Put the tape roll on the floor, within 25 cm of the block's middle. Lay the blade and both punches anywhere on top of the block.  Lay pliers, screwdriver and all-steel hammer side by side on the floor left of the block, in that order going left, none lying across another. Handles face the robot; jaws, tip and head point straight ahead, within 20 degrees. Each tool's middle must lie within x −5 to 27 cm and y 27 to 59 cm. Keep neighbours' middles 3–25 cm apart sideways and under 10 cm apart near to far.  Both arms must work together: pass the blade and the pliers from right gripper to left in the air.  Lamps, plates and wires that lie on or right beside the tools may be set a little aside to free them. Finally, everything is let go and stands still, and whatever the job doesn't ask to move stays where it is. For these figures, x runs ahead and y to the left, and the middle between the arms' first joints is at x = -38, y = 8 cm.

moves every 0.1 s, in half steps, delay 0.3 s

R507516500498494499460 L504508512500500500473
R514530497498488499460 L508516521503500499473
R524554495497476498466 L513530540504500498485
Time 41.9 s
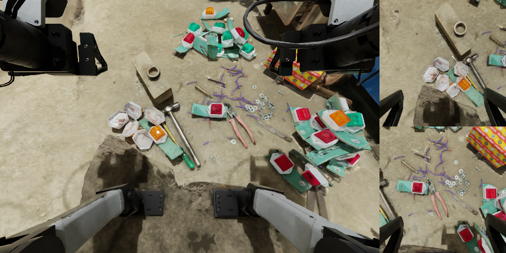C568 R555560308500587549600499502098 L442559307500587549600500500098

R528564496498466499487 L520538556507500497500
R524560498501460498492 L520534563509500496500
R522560502504456498500 L519534570511500497500
R521560503505452499500 L520532572514498497500
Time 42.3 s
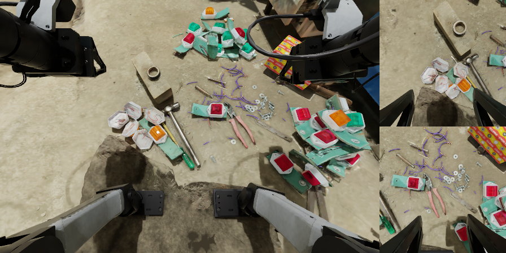C568 R559568307498590544600499506050 L443563310501587549600500499072

R523564504505452499500 L521532573514498497500
R523566504504450498500 L522534576514498497500
R525572505503450499500 L521534578514498497500
R525574505500450500500 L520534575514498497500
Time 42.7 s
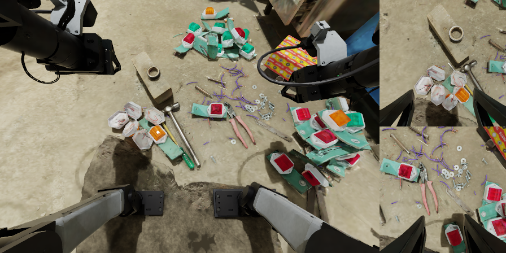C568 R565579305492591540598499521046 L447570318503586550600498497072

R526576504500450500500 L522534576514498497500
R524576503502450501500 L522532576514498497500
R523576500502452501500 L523532574514498497500
R524576498502454501500 L523536574515498495500
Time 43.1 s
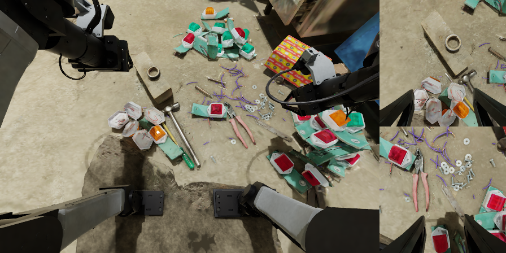C568 R570590304486592536593499538046 L450577326504585552600497497072

R524576498499452502500 L524538577515500495500
R523572497499456502500 L523534574514500497500
R521574496499458502500 L526536578514500497500
R519576492499458502500 L528536577515500495500
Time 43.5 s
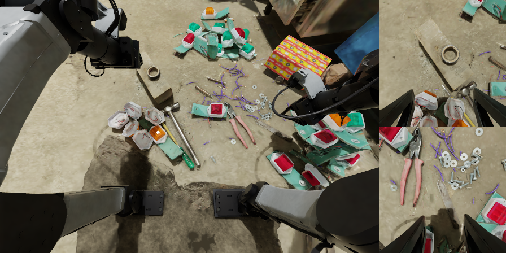C568 R577604304480593529582500558046 L453585337506583556600496496072

R514566492498464503500 L525532568512500496500
R505564496498472503500 L521534559509498496500
R495556497498478503500 L517528550509498496500
R490552497498484503500 L516526544507498497500
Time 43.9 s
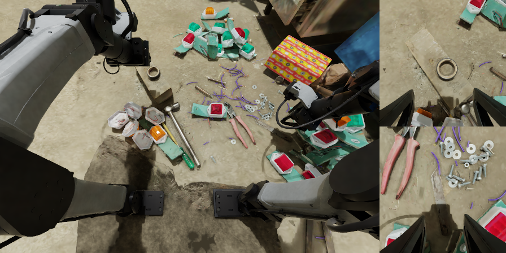C568 R582615304477594525571499571046 L457591346507581558600495495072

R490546497498488503500 L514524539507500497500
R490536497498492503500 L510518529
R486530496495494504500 L510514522504500498500
R484526495495496504500 L509514517501500498500
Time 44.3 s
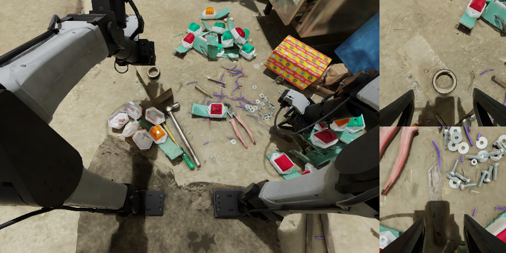C568 R584624304474594522562499578046 L459597354508579560600494495072

R481528493494496506500 L508518514
R479528492493498508500 L509522512497500498500
R481528493493498508500 L509520512
R478526494494498506500 L509518512
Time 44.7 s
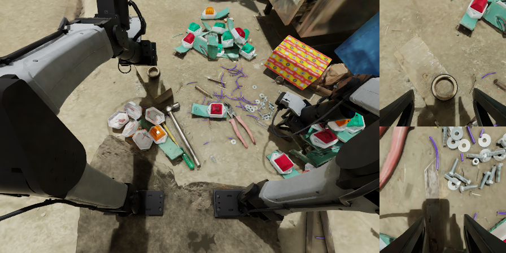C568 R584628305475594522561497580046 L459600356508579560600493495072

R479522492494498506500 L509512512
R480516490493498508500 L508506510
R485510491493500508500 L508506507
R486510489493500508500 L508506507
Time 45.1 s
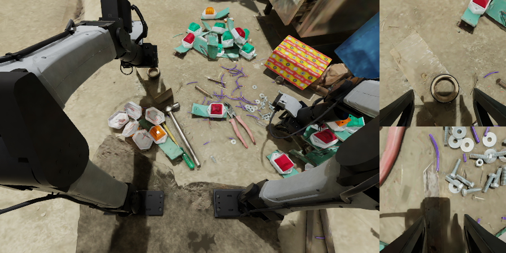C568 R583631306475594522560497580046 L460603356508580559600493495072

R484508488493500508500 L509506505
R484508488493500508500 L509508505
R484506488493500508500 L507506504
R486506489493500508500 L503506502
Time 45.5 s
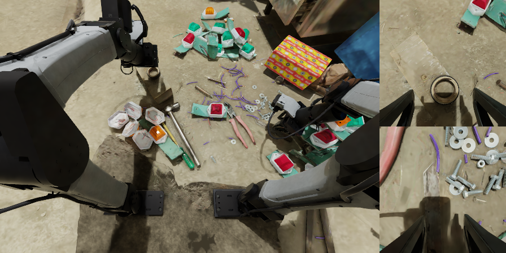C568 R583632306475594522559497580046 L460603357508580559600493495072

R487502490494500506500
R491502495
R495500497
hold
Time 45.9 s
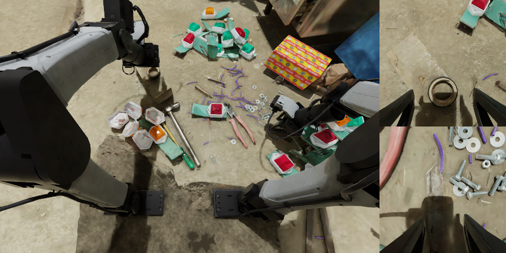C568 R582633305473594520559500581046 L460603358509580560600493495072

hold
hold
hold
R497506501 L502514501495500501500
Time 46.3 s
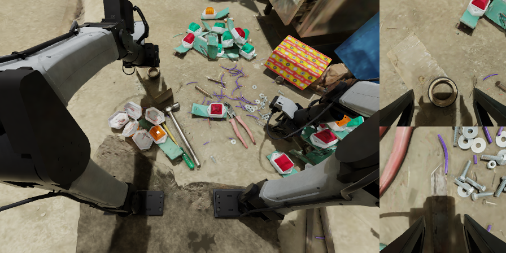C568 R581633304472594519559501581046 L460604358509580560600493495072

R496514500 L502530501490500501500
R493524500 L503558502486500501500
R493532503 L505572503481500500500
R498524508 L503548502487500502500
R503518511507500497500 L503532502490500501500
R507514516508500495500 L500514504
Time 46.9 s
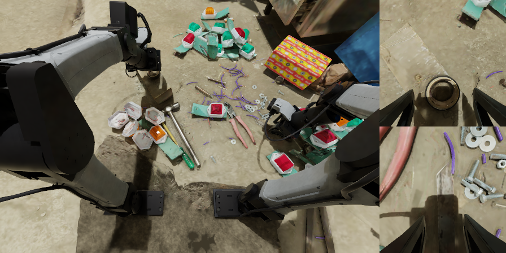C568 R579635303471594517559504580046 L461611357509583555600492495072

R508516514508500495500 L498510503497498501500
R506518513507500497500 L498514503496498500500
R504516512 L498512503
R505518508 L498508503
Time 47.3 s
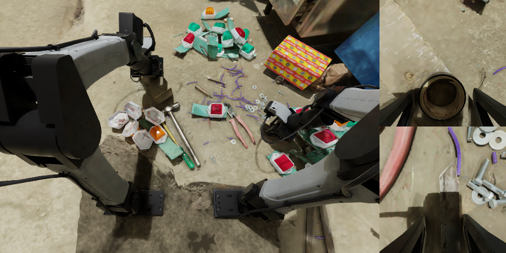C568 R579638303471594518559503580046 L462618357509587549600492495072

R504518505 L498508503
R504518505 L498508503
R504518505499500497460 L498508503497500501460
R504518505499500497460 L498508503497500501460
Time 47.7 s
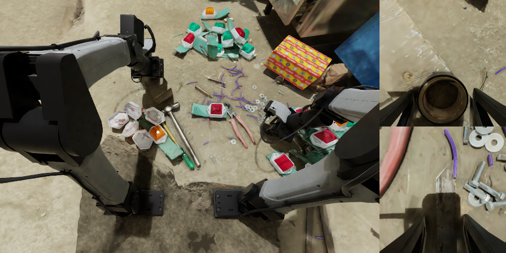C568 R579639304471594519559502580046 L462619357509587548600492496072

R507518504500500496474 L503506502497502498460
R510518503500500496479 L504506500497502498460
R510518503501498494479 L504506500497502498460
R510518503501498494479 L504506500498502499460
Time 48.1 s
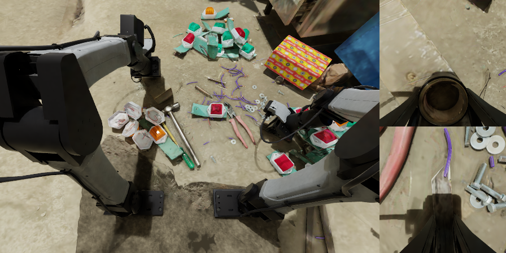C568 R578639304470593519560503580022 L461620357507587549600494497052

R510508503 L504494500
R511498502 L504482500
R511470502 L513458510501500498490
R512440503501498494490 L524436519
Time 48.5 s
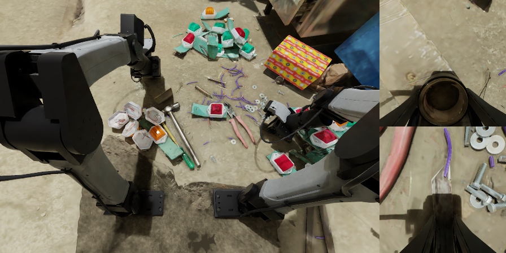C568 R578639304470593519560503580022 L461620357507588548600494497052

R510422503500500496490 L544436536510498499490
R512406512503500495490 L557448545512498500490
R507410509 L560472548511496502490
R489426507498504503490 L557486553510492503490
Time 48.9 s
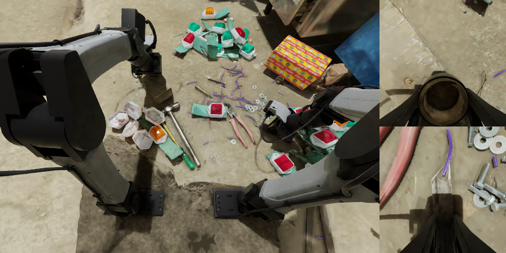C568 R577637303468593518560505580022 L463616360508587548600493497052

R474438508493508512490 L551482556513490505490
R466444515491510515490 L550474560516488505490
R457446521491514523490 L550470565519488507490
R448452525488516528490 L551470567520488505490
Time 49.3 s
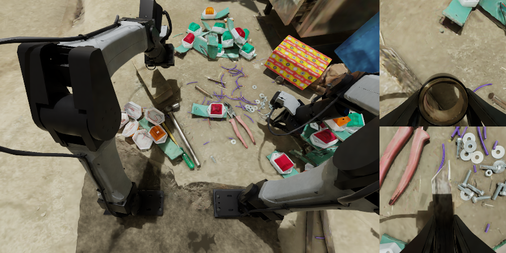C568 R578627304469593518560504580022 L474615367510586551599492494052

R453462521489516526490 L538472558518490506490
R444462523486518531490 L526494546510490506490
R438456526486520536490 L515514537505490508490
R435452531485522537490 L502540520498490508490
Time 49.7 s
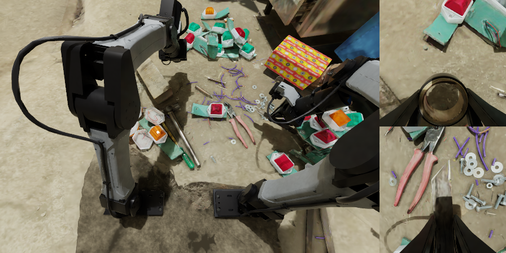C568 R572620307462591514563514576022 L485616376508583555600493496052

R436452529487522537490 L495558504491492511490
R444458523488520532490 L489552496491494511490
R440460527486520536490 L488550497492496509490
R434462533485522537490 L488546497492496509490
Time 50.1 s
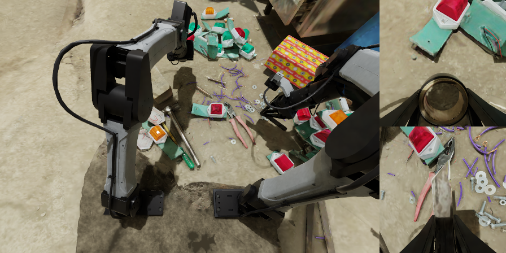C568 R563616311448585510565532569022 L491623382505583556600495498052

R424464538484524542490 L489532498495496509490
R421462539483524544490 L490518501496496507490
R422458542483526544490 L490494506501496505490
R422456544483526544490 L489492503501496505490
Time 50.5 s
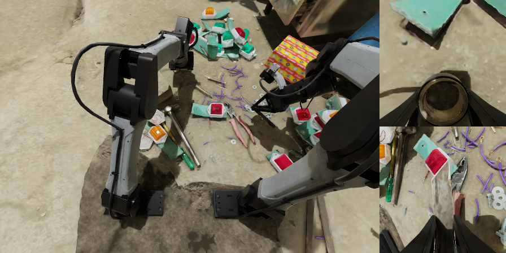C568 R554613314436577508565548560022 L490636380502587548600498499052

R422454544482528545490 L488492500500496504523
R423452547484528546490 L488492500500496504523
R426454549485528545490 L488482497500496504520
R427456552487528546490 L487472495500496504500
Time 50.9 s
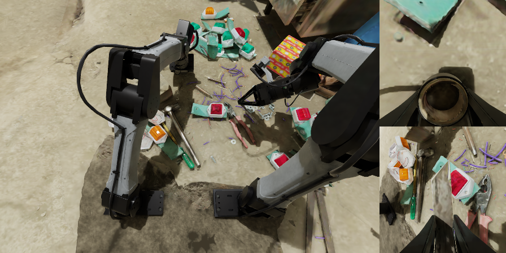C568 R541610318424564507559566546022 L490638381502588548600498499053

R433462546486526543490 L487444487
R438464542487524541490 L486414480
R457466537495518532490 L486408480
R464464537500516528490 L488380477505498491500
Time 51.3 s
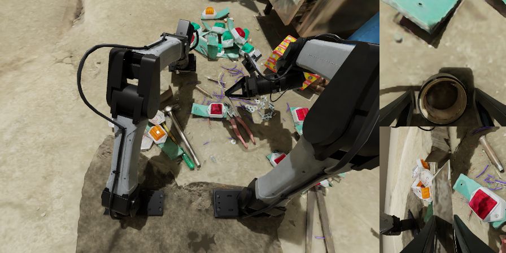C568 R529605322413549510550581532022 L491638381502588548600498499074

R466460538502516527490 L493354477511498478500
R465460535504514525490 L494344471511498462493
R464454532506512522490 L492354463507498453493
R471448534511512521490 L484374460504498446495
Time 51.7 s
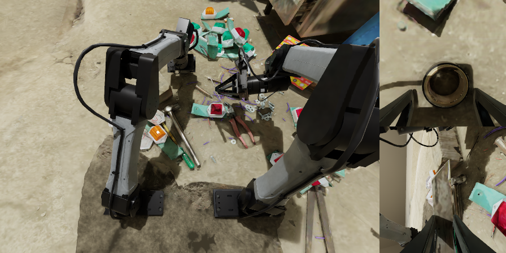C568 R522605325409539513541589520022 L490636377501590543600499500074

R476446532512510519490 L488388458502500443500
R479448532513510517490 L496394456503502441500
R481450533514508515490 L503388455505502440500
R481452528514506515490 L506398448508504440500
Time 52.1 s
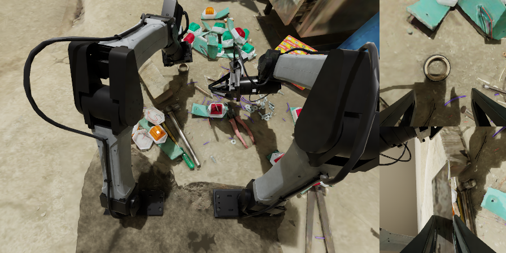C568 R516605327406531517532594509022 L489619372521587545597477501067

R483450529517506515490 L504408442511502439500
R482448526517504515490 L502422434511502439500
R483446525518504513490 L502428434513502440500
R483444525521504512490 L503428437515504439500
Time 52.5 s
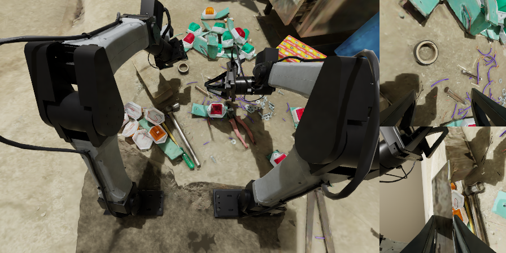C568 R513604329406526520528596503022 L488612365541581542589454503067

R484444523521504512490 L503426437516504438500
R484444523521504512490 L502420438519504437500
R483442525522502511490 L502416438519504437500
R483440525523502512490 L502410443520504440500
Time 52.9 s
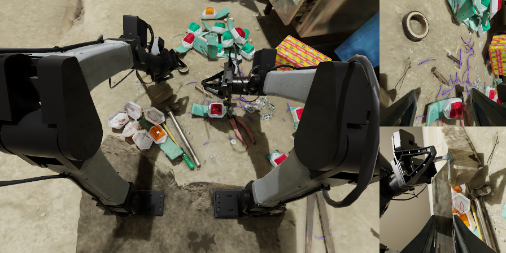C568 R510604331405522523522598498022 L487611351563566540570429507067

R484442523523504512490 L501406447520504442500
R482446522522504511490 L501408452521504450500
R482448522520504510490 L499412455520504454500
R480448525520506510490 L497418461519504460500
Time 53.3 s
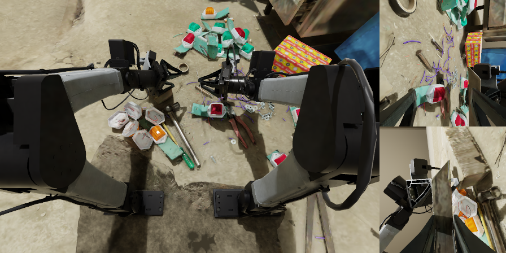C568 R507602332405517525516599495022 L487609340579546541546412510067

R480454525519508511490 L495422465519504465500
R479462527516510512490 L494426466518502469500
R479462532513512513490 L494428466519502472500
R478458533515514514490 L494430471520502475500
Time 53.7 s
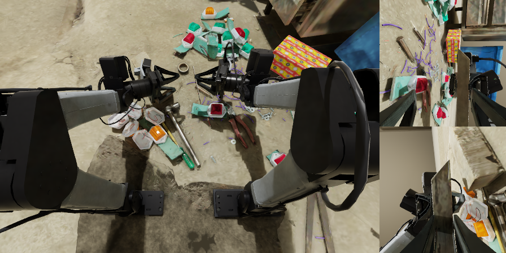C568 R504599333404512526511599494022 L487604333586527542525404510067

R478454533515516514490 L493434473521502477500
R485456529517514510490 L494438475518502481500
R493458524518514509490 L495446476516502481500
R499460521520512505490 L515456490514500485500
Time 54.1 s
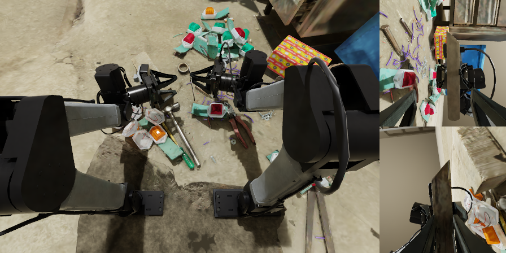C568 R499599335404507528505599490022 L487601328589514543511401509067

R501466517521510503490 L531464502512500488500
R502472515521508503490 L528468507511498493500
R503474514521508501490 L532470512511496497500
R504474512521506501490 L524470519512494500500
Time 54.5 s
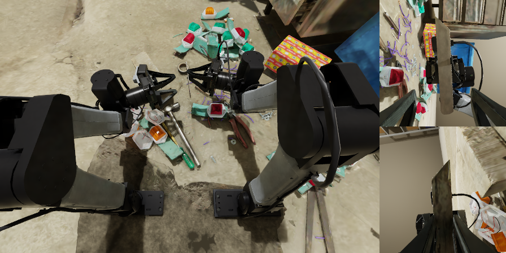C568 R497597336405504530501599488022 L487597326591505542502400507067

R504472512521506501490 L524474522512494500500
R503472511521506501490 L521474524512492500500
R502476508516504500490 L514476523510492499500
R501482505512502500490 L513474522512492500500
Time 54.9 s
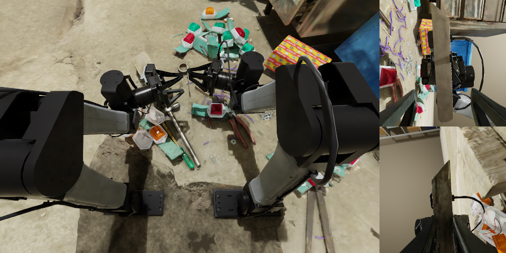C568 R498597337405503532500599489022 L493596326592503540500400507067

R501488503507500500490 L511472521512494500500
R501490503 L512472519512494500500
R501492503 L512474519512494500500
R501492503 L507476516511494502500
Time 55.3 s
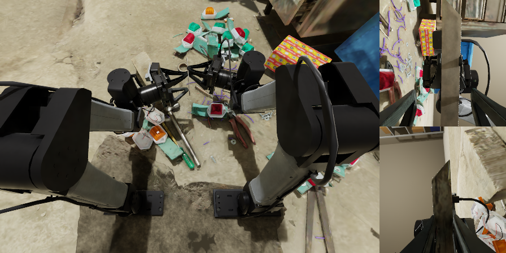C568 R498595338406501534500600495022 L497596328591503540500400507067

R501492503 L502476513511494502500
R500494500 L498474511511494502500
L498474511512494500500
L499474509512494500500
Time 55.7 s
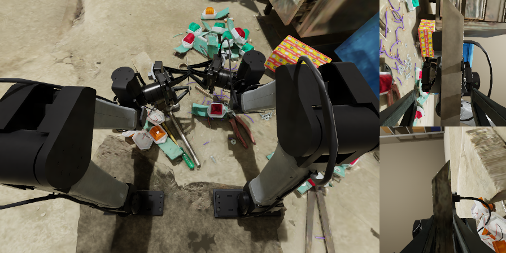C568 R498594338406501534500600496022 L499596329591503540500400506067

L499474509512496500500
L499474506512496500500
L497476505512498500500
L499480502509498501500
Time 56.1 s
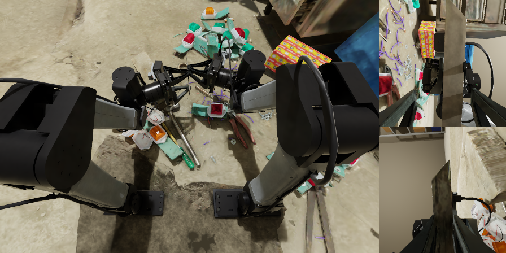C568 R498594338406501534500600497022 L499596330591503542500400507067

L498482499507500500500
L498488499
L500494500
hold
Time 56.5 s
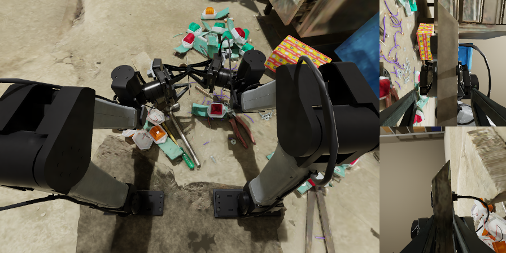C568 R498594338406501534500600497022 L499594330590502543500400504067

hold
hold
hold
L498502499499500502460
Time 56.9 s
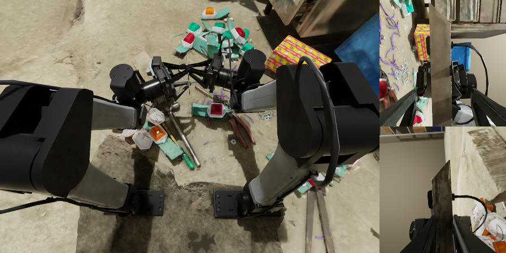C568 R498593338406501534500600497022 L499593331590501543500400502067

L498502499500500500460
L500504500499500502460
L500504500497500501472
L500500500500500500479
L498502499500500500480
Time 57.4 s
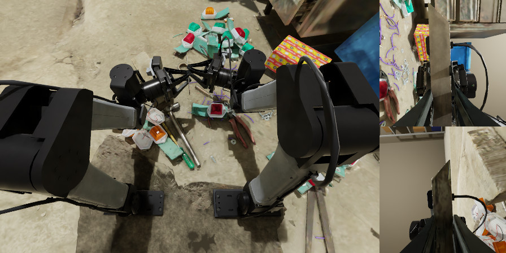C568 R498593338406501534500600497022 L499593331590501543500400502025

L500502500500500500480
R500504500500500500525
R500504500500500500525
R503504499500500500522
R504504500
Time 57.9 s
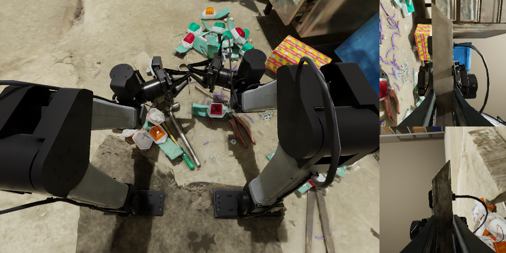C568 R498593338406501534500600497023 L499593331590501543500400502022

R529504490 L491502499
R552504480 L481500500
R570504469501500498500 L466502498498500503490
R569502462503496495500 L452502502499498506490
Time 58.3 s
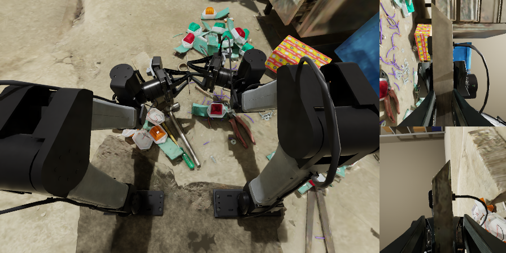C568 R498593338406501534500600497045 L499593331590501543500400502022

R542498465505492491526 L460504501497498510490
R521504468504490489526 L474502501497498512490
R509516473500490488515 L487504502495498516490
R504522477498490487500 L486508503494498518490
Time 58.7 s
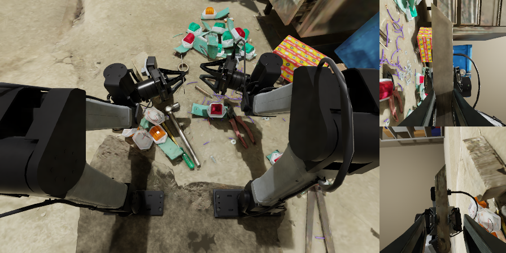C568 R509593336407502537501600498051 L493594331589503545502400502022

R507520481498492487500 L481512508492494521490
R511514486501494487500 L479518511491492523490
R512510484501494487500 L477520512490490524490
R510512483501494487500 L477522512490488524490
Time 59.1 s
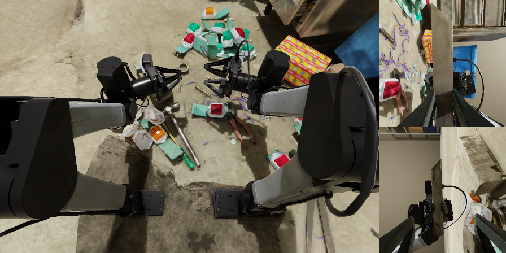C568 R511594333406507534507600500071 L491593332588509546509400502022

R510514480500494488500 L472524511488488528490
R508514479498494487500 L471522513489486531490
R511514478499494486500 L467522516489486533490
R512512479500494484500 L464522513487484537490
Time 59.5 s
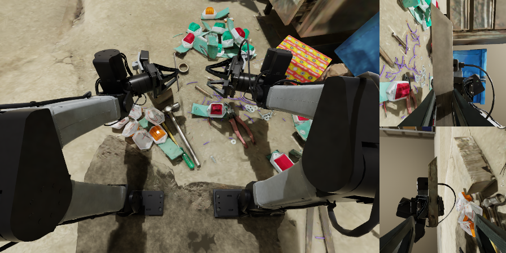C568 R513596332407513533514599503071 L489594334585520549520402505022

R515514479501496482500 L459526515485482540490
R517516475502496480500 L456528516485480545490
R519520472503494476500 L454528515486480547490
R525520470503494472500 L455528513485480549490
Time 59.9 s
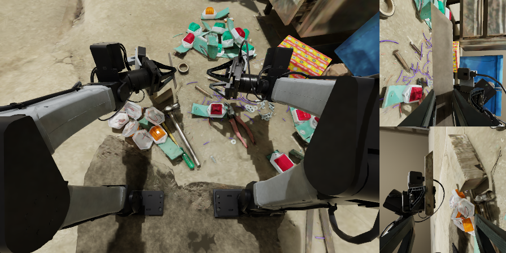C568 R515597331407519532522598505071 L485596337577535553535407510022

R530524465504492465500 L455528513485480549490
R535532458503492460500 L458528512485480549490
R539538451504490454500 L458532512482482550490
R541538447506488450500 L455536513482480550490
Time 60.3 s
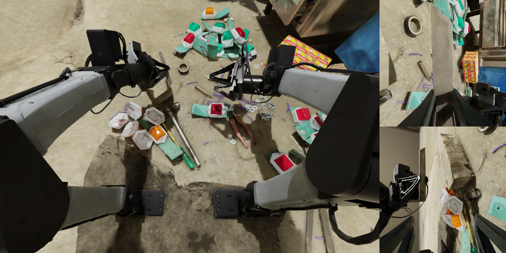C568 R519599329410529531534594509071 L478598341562552558553417518022

R545536448508488447500 L454540515479480550490
R547534449508488444500 L452546514479478550490
R549536450508488444500 L451546512479478550490
R548540447505488445500 L449542511479478550490
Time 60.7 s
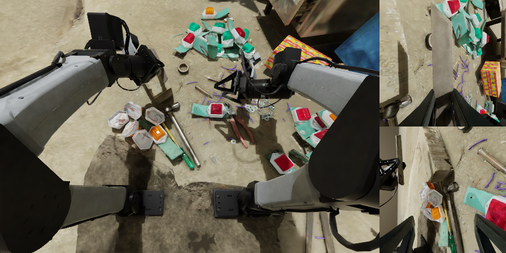C568 R524604325416545531551585514071 L474598344546565561567430524022

R547548444502490445500 L448538513481478552490
R548552443502490445500 L448536513481478552490
R550550444502490445500 L448536513481476552490
R554548448505492445500 L446536512480476553490
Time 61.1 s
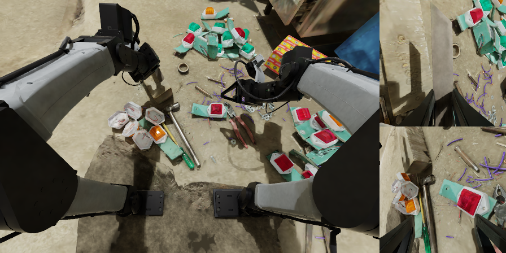C568 R532608320432566533573563526071 L468601348521578560580451536022

R555546454505492445500 L447538510481476552490
R555544454505492445500 L448540506480478549490
R554542460507492446500 L457552498478484541490
R549542464505492452500 L466560491477488531490
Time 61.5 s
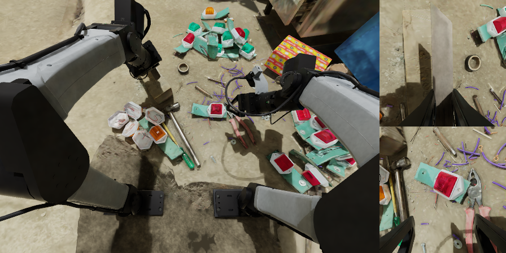C568 R539614312451580534586539532071 L462604352497583556585472545022

R540534472505494461500 L475558487479492523490
R528534484500496472500 L484552488481494517490
R517532491500498481500 L487544490484494511490
R510532494498498487500 L492540490485496510490
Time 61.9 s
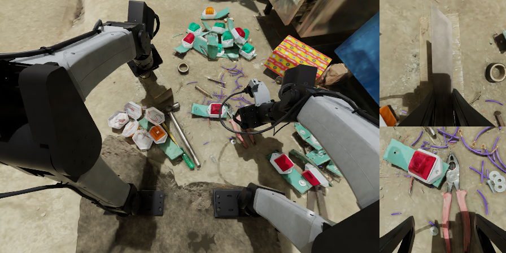C568 R547619307472588537592514537071 L458610354480585549585489552022

R503532495498498492500 L492538490486496508490
R501530494497498493500 L494536490488496509490
R497528493496498495500 L493532491489496507490
R495530492494500499500 L493532491489496507490
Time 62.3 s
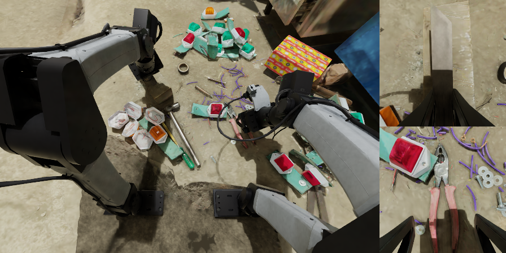C568 R550622307481590539592503538071 L457614353477586545585495553022

R492534493493500500500 L493530491489496507490
R493530491492500502500 L493526491490496506490
R493526489492500502500 L493522491491496507490
R493520489492500502500 L493518491491496507490
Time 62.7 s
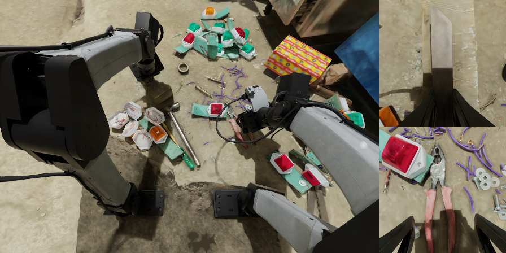C568 R551624308484590541592499539071 L457617353477587543585496553022

R492518486492500502500 L493518491491496507490
R492520486491500504500 L493518491491496507490
R493520484489500503500 L493520489491496507490
R492518486491500504500 L494518490492496505490
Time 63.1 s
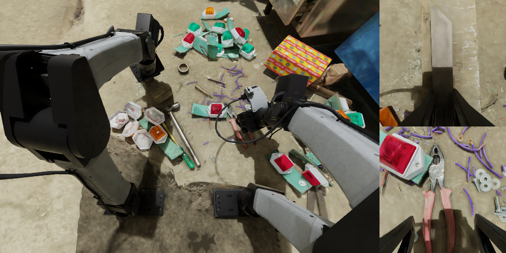C568 R551625308484590541592498539071 L457618353477587542585497553022

R494510490493500503500 L496512491495498504490
R496506491 L497506493
R497502493
R498502496
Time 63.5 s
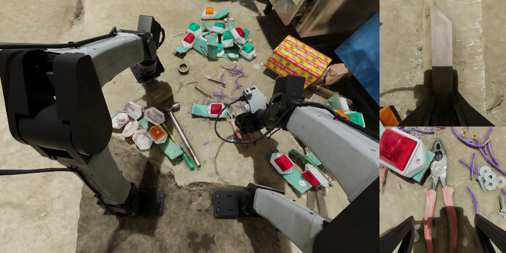C568 R550627307483591539592500539071 L456619352474588540585500553022

hold
hold
hold
hold
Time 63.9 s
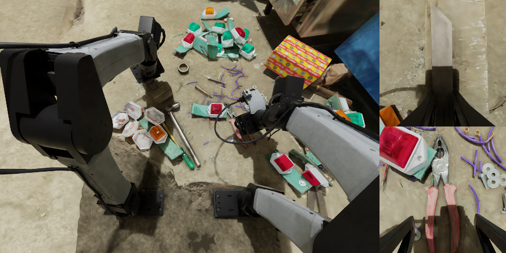C568 R550627307483591538592501539071 L456620352473588539584501554022

hold
R497510505 L501502498498500499517
R494522510 L501500498500500500517
R490544517 L502496501500500500515
R488558528 L503494499
R492550530507502497500 L505470496
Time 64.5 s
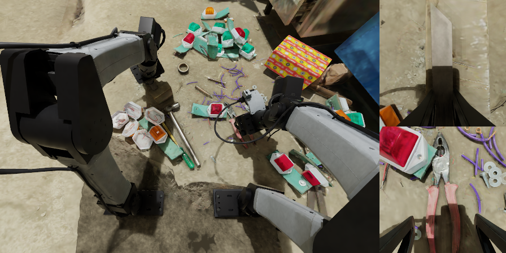C568 R550628306483591537592502539071 L456620352473588539584502554022

R498534534509502496500 L507446492
R505516535513504494500 L513418487500502496500
R506514529510502494500 L515392486504502493500
R507510520508502495500 L512404488506502494500
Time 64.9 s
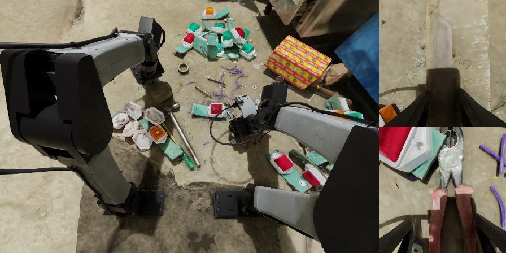C568 R547638307481593533592505540071 L456620351473588538584503554037

R507508516507502497500 L515426483506504485500
R506508510505502496500 L519452479506506478500
R506508506 L524468475507510469500
R503508502 L527474474508512463500
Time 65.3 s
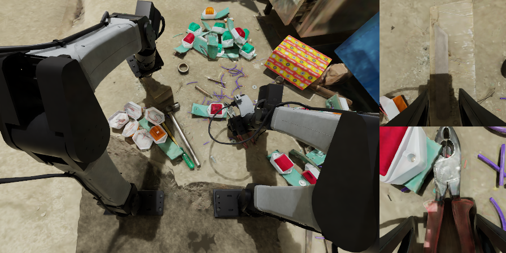C568 R547640310481591536592503539071 L457609351474588539584501554037

R504508500499502497460 L527474479510512459540
R504508498499502497460 L527472486513512459540
R504508498498500496460 L530472488515514460536
R502508497498500499460 L532472489517516459516
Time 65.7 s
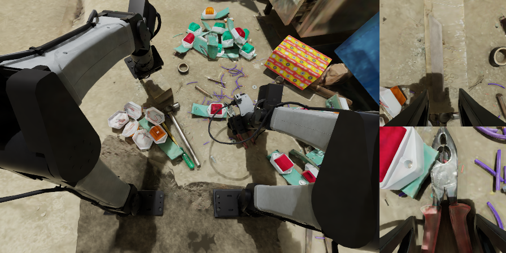C568 R547640311482591538592502539063 L460606346485590541586491551046

R502508497498500499460 L531470491517516459509
R502508497 L531466491517516459500
R510502492 L534464494520516458500
R516498489 L535464493520518458500
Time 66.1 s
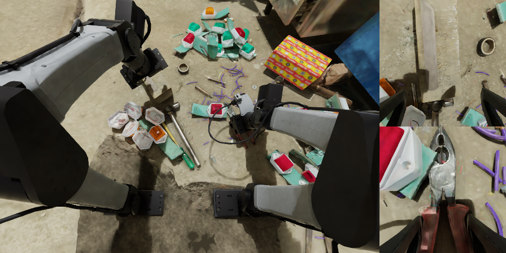C568 R547640312482591538592502539054 L463606342503590544584474548091

R526480483 L536464491520518458500
R538462476 L535462493520518458500
R536432479 L533460492519518460500
R522406490 L532460493521516461500
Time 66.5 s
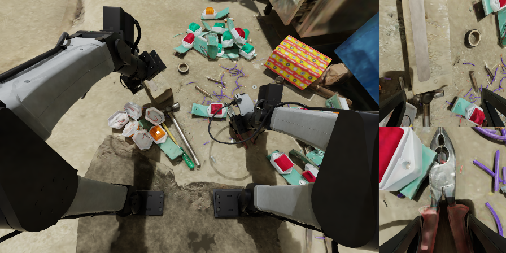C568 R547640312482591538592502539054 L466605340518587547581460544092

R510398511508496495490 L527460498519514467500
R500386528512496503490 L529460494519514467500
R492386530510498511490 L529458494520514463500
R488410523508498510490 L524460495517512471500
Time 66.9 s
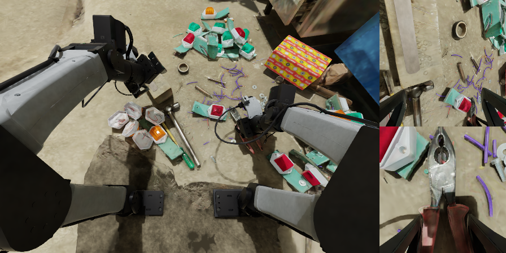C568 R551635305482593532593505536054 L469605336536580549574444538092

R471416529506502525490 L524460495517512468500
R455422532505506538490 L526456495520514466500
R440416541503508550490 L527458486521514461500
R434416549503510558490 L528456484520516458500
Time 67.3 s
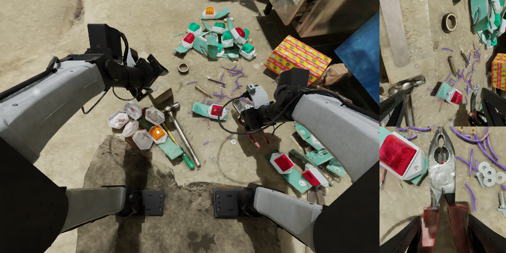C568 R551625308481593532593507536054 L472604335547573550567434533092

R427418548503510562490 L530450488523516458500
R424418545502510564490 L532448489524518456500
R418422547502510564490 L532448486524518456500
R416422550503510565490 L529446487524518456500
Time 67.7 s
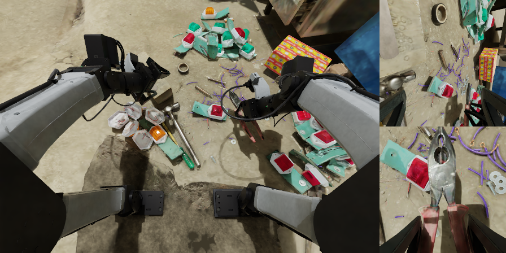C568 R545618312465589530592526530054 L475604332559563551558423529092

R415424552502512567490 L526444488525516459500
R416422555504512568490 L526444488525516462500
R418418560506512569490 L523444488525516466500
R420414564508512568490 L521444489524516468500
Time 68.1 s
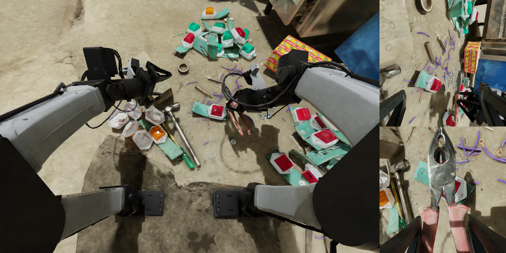C568 R536614316446579527584550521054 L478603329571549550544413524092

R423412563511512567490 L516446489525514470500
R425412560511510567490 L514450488522514471500
R433418551510508562490 L514454488520514475500
R438422545509506559490 L512454491521512477500
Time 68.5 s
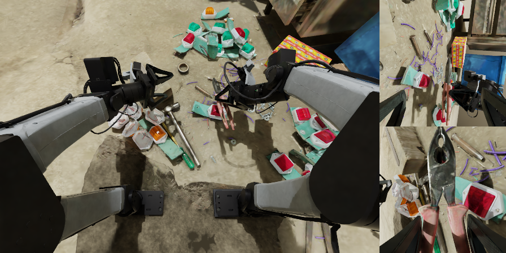C568 R525611321429565528569571509054 L481601327579536550531407518092

R445424542510504553490 L511458490519512479500
R450422540514502548490 L509466489517512480500
R455420536516500544490 L509470489516512481500
R461420535518498541490 L509472489513512482500
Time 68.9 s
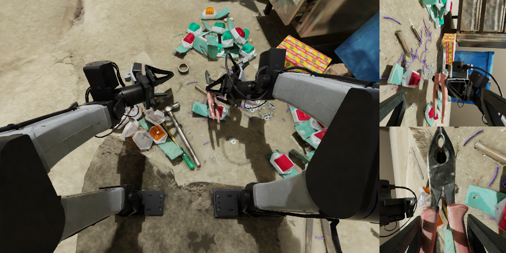C568 R516608326419549533552586500054 L483598326583525549521403513092

R463422531520498537490 L509472489515512483500
R464422530521496536490 L509472489514512485500
R465422528522496534490 L508474486514512485500
R465420528524496533490 L509476485515512486500
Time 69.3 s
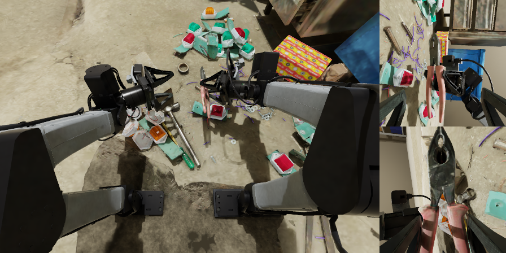C568 R511607330415538537538592493054 L484597325585518549514402511092

R466420526525496531490 L509476485514512488500
R467418524526496530490 L508476486514512488500
R469416525526496530490 L510474487515512490500
R469414525526496530490 L513478487513512489500
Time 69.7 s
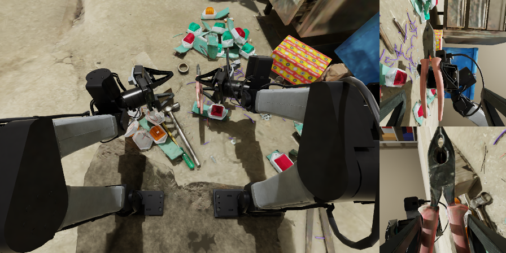C568 R506605333412526540524596488054 L485596324587510548507401509092

R470416524528498528490 L526480495514512492500
R472418520529500526490 L543482502512512496500
R481420517530500520490 L550482509511510497500
R491424515531502514490 L544478517513504498500
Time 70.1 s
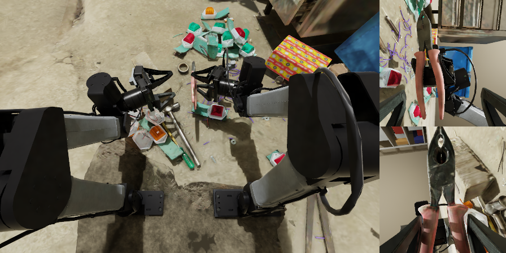C568 R502604336410517541512598485054 L485595324588505548502400507092

R498426515532502510490 L534476525513500498500
R499434513531502507490 L526478523512500500500
R498440511530502504490 L521480519512500500500
R498444511528502503490 L518482517512500500500
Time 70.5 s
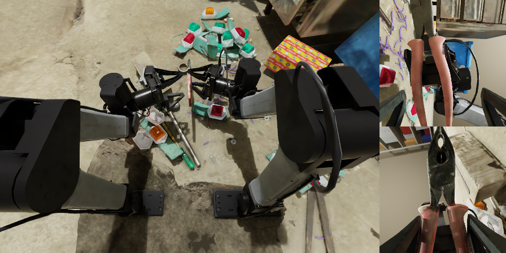C568 R498602337409509541502599483054 L493596324590503543500400507092

R499444509530500501490 L518486517509500501500
R499446509530500501490 L519484516511502502500
R500448507530500501490 L519482516512502500500
R500452507525500501490 L513486513509502501500
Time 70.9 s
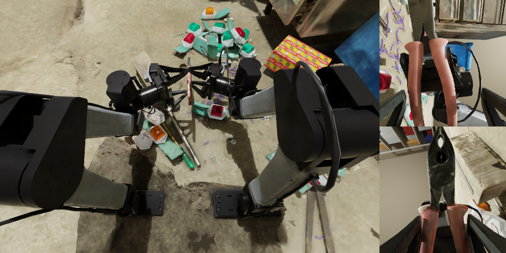C568 R498600337409507541500599484054 L497595326590503544500400507092

R500458507522500502490 L508490510509502501500
R500466507516500500490 L505484508509502501500
R501474503512500500490 L503484507510504499500
R502486501 L504484505510504499500
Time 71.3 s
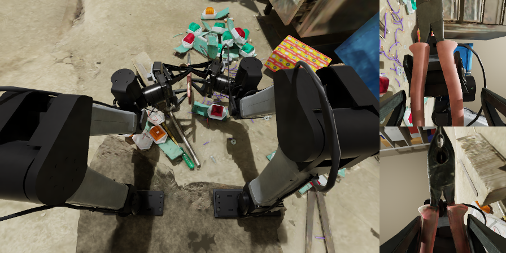C568 R498597338409504542500600491054 L499595328590503544500400506092

R501492498 L504484505509504501500
L503484502509504501500
L503488499509504501500
L502494497506504501500
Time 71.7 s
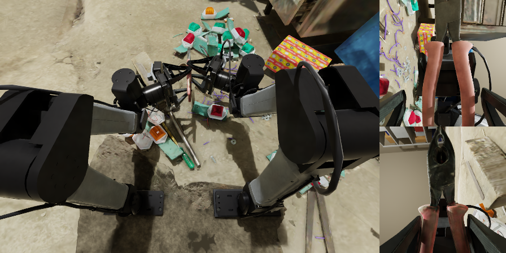C568 R498594339409501542499600497054 L499595328589502545500400506092

L503496495
L502498497
hold
hold
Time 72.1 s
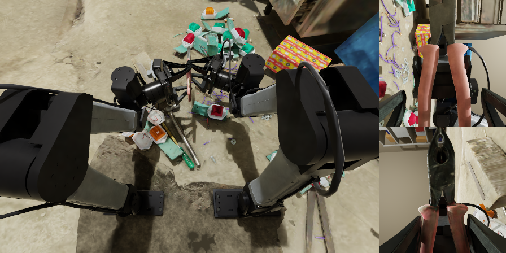C568 R498593339409501542500600498054 L499593329590501544500400503092

hold
R500504500
hold
L500500500500500500460
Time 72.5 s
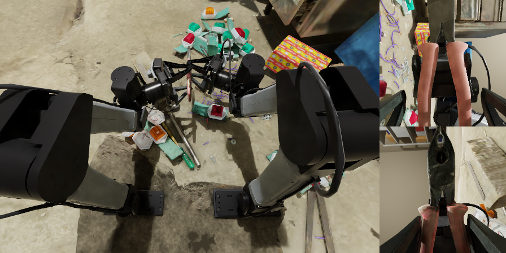C568 R498593339409501542500600498054 L500593329590501543500400502092

L500500500500500500460
L500500500500500500460
L500498500500498500460
L500498500500498500460
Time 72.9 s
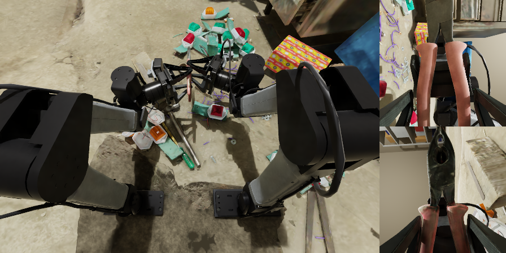C568 R498594339409501542500600497054 L500593329590501543500400502066

L500498500500498500460
R500502500500500500526
R500502500500500500526
R503502499500500500523
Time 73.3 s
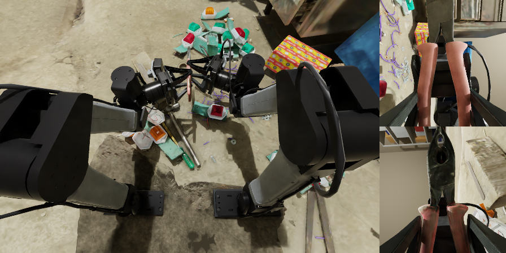C568 R498594339409501542500600497054 L500593329590501543501400502058

R504512498 L497492501
R527514486 L488490500
R550514474494500499500 L478490501
R568516468493500496500 L459492503506500501490
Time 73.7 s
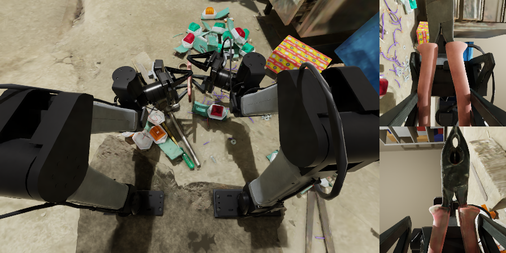C568 R498592339409500542499600500079 L500594328590503543501400504058

R570520465493500496500 L441494505506498506490
R540532475488496493500 L440494506507500511490
R518546485483496490500 L453492505509502517490
R506550494479498488460 L466484503512506519490
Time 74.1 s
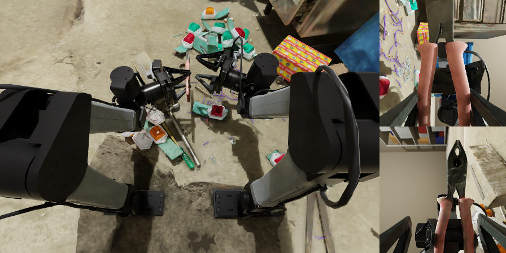C568 R506590337410499544500600503079 L497595329590503544501400505058

R503546502480498486460 L469480505514506520490
R507540509481500484465 L467484508514506520490
R508542510481502484487 L465488507511506521490
R509548508480504483493 L465490507511506521490
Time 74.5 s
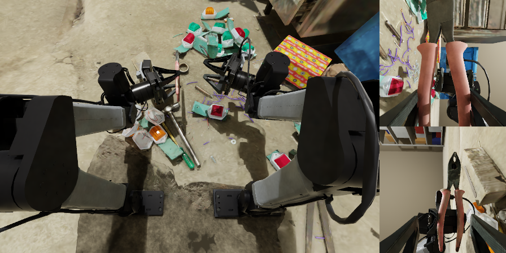C568 R511591336410504544506600503051 L489597331588510546508401506058

R513552510478506482500 L465488505511506521490
R515552514479506481500 L463486504511506521490
R517550515480508479500 L462484505510506522490
R520552514479508476500 L459484506511506525490
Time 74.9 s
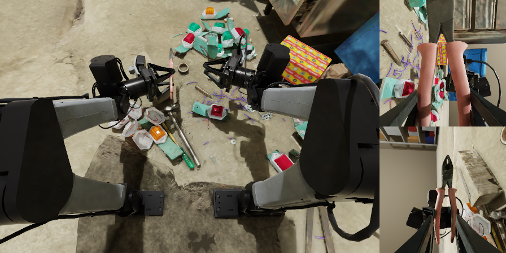C568 R511592338410510543512599502027 L485598333586518547517402505058

R520556514478508475500 L455486508511506525490
R523560516477508472500 L448490509510504529490
R523566516476510470500 L443494510508504530490
R525576520474510466500 L435504512506502536490
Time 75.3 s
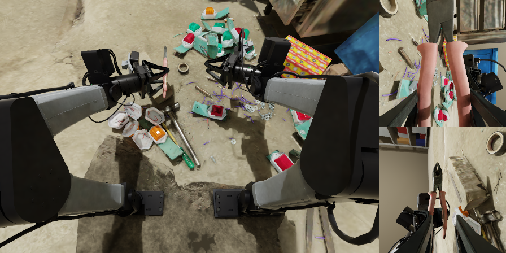C568 R513594342413521546523597500027 L478598335583528547531405503058

R529588522470512461500 L425512516504502540490
R531594526467512457500 L418520516502502543490
R533598522466512456500 L413522518500502547490
R524592507468508467500 L438516510501504533490
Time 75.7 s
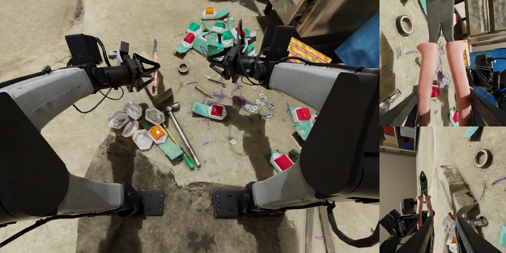C568 R516593346418531549535594500027 L471597338578539550545411499058

R519592504468508467500 L438512510501504533490
R519592507468508464500 L433512511502502536490
R516582505471506471500 L443506513501502529490
R520580510472508469500 L430504519504500533490
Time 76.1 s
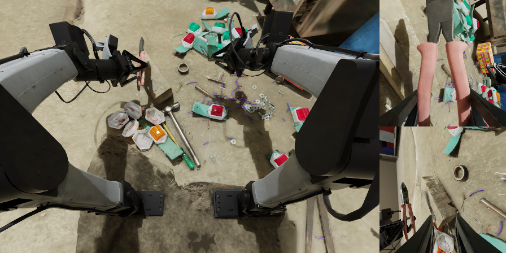C568 R521598354430549553554584494027 L457600343564557552567426499058

R524586507469510465500 L427506521504500537490
R519582504471508471500 L439506520501500529490
R520584505471508466500 L431506522504500533490
R525588505470508464500 L424510522504500537490
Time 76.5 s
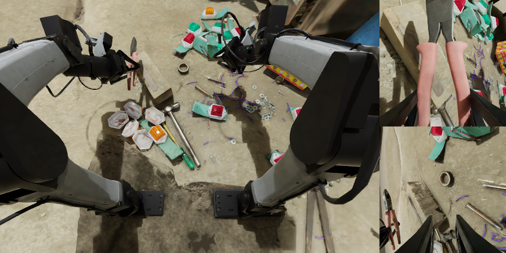C568 R524602358440560553565575489027 L448602345552567553580440499058

R521580503472508469500 L438506519503500530490
R524584503471508466500 L434518521506498534490
R528588503469510463500 L433530523507498539490
R531590511469512458500 L431550529507496546490
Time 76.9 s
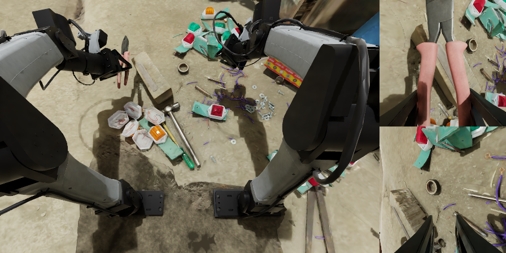C568 R526605363452570553575564484027 L438604348538575554590456499058

R532592512469512454500 L430568528507496551490
R527586498470510464500 L448560520505496538490
R530586497469510463500 L450562521506496536490
R536588498468512460500 L453560528509498540490
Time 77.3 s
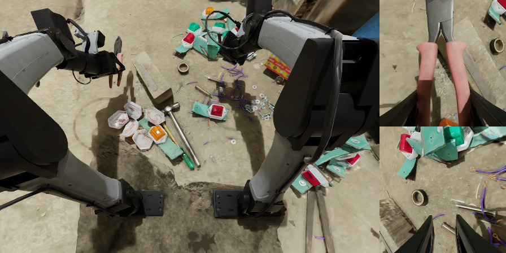C568 R530608369467578553584550479027 L429608351521580556597476499058

R534596502468510460500 L461568526505500531490
R529604490466510463500 L473570519499500521490
R523602477466508471500 L480554514500500512490
R519602467466506480500 L488544509499500506490
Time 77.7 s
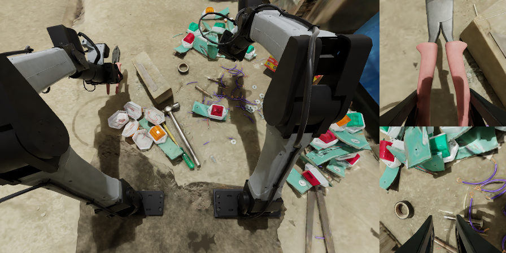C568 R533612375482584552590535474027 L422620351504583555600495501058

R513596466469504486500 L495534509499500502490
R511592467471504490500 L497532510498500499490
R508590467472502493500 L500532507
R506584466472502493500 L501528505498500496490
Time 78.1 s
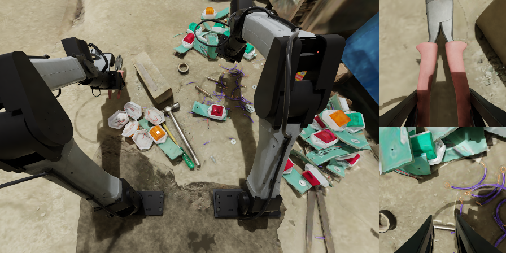C568 R535618376494588547593523470027 L420629351498585552600502501058

R505580468474502494500 L501522505
R503578467474502494500 L502522504498500496490
R504576465475502495500 L502522504
R504578465475502495500 L502524504498500496490
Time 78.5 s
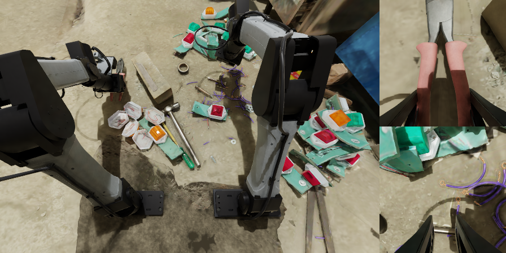C568 R536623376495590544593520469027 L419633351498586550600502501058

R504574465475502495500 L501520505
R504574465475502495500 L501514505
R504570465475502495500 L501508505
R503566467477502496500 L500504507
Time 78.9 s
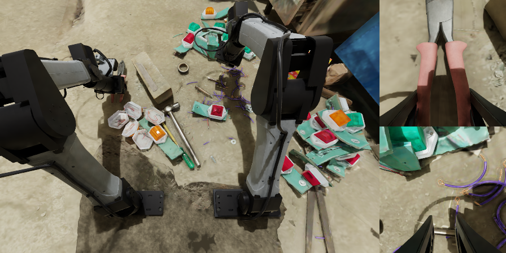C568 R536625376495590542593519469027 L420635350499588548600501501058

R503564467477502496500 L500504507
R502556469480502495500 L500506507
R502536478486502496500 L500504507
R501512487494502499500 L501504505
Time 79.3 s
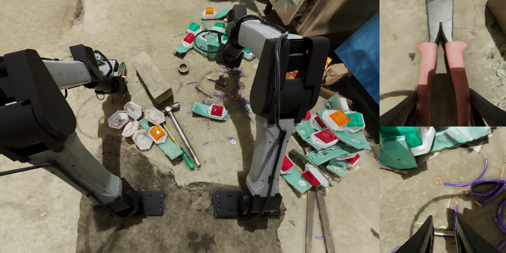C568 R536627375496591541593519468027 L420636350499588548600501501058

R499502495 L501500505
L501496505
L501494505
L502496504
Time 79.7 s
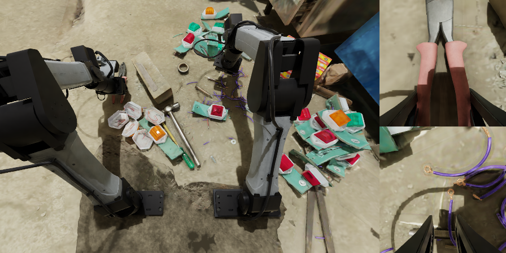C568 R536634372498594533593514467027 L420637351499588548600501501058

L501496503
L501496503
R499496502 L499496502
R501494503 L499496502
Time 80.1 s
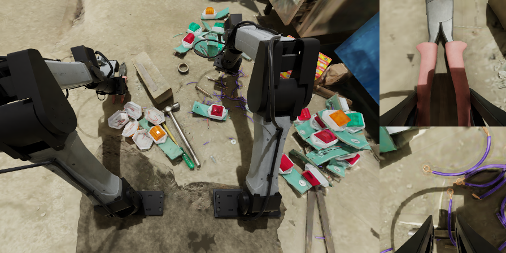C568 R536634371498595532593513466027 L420637351500588548600500500058

R501494503 L499496502
R501494503 L499496502
R501502503500500500500 L499496502500498500518
R502510501498500499500 L499496502500498500518
R504524498494500499500 L498496499500500500516
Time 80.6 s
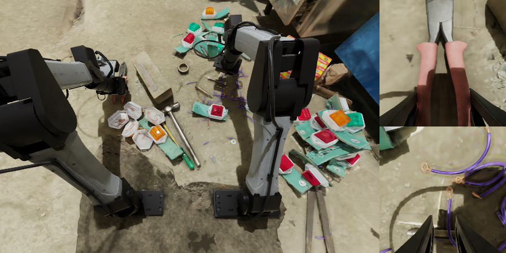C568 R536635371498595532593513466027 L420637351500588548600500500058

R505538496491500499500 L502506485494500499500
R504546493489500498500 L507492469489500498500
R505550491488500500500 L505468464489500498500
R504544493489500498500 L506438459489500498500
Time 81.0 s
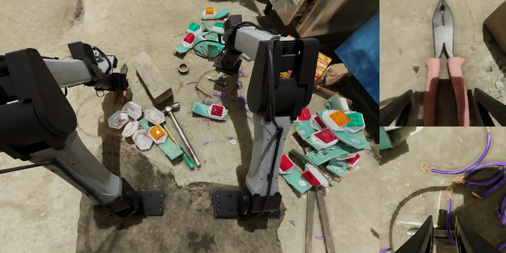C568 R537635371498595531593513466027 L419634355499585553600501501074

R504538493491500499500 L503416460491500499500
R506536494491500499500 L503432467491500499500
R504540493491500499500 L504464465489500498500
R504540493491500499500 L505500464485500498500
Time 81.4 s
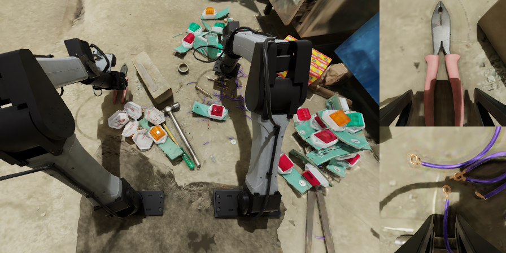C568 R537640370498596528593512465027 L420629353500585552600500500074

R505540491491500499500 L505518464483500497500
R505542491491500499500 L503516467485500498500
R505540491491498499500 L502512473488500500500
R505540491491500499472 L501510475489500498500
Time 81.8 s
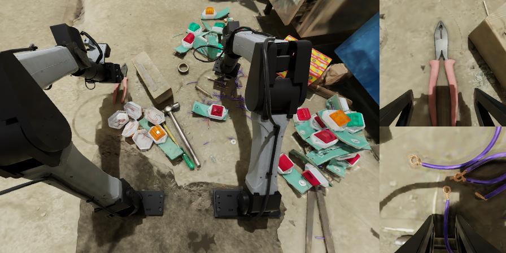C568 R537640370498596528593512465027 L420620352500585553600500500074

R505540491491500499472 L500510477491500499500
R501538491490498501489 L499508478491500499500
R498534487489498503500 L499506483495500501500
R498532487491498504500 L497502489
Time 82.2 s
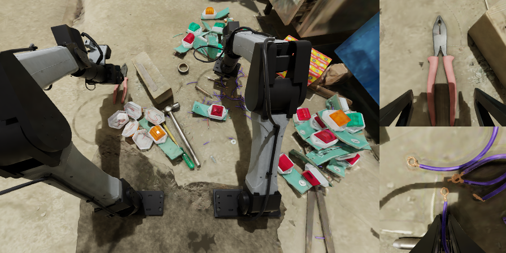C568 R537640370500596528593510465007 L420621351500586551600500500074

R498532487491498504500 L495502492
R500522488493498503497 L501500491
R498510492 L507498488497496501500
R498482499501498503497 L517486482497494501474
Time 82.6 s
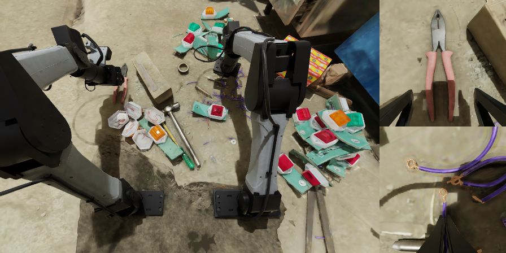C568 R538640370500596528593510465003 L421621350501587549600499500074

R497454505507498504497 L528474480497492501474
R498440508508488502497 L538468476498490499486
R497428512511480502497 L548468475498490499500
R496430514512464503497 L550470471497488498500
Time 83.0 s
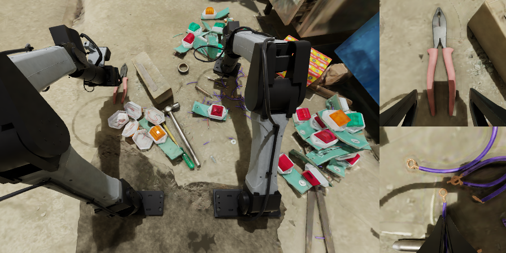C568 R538640370500596528593510465003 L421619347499587549600500501056

R495432520514452504497 L548472470495486497500
R494438522515444502497 L547474468495484497500
R496442523515440502497 L550476467495484497500
R494450522515438502497 L553490462492484498500
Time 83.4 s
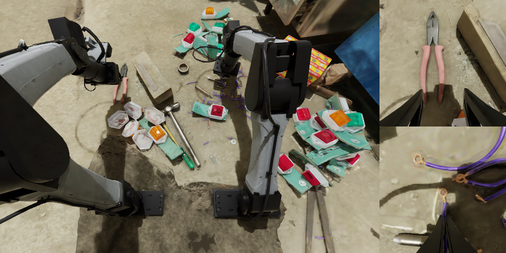C568 R537639370498596527596510474003 L427612344497587550600501504049

R490458520512436503497 L557498459492482498500
R491468515511436502497 L559508456494482499500
R490480513508436502497 L560512454494480499500
R490500506503436502497 L559510456497480498500
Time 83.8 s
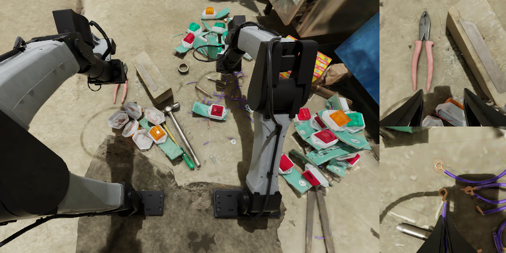C568 R537636372490595530599511500003 L435606339496587549600500509049

R490510501501438503497 L557508459497480498500
R492524493495450504497 L556508461498480499500
R493530489492462505497 L553508462497480501500
R492528486492474505497 L550510462497478501500
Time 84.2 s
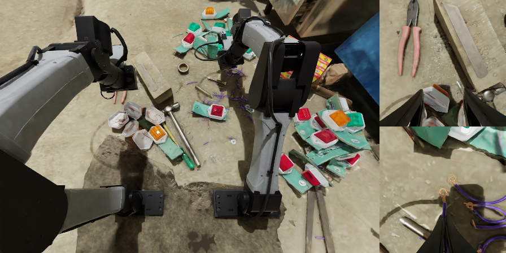C568 R536632376483594531596509525003 L444606333494588547599500513049

R492524486491484507497 L548510463497478501500
R493510491496490507517 L546510462497478501500
R495500497499494506517 L544510461496478502500
R496492500500496507514 L541508462496480502500
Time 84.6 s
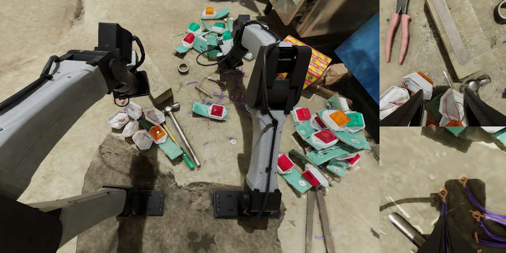C568 R536638375478595524590509543003 L455606327492588547598499518049

R496488500500496507500 L539510463496480502500
R499468495500496507500 L537510461496480502500
R503448488500496507500 L537510461496480502500
R500428484505488508500 L537512461498480503500
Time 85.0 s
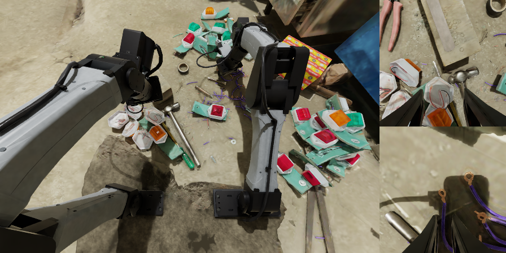C568 R536640374478595522589510545019 L465606321490589545597499524049

R498408485511482509500 L536512463498478503500
R488404488522470511512 L535524465497478505500
R481410493530460513512 L532536466497478505500
R474426496533452515507 L531552467497478505500
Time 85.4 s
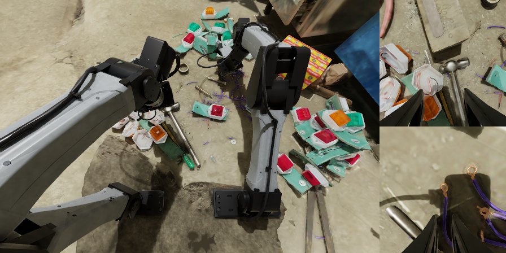C568 R536639372477595519588512547019 L473606315488589544596499528049

R472440504537448515500 L529566466496478507500
R470444508539446516500 L532572470496478507500
R469438509541444517500 L534570474499478506500
R468430511544444517500 L533568480501478505500
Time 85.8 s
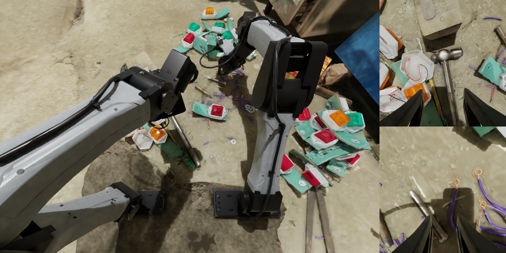C568 R535632369470593523578510561031 L480609309487589543594498534049

R467426508544444517500 L532566482501478505500
R467428504544444517500 L517564494504480505500
R467432504541446517500 L507564504504484505500
R473456498530456516500 L493560512504488505500
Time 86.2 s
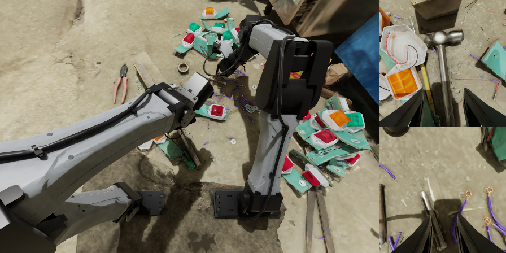C568 R532632369460588525563506577031 L485618305484590539592500539049

R477476496521466515500 L491554518503492507500
R482490494513474513500 L490546520503494507500
R486500492504482512500 L487538518503494507500
R490508489500488512500 L487532511502496508500
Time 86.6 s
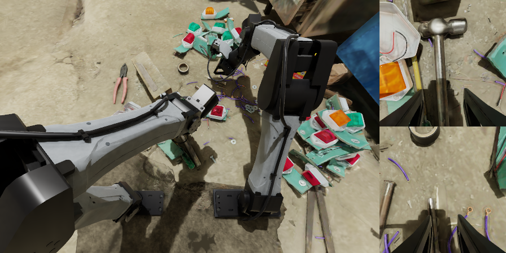C568 R528628370449582527542495591031 L488627304482591538590500544049

R493514491497494510500 L487528506499498509500
R493516491496496511500 L488528504499498509500
R493516491494496510500 L484528504498498511500
R494516490494496510500 L483528501498498511500
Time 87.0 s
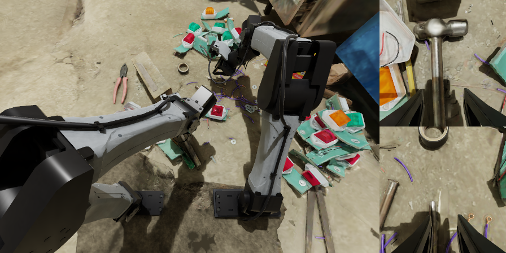C568 R527629369446580526535493594031 L488630306482590540589497546049

R494516490494496510500 L484528500498500511500
R495506492497496510500 L485526498497500510500
R494500494497498510500 L485524498496498511500
R494496494498498511500 L487522499496498511500
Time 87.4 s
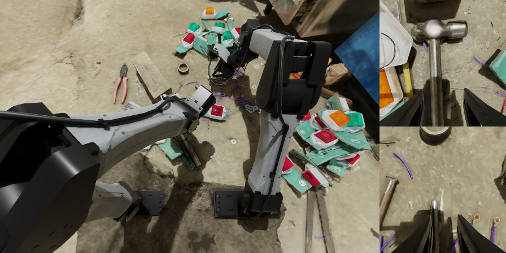C568 R527632369446580524534495594031 L488631307483590540589497546049

R494496494498498511500 L488520497497498510500
R494496494499498509500 L489518498497498510500
R494496494499498509500 L491512499499498509500
R497498493498498508500 L493508500500500507500
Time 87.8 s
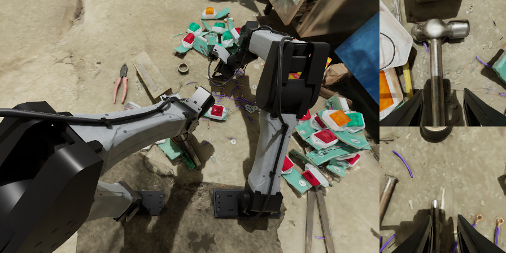C568 R527633369446580524534495594031 L488633307482590540589498546049

R498496496499498506500 L495502501
R498498496
R498500496
hold
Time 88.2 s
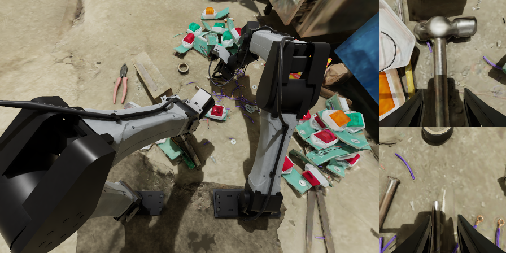C568 R526633368443579524534496594031 L487634307479590539589501546049

hold
hold
R499508497498500499500 L496512502498500499500
R499514495496500500500 L493524508
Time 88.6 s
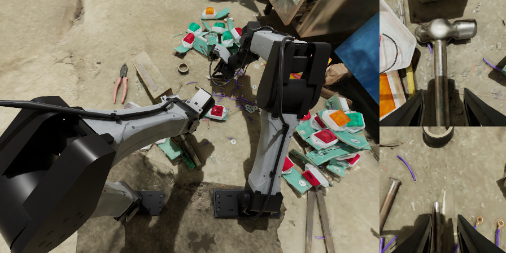C568 R526632368442578523533497594031 L486634307478589539589501546049

R500530488493500500500 L488538512498496499500
R501542482489500498500 L486546515
R500546481488500500500 L492538514
R500544481489500498500 L498528515
R501538487491500499500 L503520514
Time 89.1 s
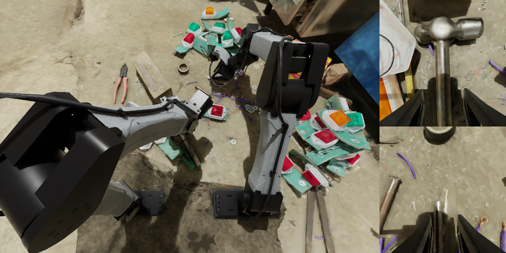C568 R526635367442578522533499594031 L485638308477589538588503547049

R501536487493500500500 L504518512
R502536489492500498500 L503514507
R501544487490500497500 L501514503
R504544486490502497500 L498514499
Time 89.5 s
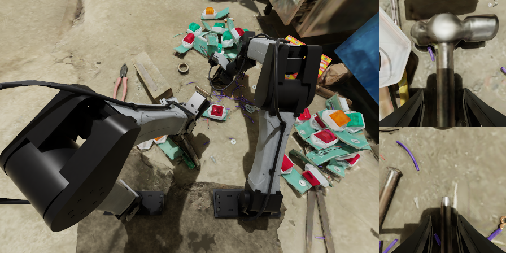C568 R526640365441579518533504594031 L484642310476589539588502548049

R505546487490502494500 L498514496
R505546487491502492500 L499514495
R506546485489502491500 L499514495495498497500
R506546485489502491469 L499514495495498497460
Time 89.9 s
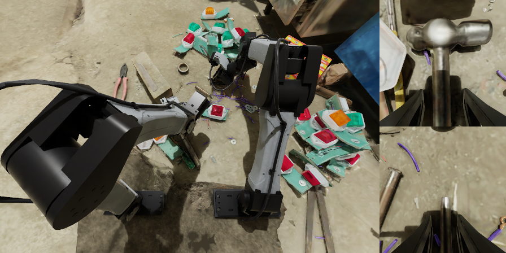C568 R526640365439577518533504594031 L484642311477588541588501547049

R506546485489502491469 L500514493495500497460
R505544480486502492486 L502514492495500497471
R503542479486500492490 L504512493495500497483
R503542479486500492490 L502512492495500497483
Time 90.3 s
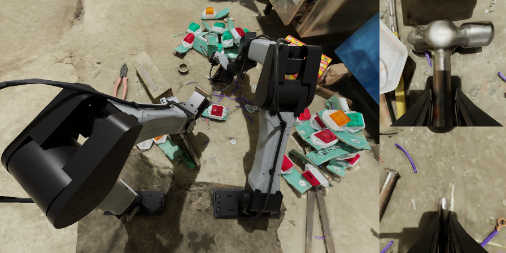C568 R526640366438576519533503594012 L483642311476588541588502548024

R503542479486500492490 L504512493495500497483
R504530481489502491490 L510504492
R505520484493502491490 L514496492
R505492491498502492490 L521466489
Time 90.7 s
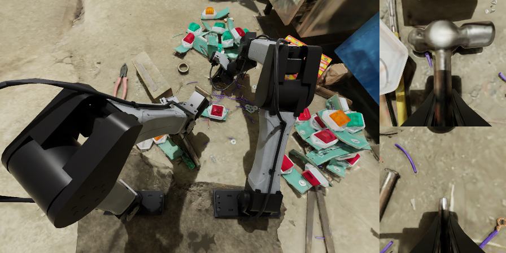C568 R526640366438576519533503594011 L483642311476588541588502548018

R505466499505502491490 L526436488
R506440501506502490490 L525396485
R507416504508502491490 L524356487
R504404505508502491490 L520336498510500494490
R504404509510502494490 L516360512516498493490
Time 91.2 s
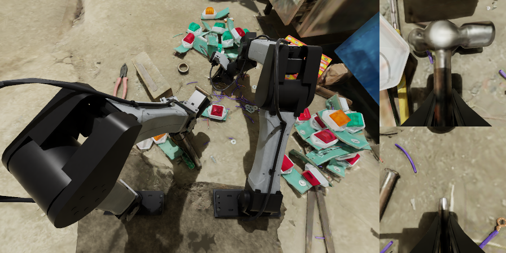C568 R526640366439577519533503594011 L484641310476590536588504548018

R499392518515502498490 L511372509517498494490
R493378524519502500490 L504380500513498498490
R493380528521502501490 L504392500513498498490
R474372529522506502490 L495376516517500494490
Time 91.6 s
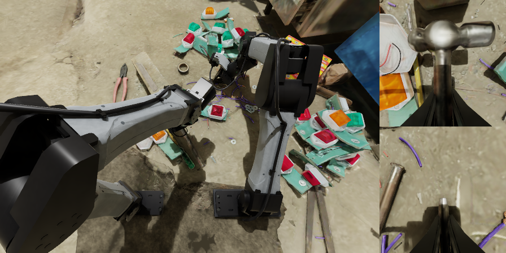C568 R527640364442580515534506594011 L486627308477591534588505547018

R458368528522510502490 L482368526519504492490
R441368528521516503490 L459382541519508492490
R434372526521518503490 L437402551517510494490
R445388526519518504490 L436424548518512497490
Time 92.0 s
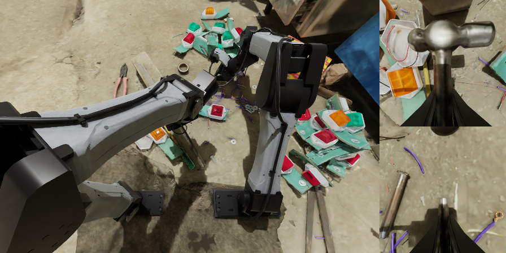C568 R526634364443580516535506594011 L485619306475592531588508547018

R450394529519520504490 L440436550515516498490
R454394531520522505490 L445442553516520496490
R455392529520520505490 L448444555519520495490
R449384530522520506490 L444442559521520496490
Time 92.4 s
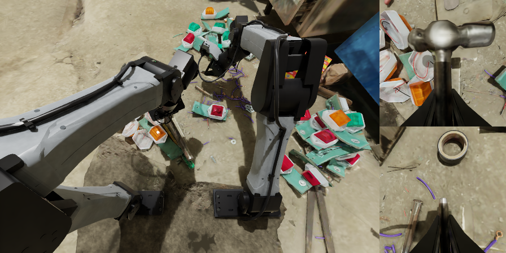C568 R516627364444580519540506592011 L474613311476592530588508547018

R447380534525520505490 L444440562523522497490
R450382533525520505490 L445438565524520495490
R448384532525520508490 L442438570524520498490
R448388532525520508490 L442438575524522498490
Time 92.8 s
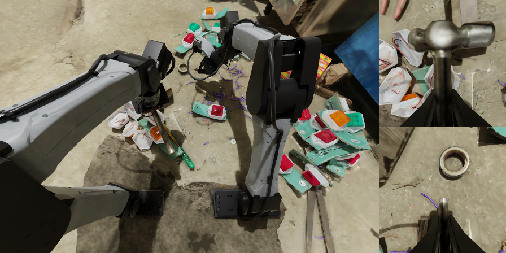C568 R508624365446581523547507588011 L463614316479594527590508542018

R447392531525522508490 L439436582524522498490
R445398530525520508490 L437434590526522499490
R445402530525520508490 L435430597528522500490
R444402532527520509490 L435428597530524501490
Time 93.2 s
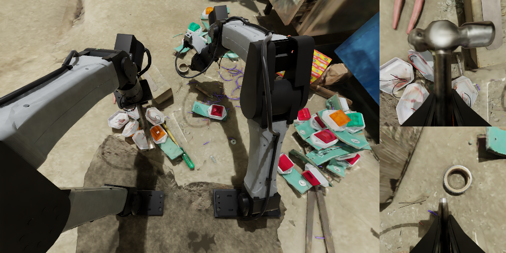C568 R500621366448581527554506584011 L451614319482595526592507538018

R458402531527518509490 L454428585530520501490
R457404533526518511490 L453428583528520503490
R453402535526518511490 L447428585528520503490
R445402534526520511490 L434428591527520502490
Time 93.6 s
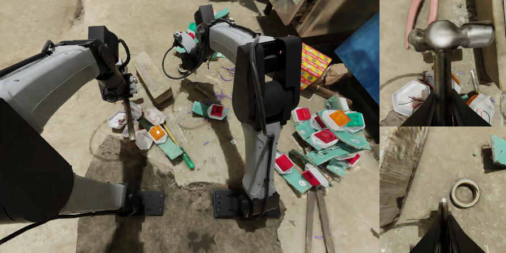C568 R492620367450581531559506581011 L440615326485596525594506533018

R454402533526514511490 L447426578527516505490
R448402537528516512490 L446426575526516506490
R444402543528518512490 L446426575525518505490
R442406547528520512490 L446426579526518504490
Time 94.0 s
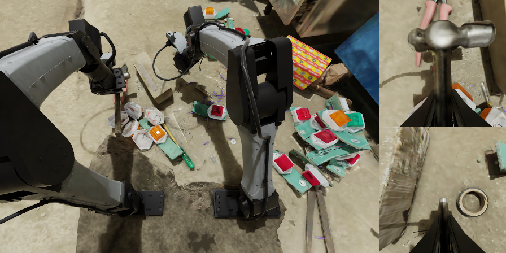C568 R485620367453581534565505576011 L429616333489596527596504527018

R428410543528520512490 L432432583525518505490
R424424541523522512490 L428436578525518505490
R438432538521520512490 L442436570525518505490
R441428540521522512490 L445448569525518505490
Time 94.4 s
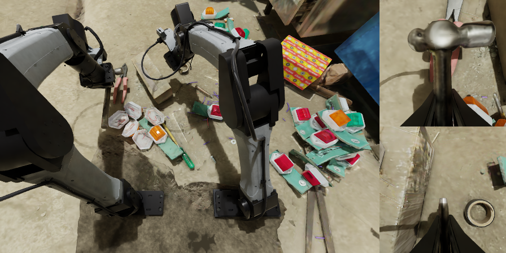C568 R478617368455580540569503572011 L420616339491596527597503522018

R444422539521522512490 L447456569522518506490
R450416540522520513490 L455454568524518507490
R448414532521518512490 L448460571524516507490
R449418528518518513490 L443460573526516506490
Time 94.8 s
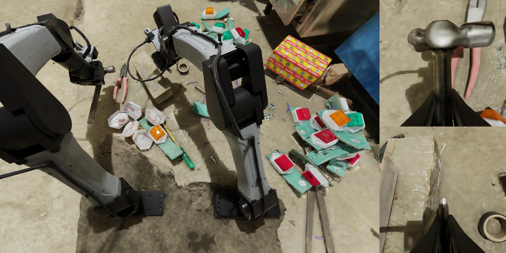C568 R468618369458579544574502567011 L409619344493596527598502517018

R460422528519516511490 L450448573528514507490
R460424525516516512490 L446450575527516509490
R461424523514516511490 L444452574525516508490
R459422527516516512490 L437456581525518508490
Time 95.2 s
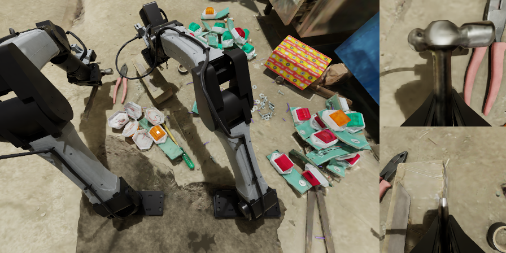C568 R461615371460578548578501563011 L403626348495597525599501513018

R462426521516514512490 L435460578525516508490
R473444514514512508490 L445464565522516506490
R484458516510510506490 L456464558519514504490
R491456518512508507490 L475448550520512505490
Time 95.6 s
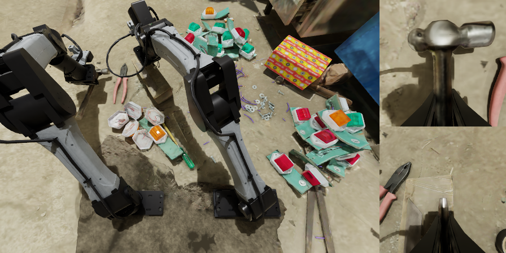C568 R454614373462577551581501558011 L392633355497596527600501507018

R492456521512506507490 L491446543520510502490
R493454519514506508490 L501454533515508502490
R493460519512506507490 L502462532513508501490
R493464519512504507490 L502470532512506500490
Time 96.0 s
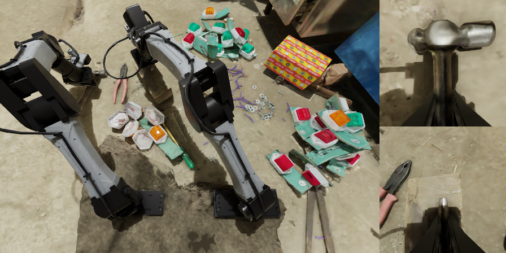C568 R452617372465578551583501556011 L385639358498596527600501504018

R493466519510504506490 L503472530511506502490
R493470519510504506490 L505476526510504503490
R494474518510504506490 L506480522508504502490
R495476516509504505490 L504486521505504503490
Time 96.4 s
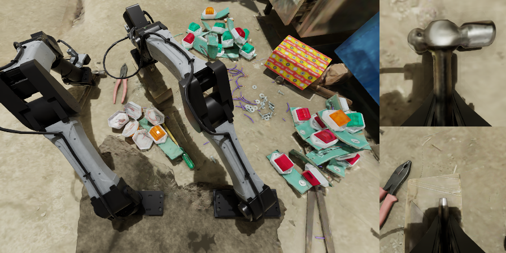C568 R452617372465578551583501555011 L385640359500596528600499502018

R495480516509504505490 L505492519505504503490
R495482516509504505490 L505494519
R495484516509504505490 L506492517503504502490
R495482516509504505490 L506492517502504504490
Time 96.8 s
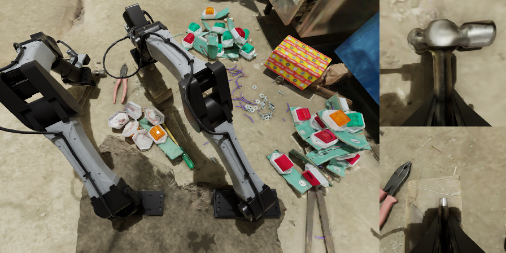C568 R452617373465578551583501555011 L384640359501596528600498502018

R495482516509504505490 L506490517504504505490
R495482516509504505490 L508490519504504505490
R495482516509504505490 L508488519504504505490
R496482514509504505490 L508488519504504505490
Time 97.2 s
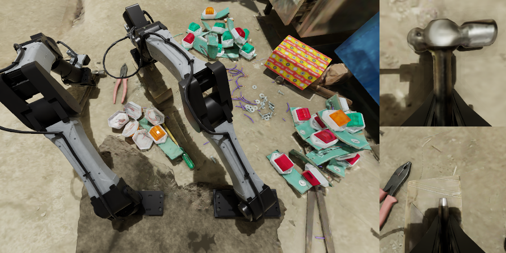C568 R452617373465578551583501555011 L384641359502596529600497502018

R496484511507502504490 L508488519504504505490
R496484507505502503490 L508488519504504505490
R497486505 L506488517504502505490
R498486503 L507488516
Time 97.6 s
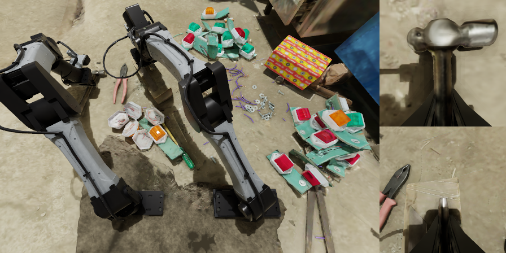C568 R452617374465577553584501554011 L384641359502596529600497502018

R498486503 L506490513
R498486503 L505490508
R498486503 L504490505
R498486503 L503490502
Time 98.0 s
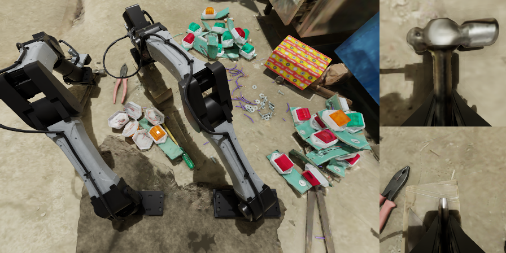C568 R452617374465577554584501554011 L384641360499596528600501501018

R497486501 L503490502
R497488501 L503490502
R497488501 L503490502
R497488501 L503490502
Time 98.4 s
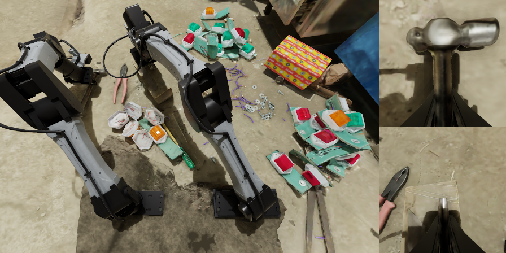C568 R452617374465576554584501554011 L384641361499596529600501501018

R498488499 L502490501
R498494499 L498490499
R499496497 L494490499
R499496497 L492492498
R499496497 L492492498
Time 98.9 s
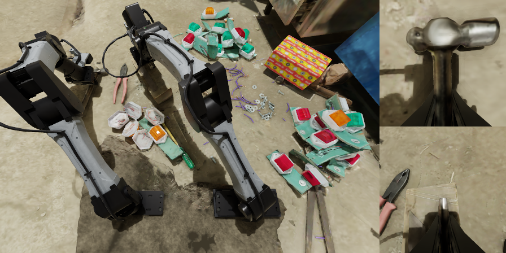C568 R451616375465576555584501553011 L386641361500596529600499501018

R499496497 L492492498
R499496497 L492492498
R499496497 L492492498
L494492499
L496492500
L497492501
L497492501
L497492501
R500496500 L497492501
R500494500 L497492501
R500494500 L497492501
R500494500 L497492501
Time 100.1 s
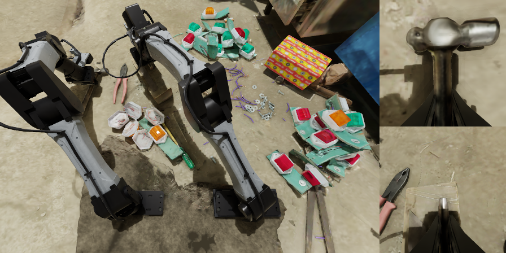C568 R451616375465576554584501554011 L386641361501596529600499501018

R500494500 L497494501
R500494500 L497492501
R500494500500500500516 L497492501500500500521
R500494500500500500516 L497492501500500500521
R500492500500500500514 L497490501500500500518
R500490500 L502508492
R503474495 L506510478491500495500
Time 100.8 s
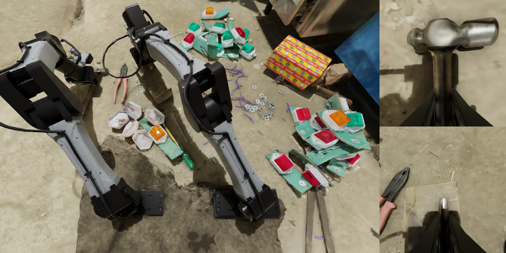C568 R451616374465576554584501554018 L386639362500595530600500501028

R506460490 L507496472490500494500
R515444479 L509466466490500494500
R519430472 L510440464491500495500
R526430460 L521446461493498496500
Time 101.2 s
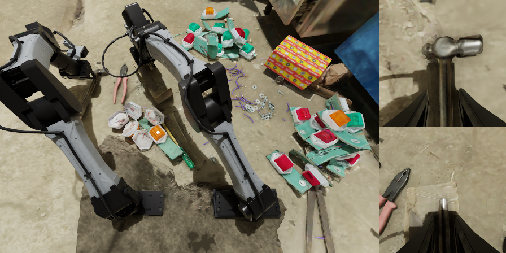C568 R452615374465576554584501554025 L385633363499594533600501500038

R529440455 L534466455491496495500
R528462456 L551498446489494491515
R523474462 L557520448487492490515
R514496476 L560528450487488490508
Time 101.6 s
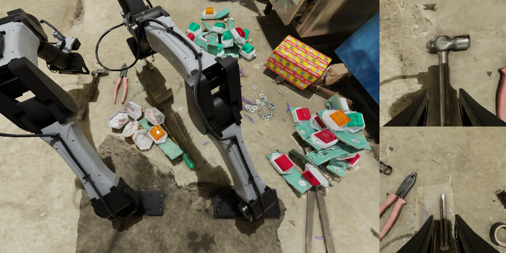C568 R454602370464575556584501554025 L386620360498594534600502501038

R508512486 L565522457491488492500
R504520493 L570512458492488493500
R503524495495500497500 L569506455494486494500
R503524495495500497500 L568504452493484496500
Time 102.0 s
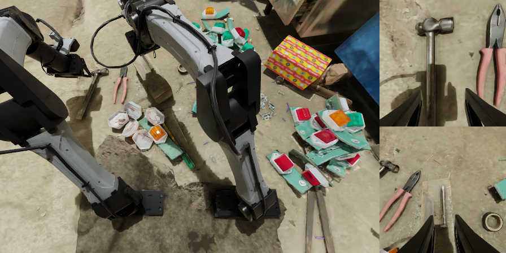C568 R457594365463574556584501554025 L393616350500595531600498504052

R505524496 L568508448491484495500
R504514498 L549520464490486497500
R508510498499498497500 L550526460490486497500
R514508499 L553532455489484496500
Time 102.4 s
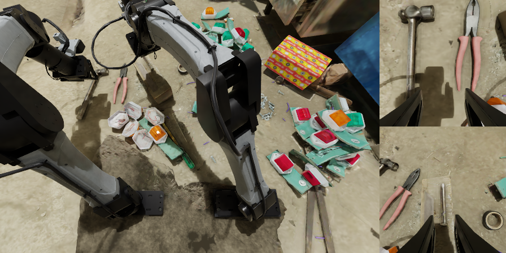C568 R458595364464575555584501554025 L404612343501595532600496507052

R516502500 L547536456486486496500
R526496504503496499500 L552530456488486497500
R533494503504492498500 L554532453489484498500
R534492506505492499500 L550542451486486496500
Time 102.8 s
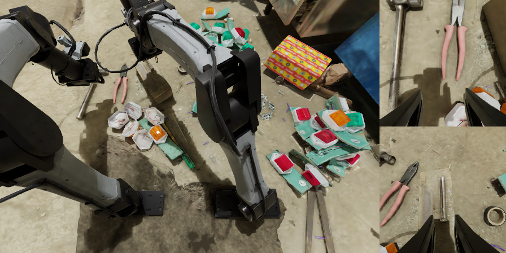C568 R459600363466578553584501554025 L414608336502595532599494512052

R541498506504492498500 L553538450488486497500
R542502504504490498500 L553536450488484497500
R536504503503488499500 L551540449486486496500
R540504503504488498500 L554536448488484497500
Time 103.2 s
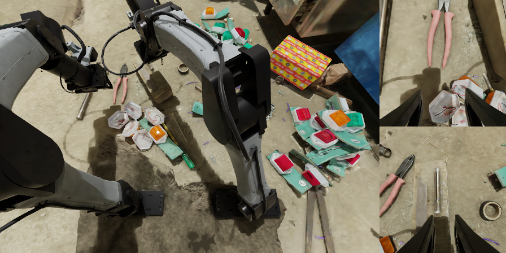C568 R464601362466579551583500555025 L423607329502595532598493516052

R543504502504486498500 L555536447488482497500
R539504500504488498500 L553540446486484496500
R541504501502486497508 L556538445486484496500
R541504501504486498508 L557538443485482498500
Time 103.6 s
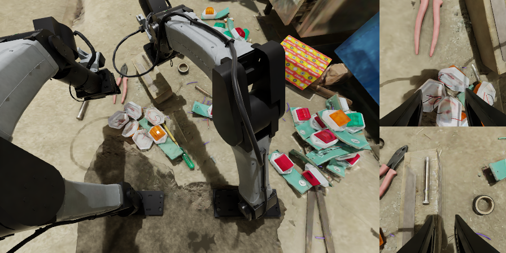C568 R470603361467580549582498558025 L432607322503595532597491520052

R539506500502486497505 L556540441485482498500
R543510498502486497500 L557536439485482498500
R542508500502486497500 L555536435482480499500
R543510495502486497500 L556538433482480499500
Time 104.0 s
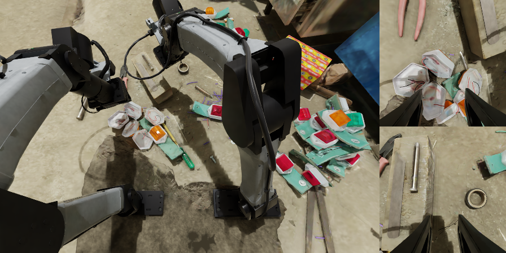C568 R478606360467582547579497561033 L443607315504595532596488524052

R544512496502486497500 L556540429479478499500
R546514497502484497500 L555540428481476500500
R540512499501486498500 L546540434480478502500
R543516498500484496500 L544540433480476502500
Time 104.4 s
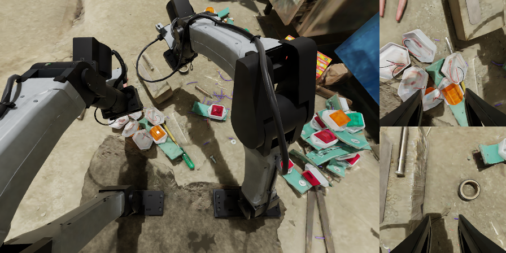C568 R485608359467583545577495564033 L454607307506594533595485527052

R547520495500484496500 L545540432479476504500
R538516495499486497500 L532540442480478507500
R544520493499484497500 L533538441481476508500
R548522494500482496500 L533540441483474509500
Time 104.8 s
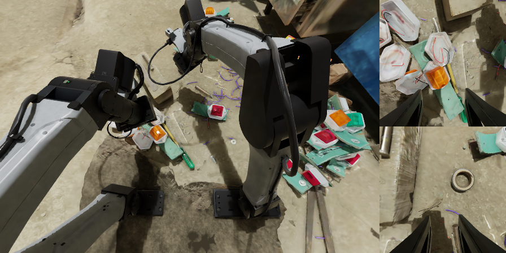C568 R492611358468584543574494567033 L464607300508594532593482531052

R537516492499486497500 L521540450483480509500
R542520492500486496500 L521544450485478510500
R546520493500484496500 L524548449484476511500
R554530488499482495500 L540556437484478511500
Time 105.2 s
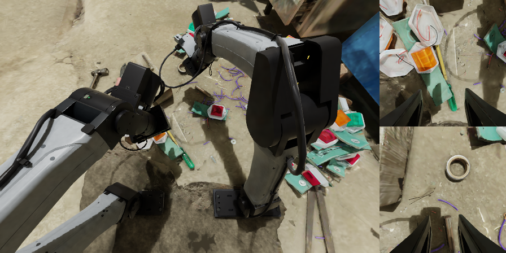C568 R501615357468586539570493571033 L475607291510595530591479535052

R557534490498482496500 L541558438486476512500
R544540489495484497500 L538560441488472512500
R525542489492486498500 L535560449490470513500
R508536491493488500500 L518554466494472515500
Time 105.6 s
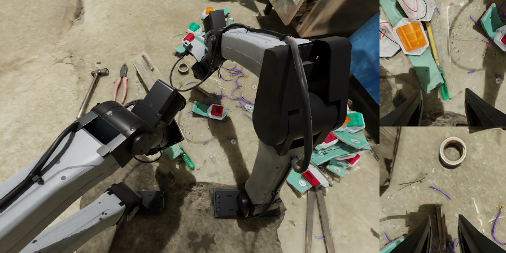C568 R509619355470588537567492574033 L484610283512596527589478539052

R497546489490490501500 L512554477495474516500
R498556487487494502500 L507554481497478517500
R499562486486494501500 L508558479497482517500
R499566486484496500500 L503556483497484517500
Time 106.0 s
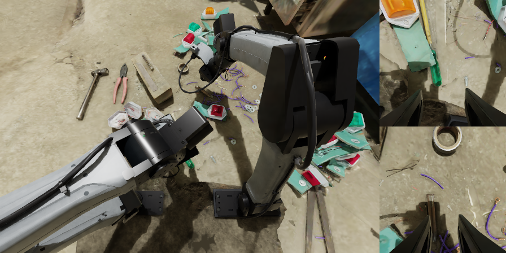C568 R514621355470588536564490576033 L493613275512596524586478545052

R501560487484496500500 L493556491497484517500
R500554488486496501500 L487554499499488518500
R500548488487496502500 L481556500499490521500
R500546488487496502500 L481554500499494521500
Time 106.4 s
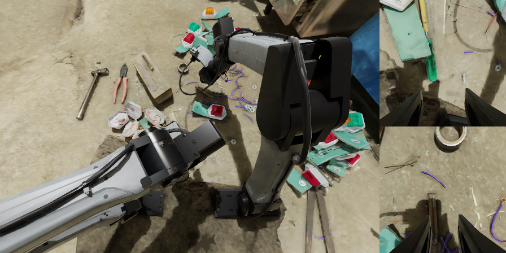C568 R514625354470589534563492577033 L498616271512596523584477550052

R500546488487496502500 L481554500499494521500
R500548488487496502500 L479554499499494521500
R500546488487496502500 L478552498499496521500
R500542488487496502500 L476546497499496521500
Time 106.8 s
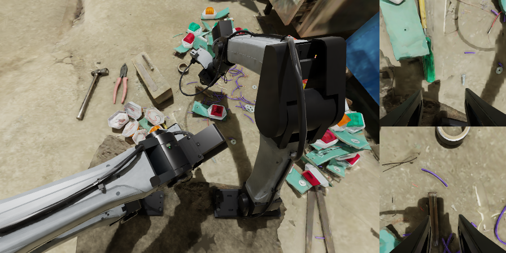C568 R514627354471590532563493577033 L500619271512596523582477552052

R499538490489496503500 L473540498499496521500
R499536490490496501500 L473538498499496521500
R501536491490496501500 L472538497498496522500
R501536491490496501500 L470538496498496522500
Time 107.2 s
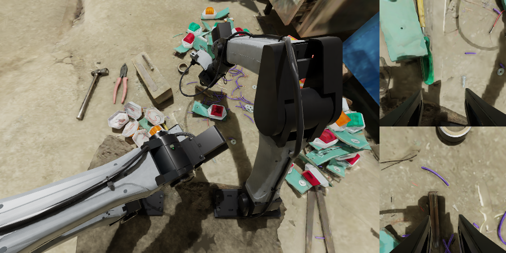C568 R514628354471591531563494578033 L500621272513596524581476553052

R501530491492498502500 L473532495498498520500
R499516495495498501500 L482518499499498513500
L491506499500500507500
L497502501
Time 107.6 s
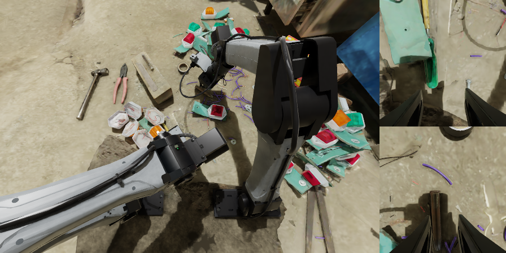C568 R514631353471591529562495578033 L499624271509597523582480554052

hold
hold
hold
hold
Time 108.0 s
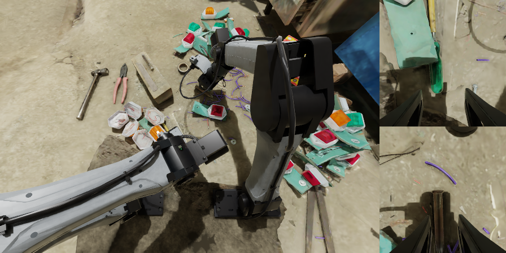C568 R513633352470592526561498579033 L497626272504597524582483554052

hold
hold
R501496503
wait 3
R501506498 L501510498
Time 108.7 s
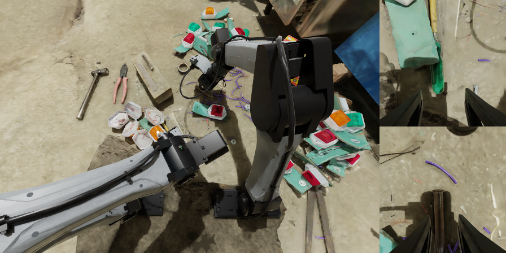C568 R513633352470592526561498579033 L497626271503597524583484554052

R500514496497500501500 L502520497
R502530489494500499500 L501532494
R503544483489500498500 L501544491
R502548480489500498500 L502550497
R502544480489500498500 L506552506
R501538482491500499500 L509550512501500494500
R501538482491500499500 L511548513502500492500
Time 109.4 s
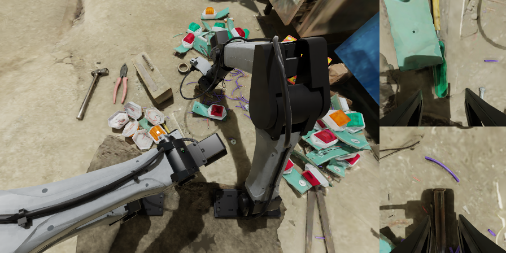C568 R514636352470593523561500579033 L496631270502597523583486554052

R501536482491500499500 L511538513502500492500
R501536482491500499500 L510530511501500494500
R500532484492500498500 L508522510501500494500
R501534482492500498500 L508520507
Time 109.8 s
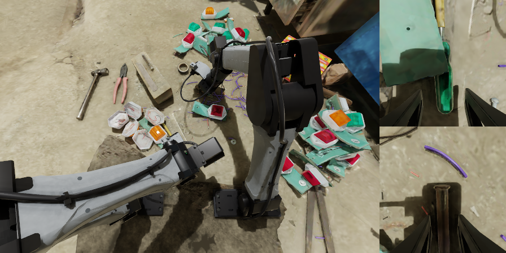C568 R514640350471593520561502579033 L496638271501597523583487554052

R501532482492500498500 L501516503
R503532483492500498500 L499512502
R501534482492500498466 L496510500498502499460
R501532482492500498466 L496512500498500499460
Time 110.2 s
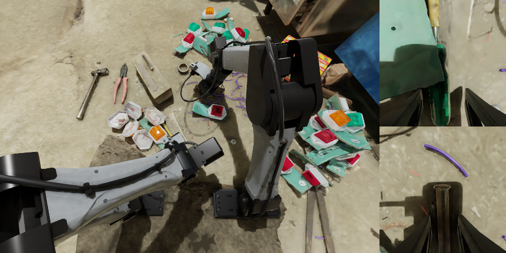C568 R514641350470593520561503579033 L498641272503597524583484554052

R502532480492500498485 L497510498498500499466
R504532477489500498489 L493510496498500499479
R505532475489500498489 L493508496497500501480
R504530477490500497489 L491510495497500501480
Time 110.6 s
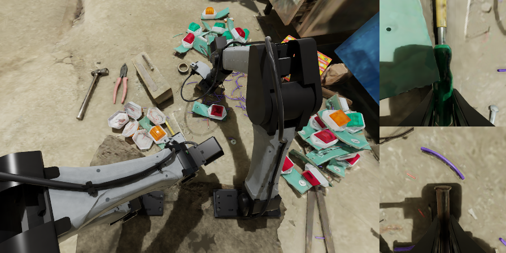C568 R514641351470593521561502579012 L498641273504597524583483553022

R503520479492500498490 L494504490
R503508483495500497490 L498498485
R502484489501500498490 L511488467
R502460497507500500490 L525480454
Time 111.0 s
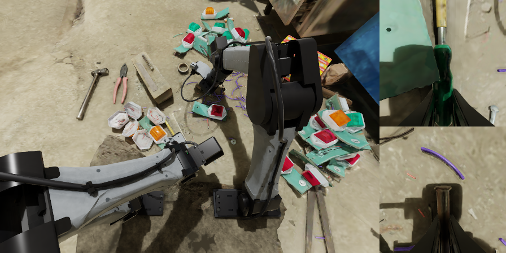C568 R514641351470593521561502579012 L498641273504597524583483553022

R501454498509500501490 L541476450501506494490
R501450503510500499490 L552472459505508487490
R500450504510500499490 L552448487510508483490
R499450506510500499490 L552426503513508478490
R499450506510500499490 L544398512512504479490
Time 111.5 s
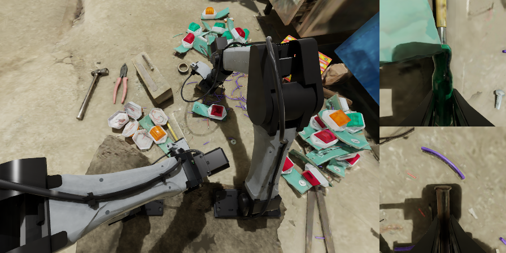C568 R514641351469593522561502579012 L501641266504597523585484550022

R500450507510500499490 L532386510509502485490
R499450506510500499490 L518394506507502492490
R499450506510500499490 L503398502
R498452508512500500490 L496400500
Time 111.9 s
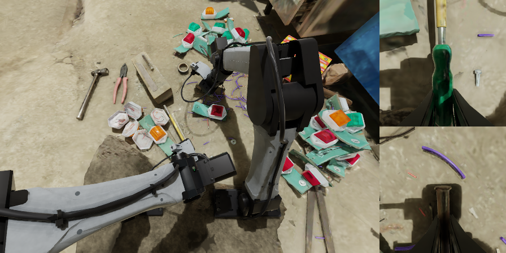C568 R514641351469593522561502579012 L507633265513596526585476547022

R495456516513500501490 L495396501
R496470514511500502490 L478398513505504503490
R497490510 L459406522504506505490
R499502506 L436432534505510508490
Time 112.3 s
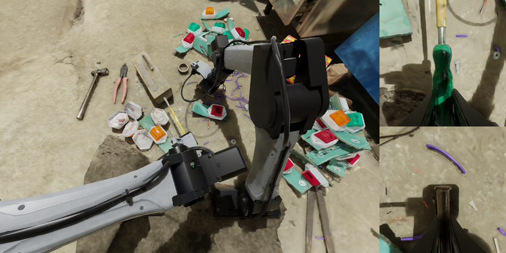C568 R515638349471593521562502579012 L508621266515595526585474547022

R499502506 L421456539504512509490
R499504506 L438472530503516507490
R499498502 L438482530503518507490
R499490502 L438488533501522505490
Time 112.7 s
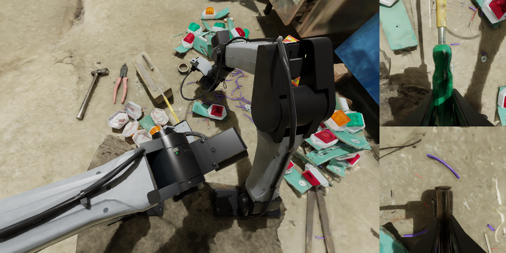C568 R514634351470592525561499579012 L503608270513595527585475546022

R500492500 L452490525502518504490
R500472500 L455486524505520503490
R500454500 L455486529505522503490
R495436501 L441486540505518503490
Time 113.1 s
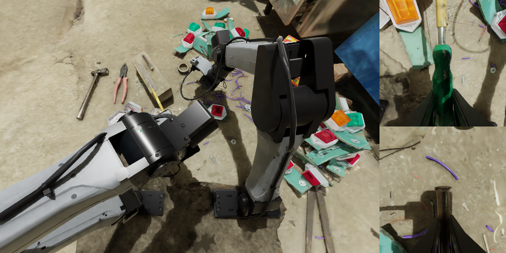C568 R514634351470592525561498579012 L491607276509596525587480545022

R490418506503502502490 L437486544507520504490
R474416505502506504490 L439486540507524504490
R462422501502510504490 L440484541507526504490
R453432497500514504490 L440484546508526502490
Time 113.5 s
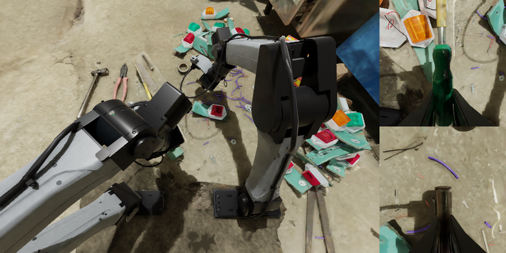C568 R514630351470592524561499579012 L482607281507597524589483542022

R450436494500516504490 L441482549509526505490
R453436497500518504490 L439482555509526505490
R455432501502520504490 L441478560511528504490
R470442503502518504490 L460470555515524502490
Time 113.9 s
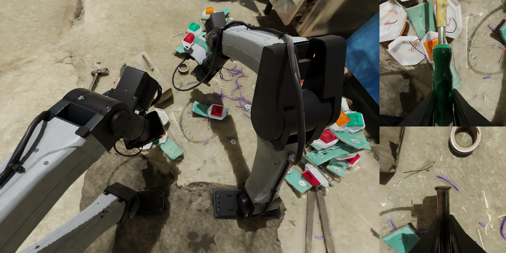C568 R507620351469591527564499577012 L469608287505597522591487538022

R472450504502516504490 L460468563518526501490
R470458503502516504490 L455468568519524504490
R469462505503514502490 L449468570519520504490
R460468504503514502490 L443468573519520507490
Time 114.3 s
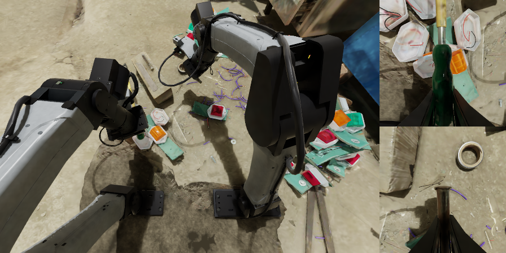C568 R499614351470591529568499573012 L458610291504598518594491533022

R457474505502514504490 L439468575519522507490
R458482508502516504490 L435468578519520507490
R455488508502516504490 L431472580519522507490
R454494510503516502490 L431474580519522507490
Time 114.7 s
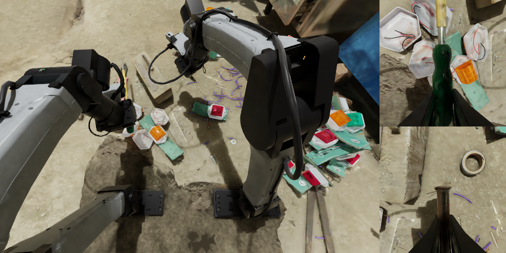C568 R493610350470590531572500569012 L449609297503599517596493527022

R455498513503516502490 L435476578519520507490
R453504516503516502490 L435486578520520510490
R451510520502516504490 L436494576520520510490
R453512521502516504490 L437498574520520510490
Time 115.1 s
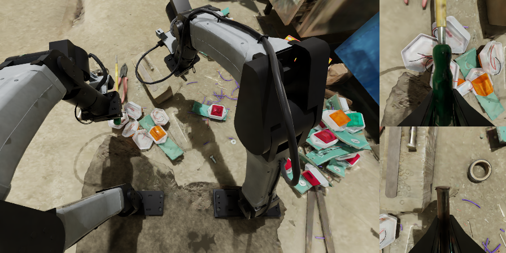C568 R486608349470589534575500566012 L438610303502599516597495522022

R451510520502516504490 L435502578520518510490
R447506519503516502490 L433502581522518511490
R451504520503516502490 L437500579522516511490
R459510518502514501490 L433502581522516511490
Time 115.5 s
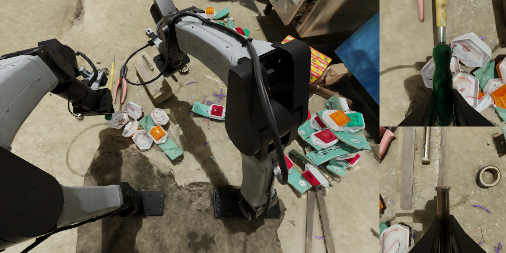C568 R477607349471589536579501562012 L427615310500599516599497515022

R468518514500514500490 L430502582521516512490
R477524514498514499490 L435498578522514511490
R487534513496510495490 L437506574517514510490
R493540512494508494490 L441508567515514509490
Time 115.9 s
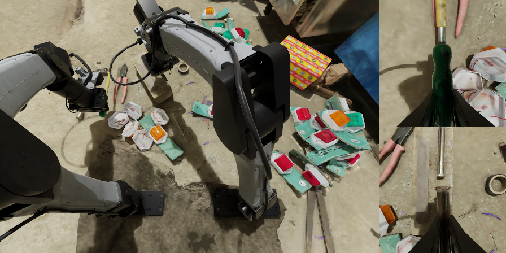C568 R469606349470587539581502558012 L418621316499599516600500509022

R500540512494506494490 L450504564516512508490
R501540510495504492490 L467508548511510504490
R501536510497504493490 L481506540511506502490
R501534510497502493490 L487506537509506501490
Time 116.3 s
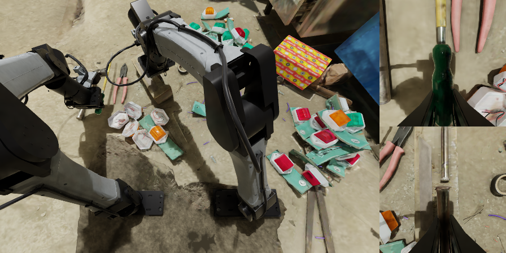C568 R466609350472588538583502555012 L409627322498599517600502504022

R501532510496502495490 L488504535509504501490
R499530509496502495490 L488498535509502501490
R499528509 L488492535511502502490
R499526509 L489492533511500502490
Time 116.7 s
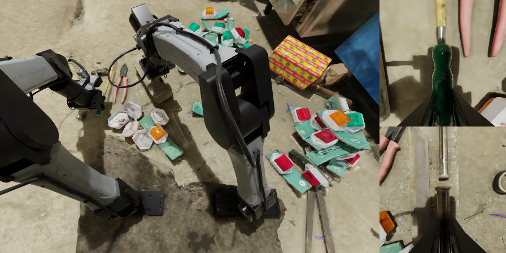C568 R467612350474589537584502555012 L408632322499599514600501501022

R499524509 L492496530509500501490
R501526510 L494500526507500500490
R499528509498502496490 L493502524
R499528509 L495500520
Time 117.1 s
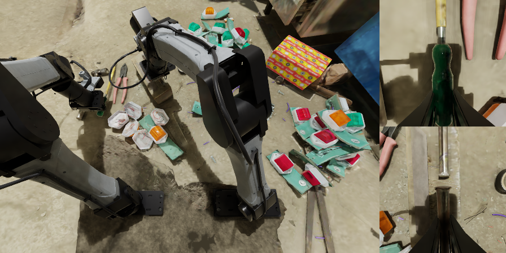C568 R467614350475590536584502555012 L407634323500599513600500500022

R499528509 L496496519
R499524509 L496494519
R499520509 L497494517
R499516509 L497494517
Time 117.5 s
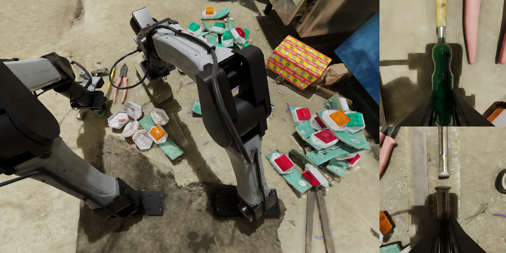C568 R467615350475590535584502555012 L407635324500599514600500501022

R500506507 L497494517
R499498506 L497494517
R499494506 L498492515
R500494504 L498492511
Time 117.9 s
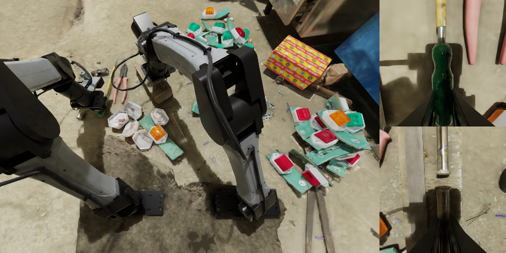C568 R467618350477591534584501554012 L407636324500599514600500501022

L499492509
L500492507
L500492507
L501494505
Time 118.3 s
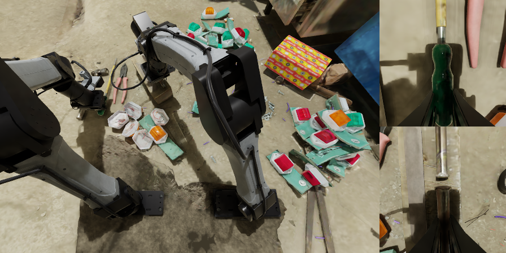C568 R467618351477591535584501554012 L406636325500599514600500501022

L501494505
L500494504
L500494504
L498494503
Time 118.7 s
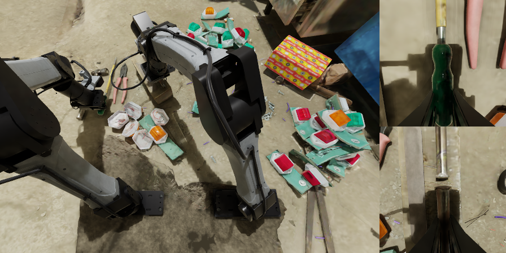C568 R467618351477591535584501554012 L406636325500599515600500501022

L499496502
L499496502
L499496502
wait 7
R501500498500500500516 L500496500500500500519
R501500498500500500516 L500496500500500500519
R501498498498500499513 L500494500500500500517
R502498497 L500496496
R504482493 L503476488
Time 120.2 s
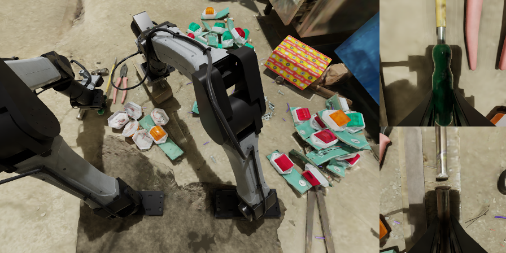C568 R466618351476590535584501554020 L406635326500599516600500500031

R506464490 L503454483
R511434481 L506418478
R515408474 L507398472499500497500
R527386463502504501500 L516384470507500497500
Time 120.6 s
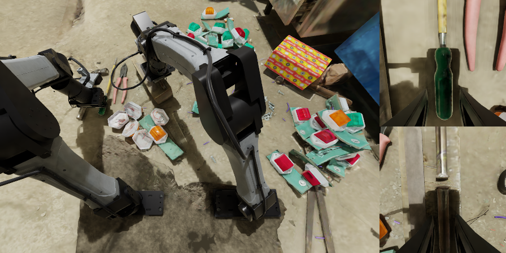C568 R467617351477591535584501554026 L406632327500598517600500500039

R534370455503506502500 L524380468512500496500
R539386454503514502500 L526396471513502494540
R542412457502522501500 L524410479514502492540
R542440460501528498500 L522426483512502491540
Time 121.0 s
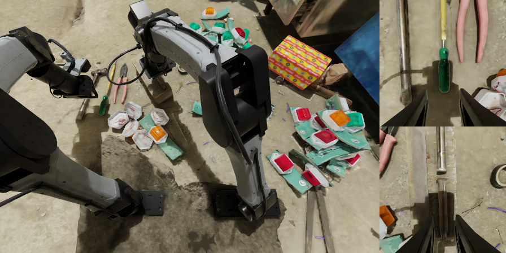C568 R469608348477591534584501554026 L406614327497597525600503501039

R537472466498524496500 L516458484505500491520
R546474458496532495540 L514460488506500494511
R556464452498542499540 L513460489506500494500
R564452447501548498540 L510472492503500495500
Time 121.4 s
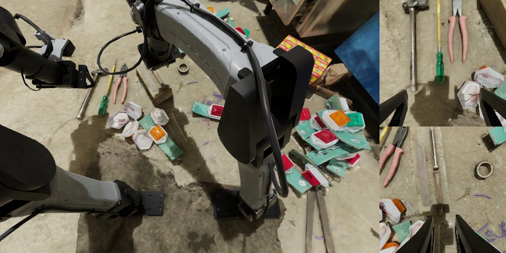C568 R474594343479589540589501546026 L409596326498593537600502500092

R561444452503546499532 L504484493
R550450462503542499524 L502502492
R539472470501532498509 L501514491496498495500
R536486470498526496500 L500514493496498495500
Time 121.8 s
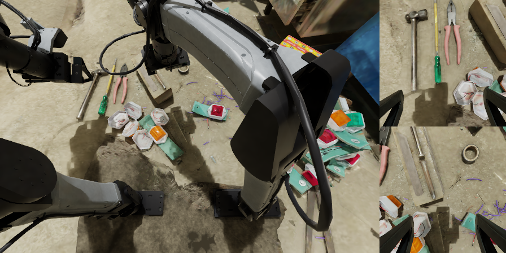C568 R480592338486590541595501532073 L411589325499591541600502499098

R531488472498522496500 L497514493496498495500
R530482474499520497500 L499514495495498497500
R527480474501518498500 L500514496
R526480476501516498500 L502512497
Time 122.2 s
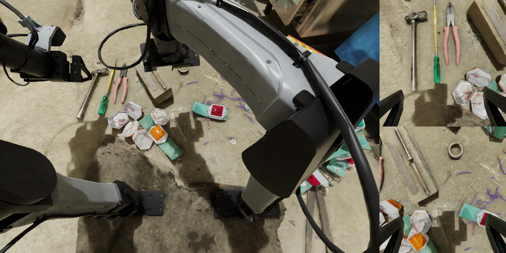C568 R485585334492589545599501515097 L411588325499591542600501499098

R525482478500514496500 L501512498
R522484478500514496500 L501512498
R522486478500512496500 L501512498
R517484482500510496500 L500510500
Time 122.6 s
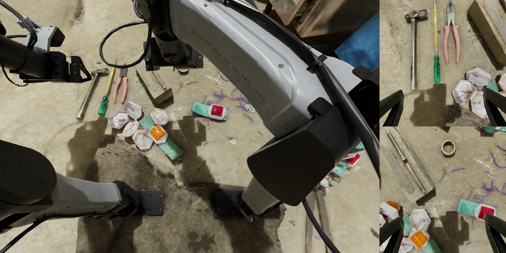C568 R489583332496589545600502506097 L411588324500591542600500500098

R514486485501506498500 L500508500
R511488486 L499506502
R510488487 L499504502
R509488489
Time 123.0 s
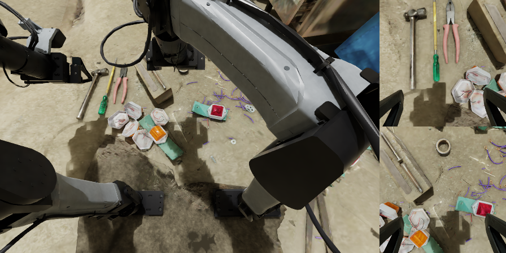C568 R490583331498589545600501502097 L411589324500591541600500500098

R509490489
R508492491
R507496492
R503500495
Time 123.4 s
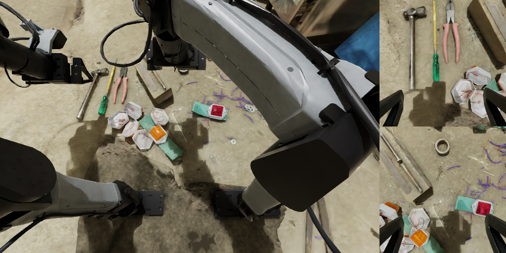C568 R491582331498589545600501501097 L411589324501591540600499500098

hold
hold
hold
hold
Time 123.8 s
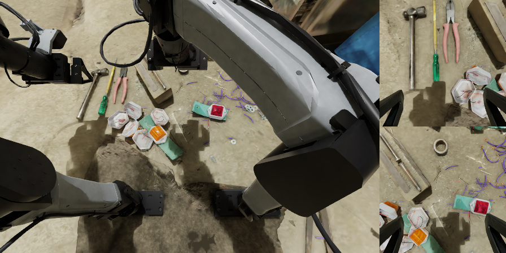C568 R492581329499589546600501500097 L411589324501592540600499500098

hold
hold
hold
hold
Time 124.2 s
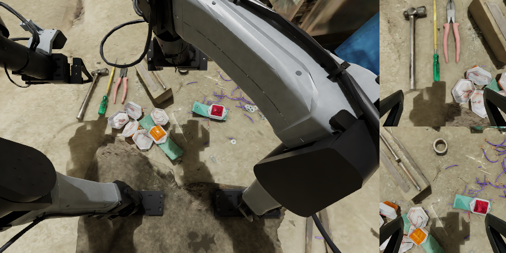C568 R492581329500589546600500500097 L411589324500592540600500500098

hold
hold
hold
hold
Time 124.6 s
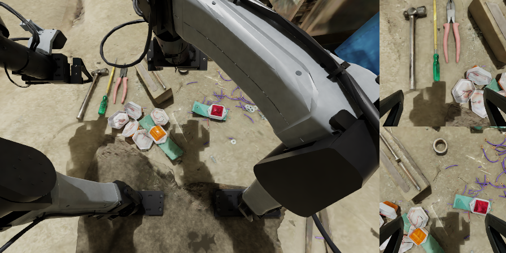C568 R492581329500589546600500500097 L411589324500592540600500500098

hold
hold
hold
hold
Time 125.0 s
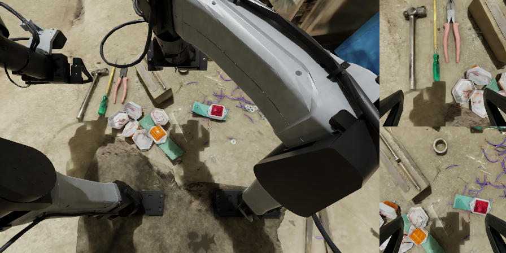C568 R492581329500589546600500500097 L411589324500592540600500500098

done
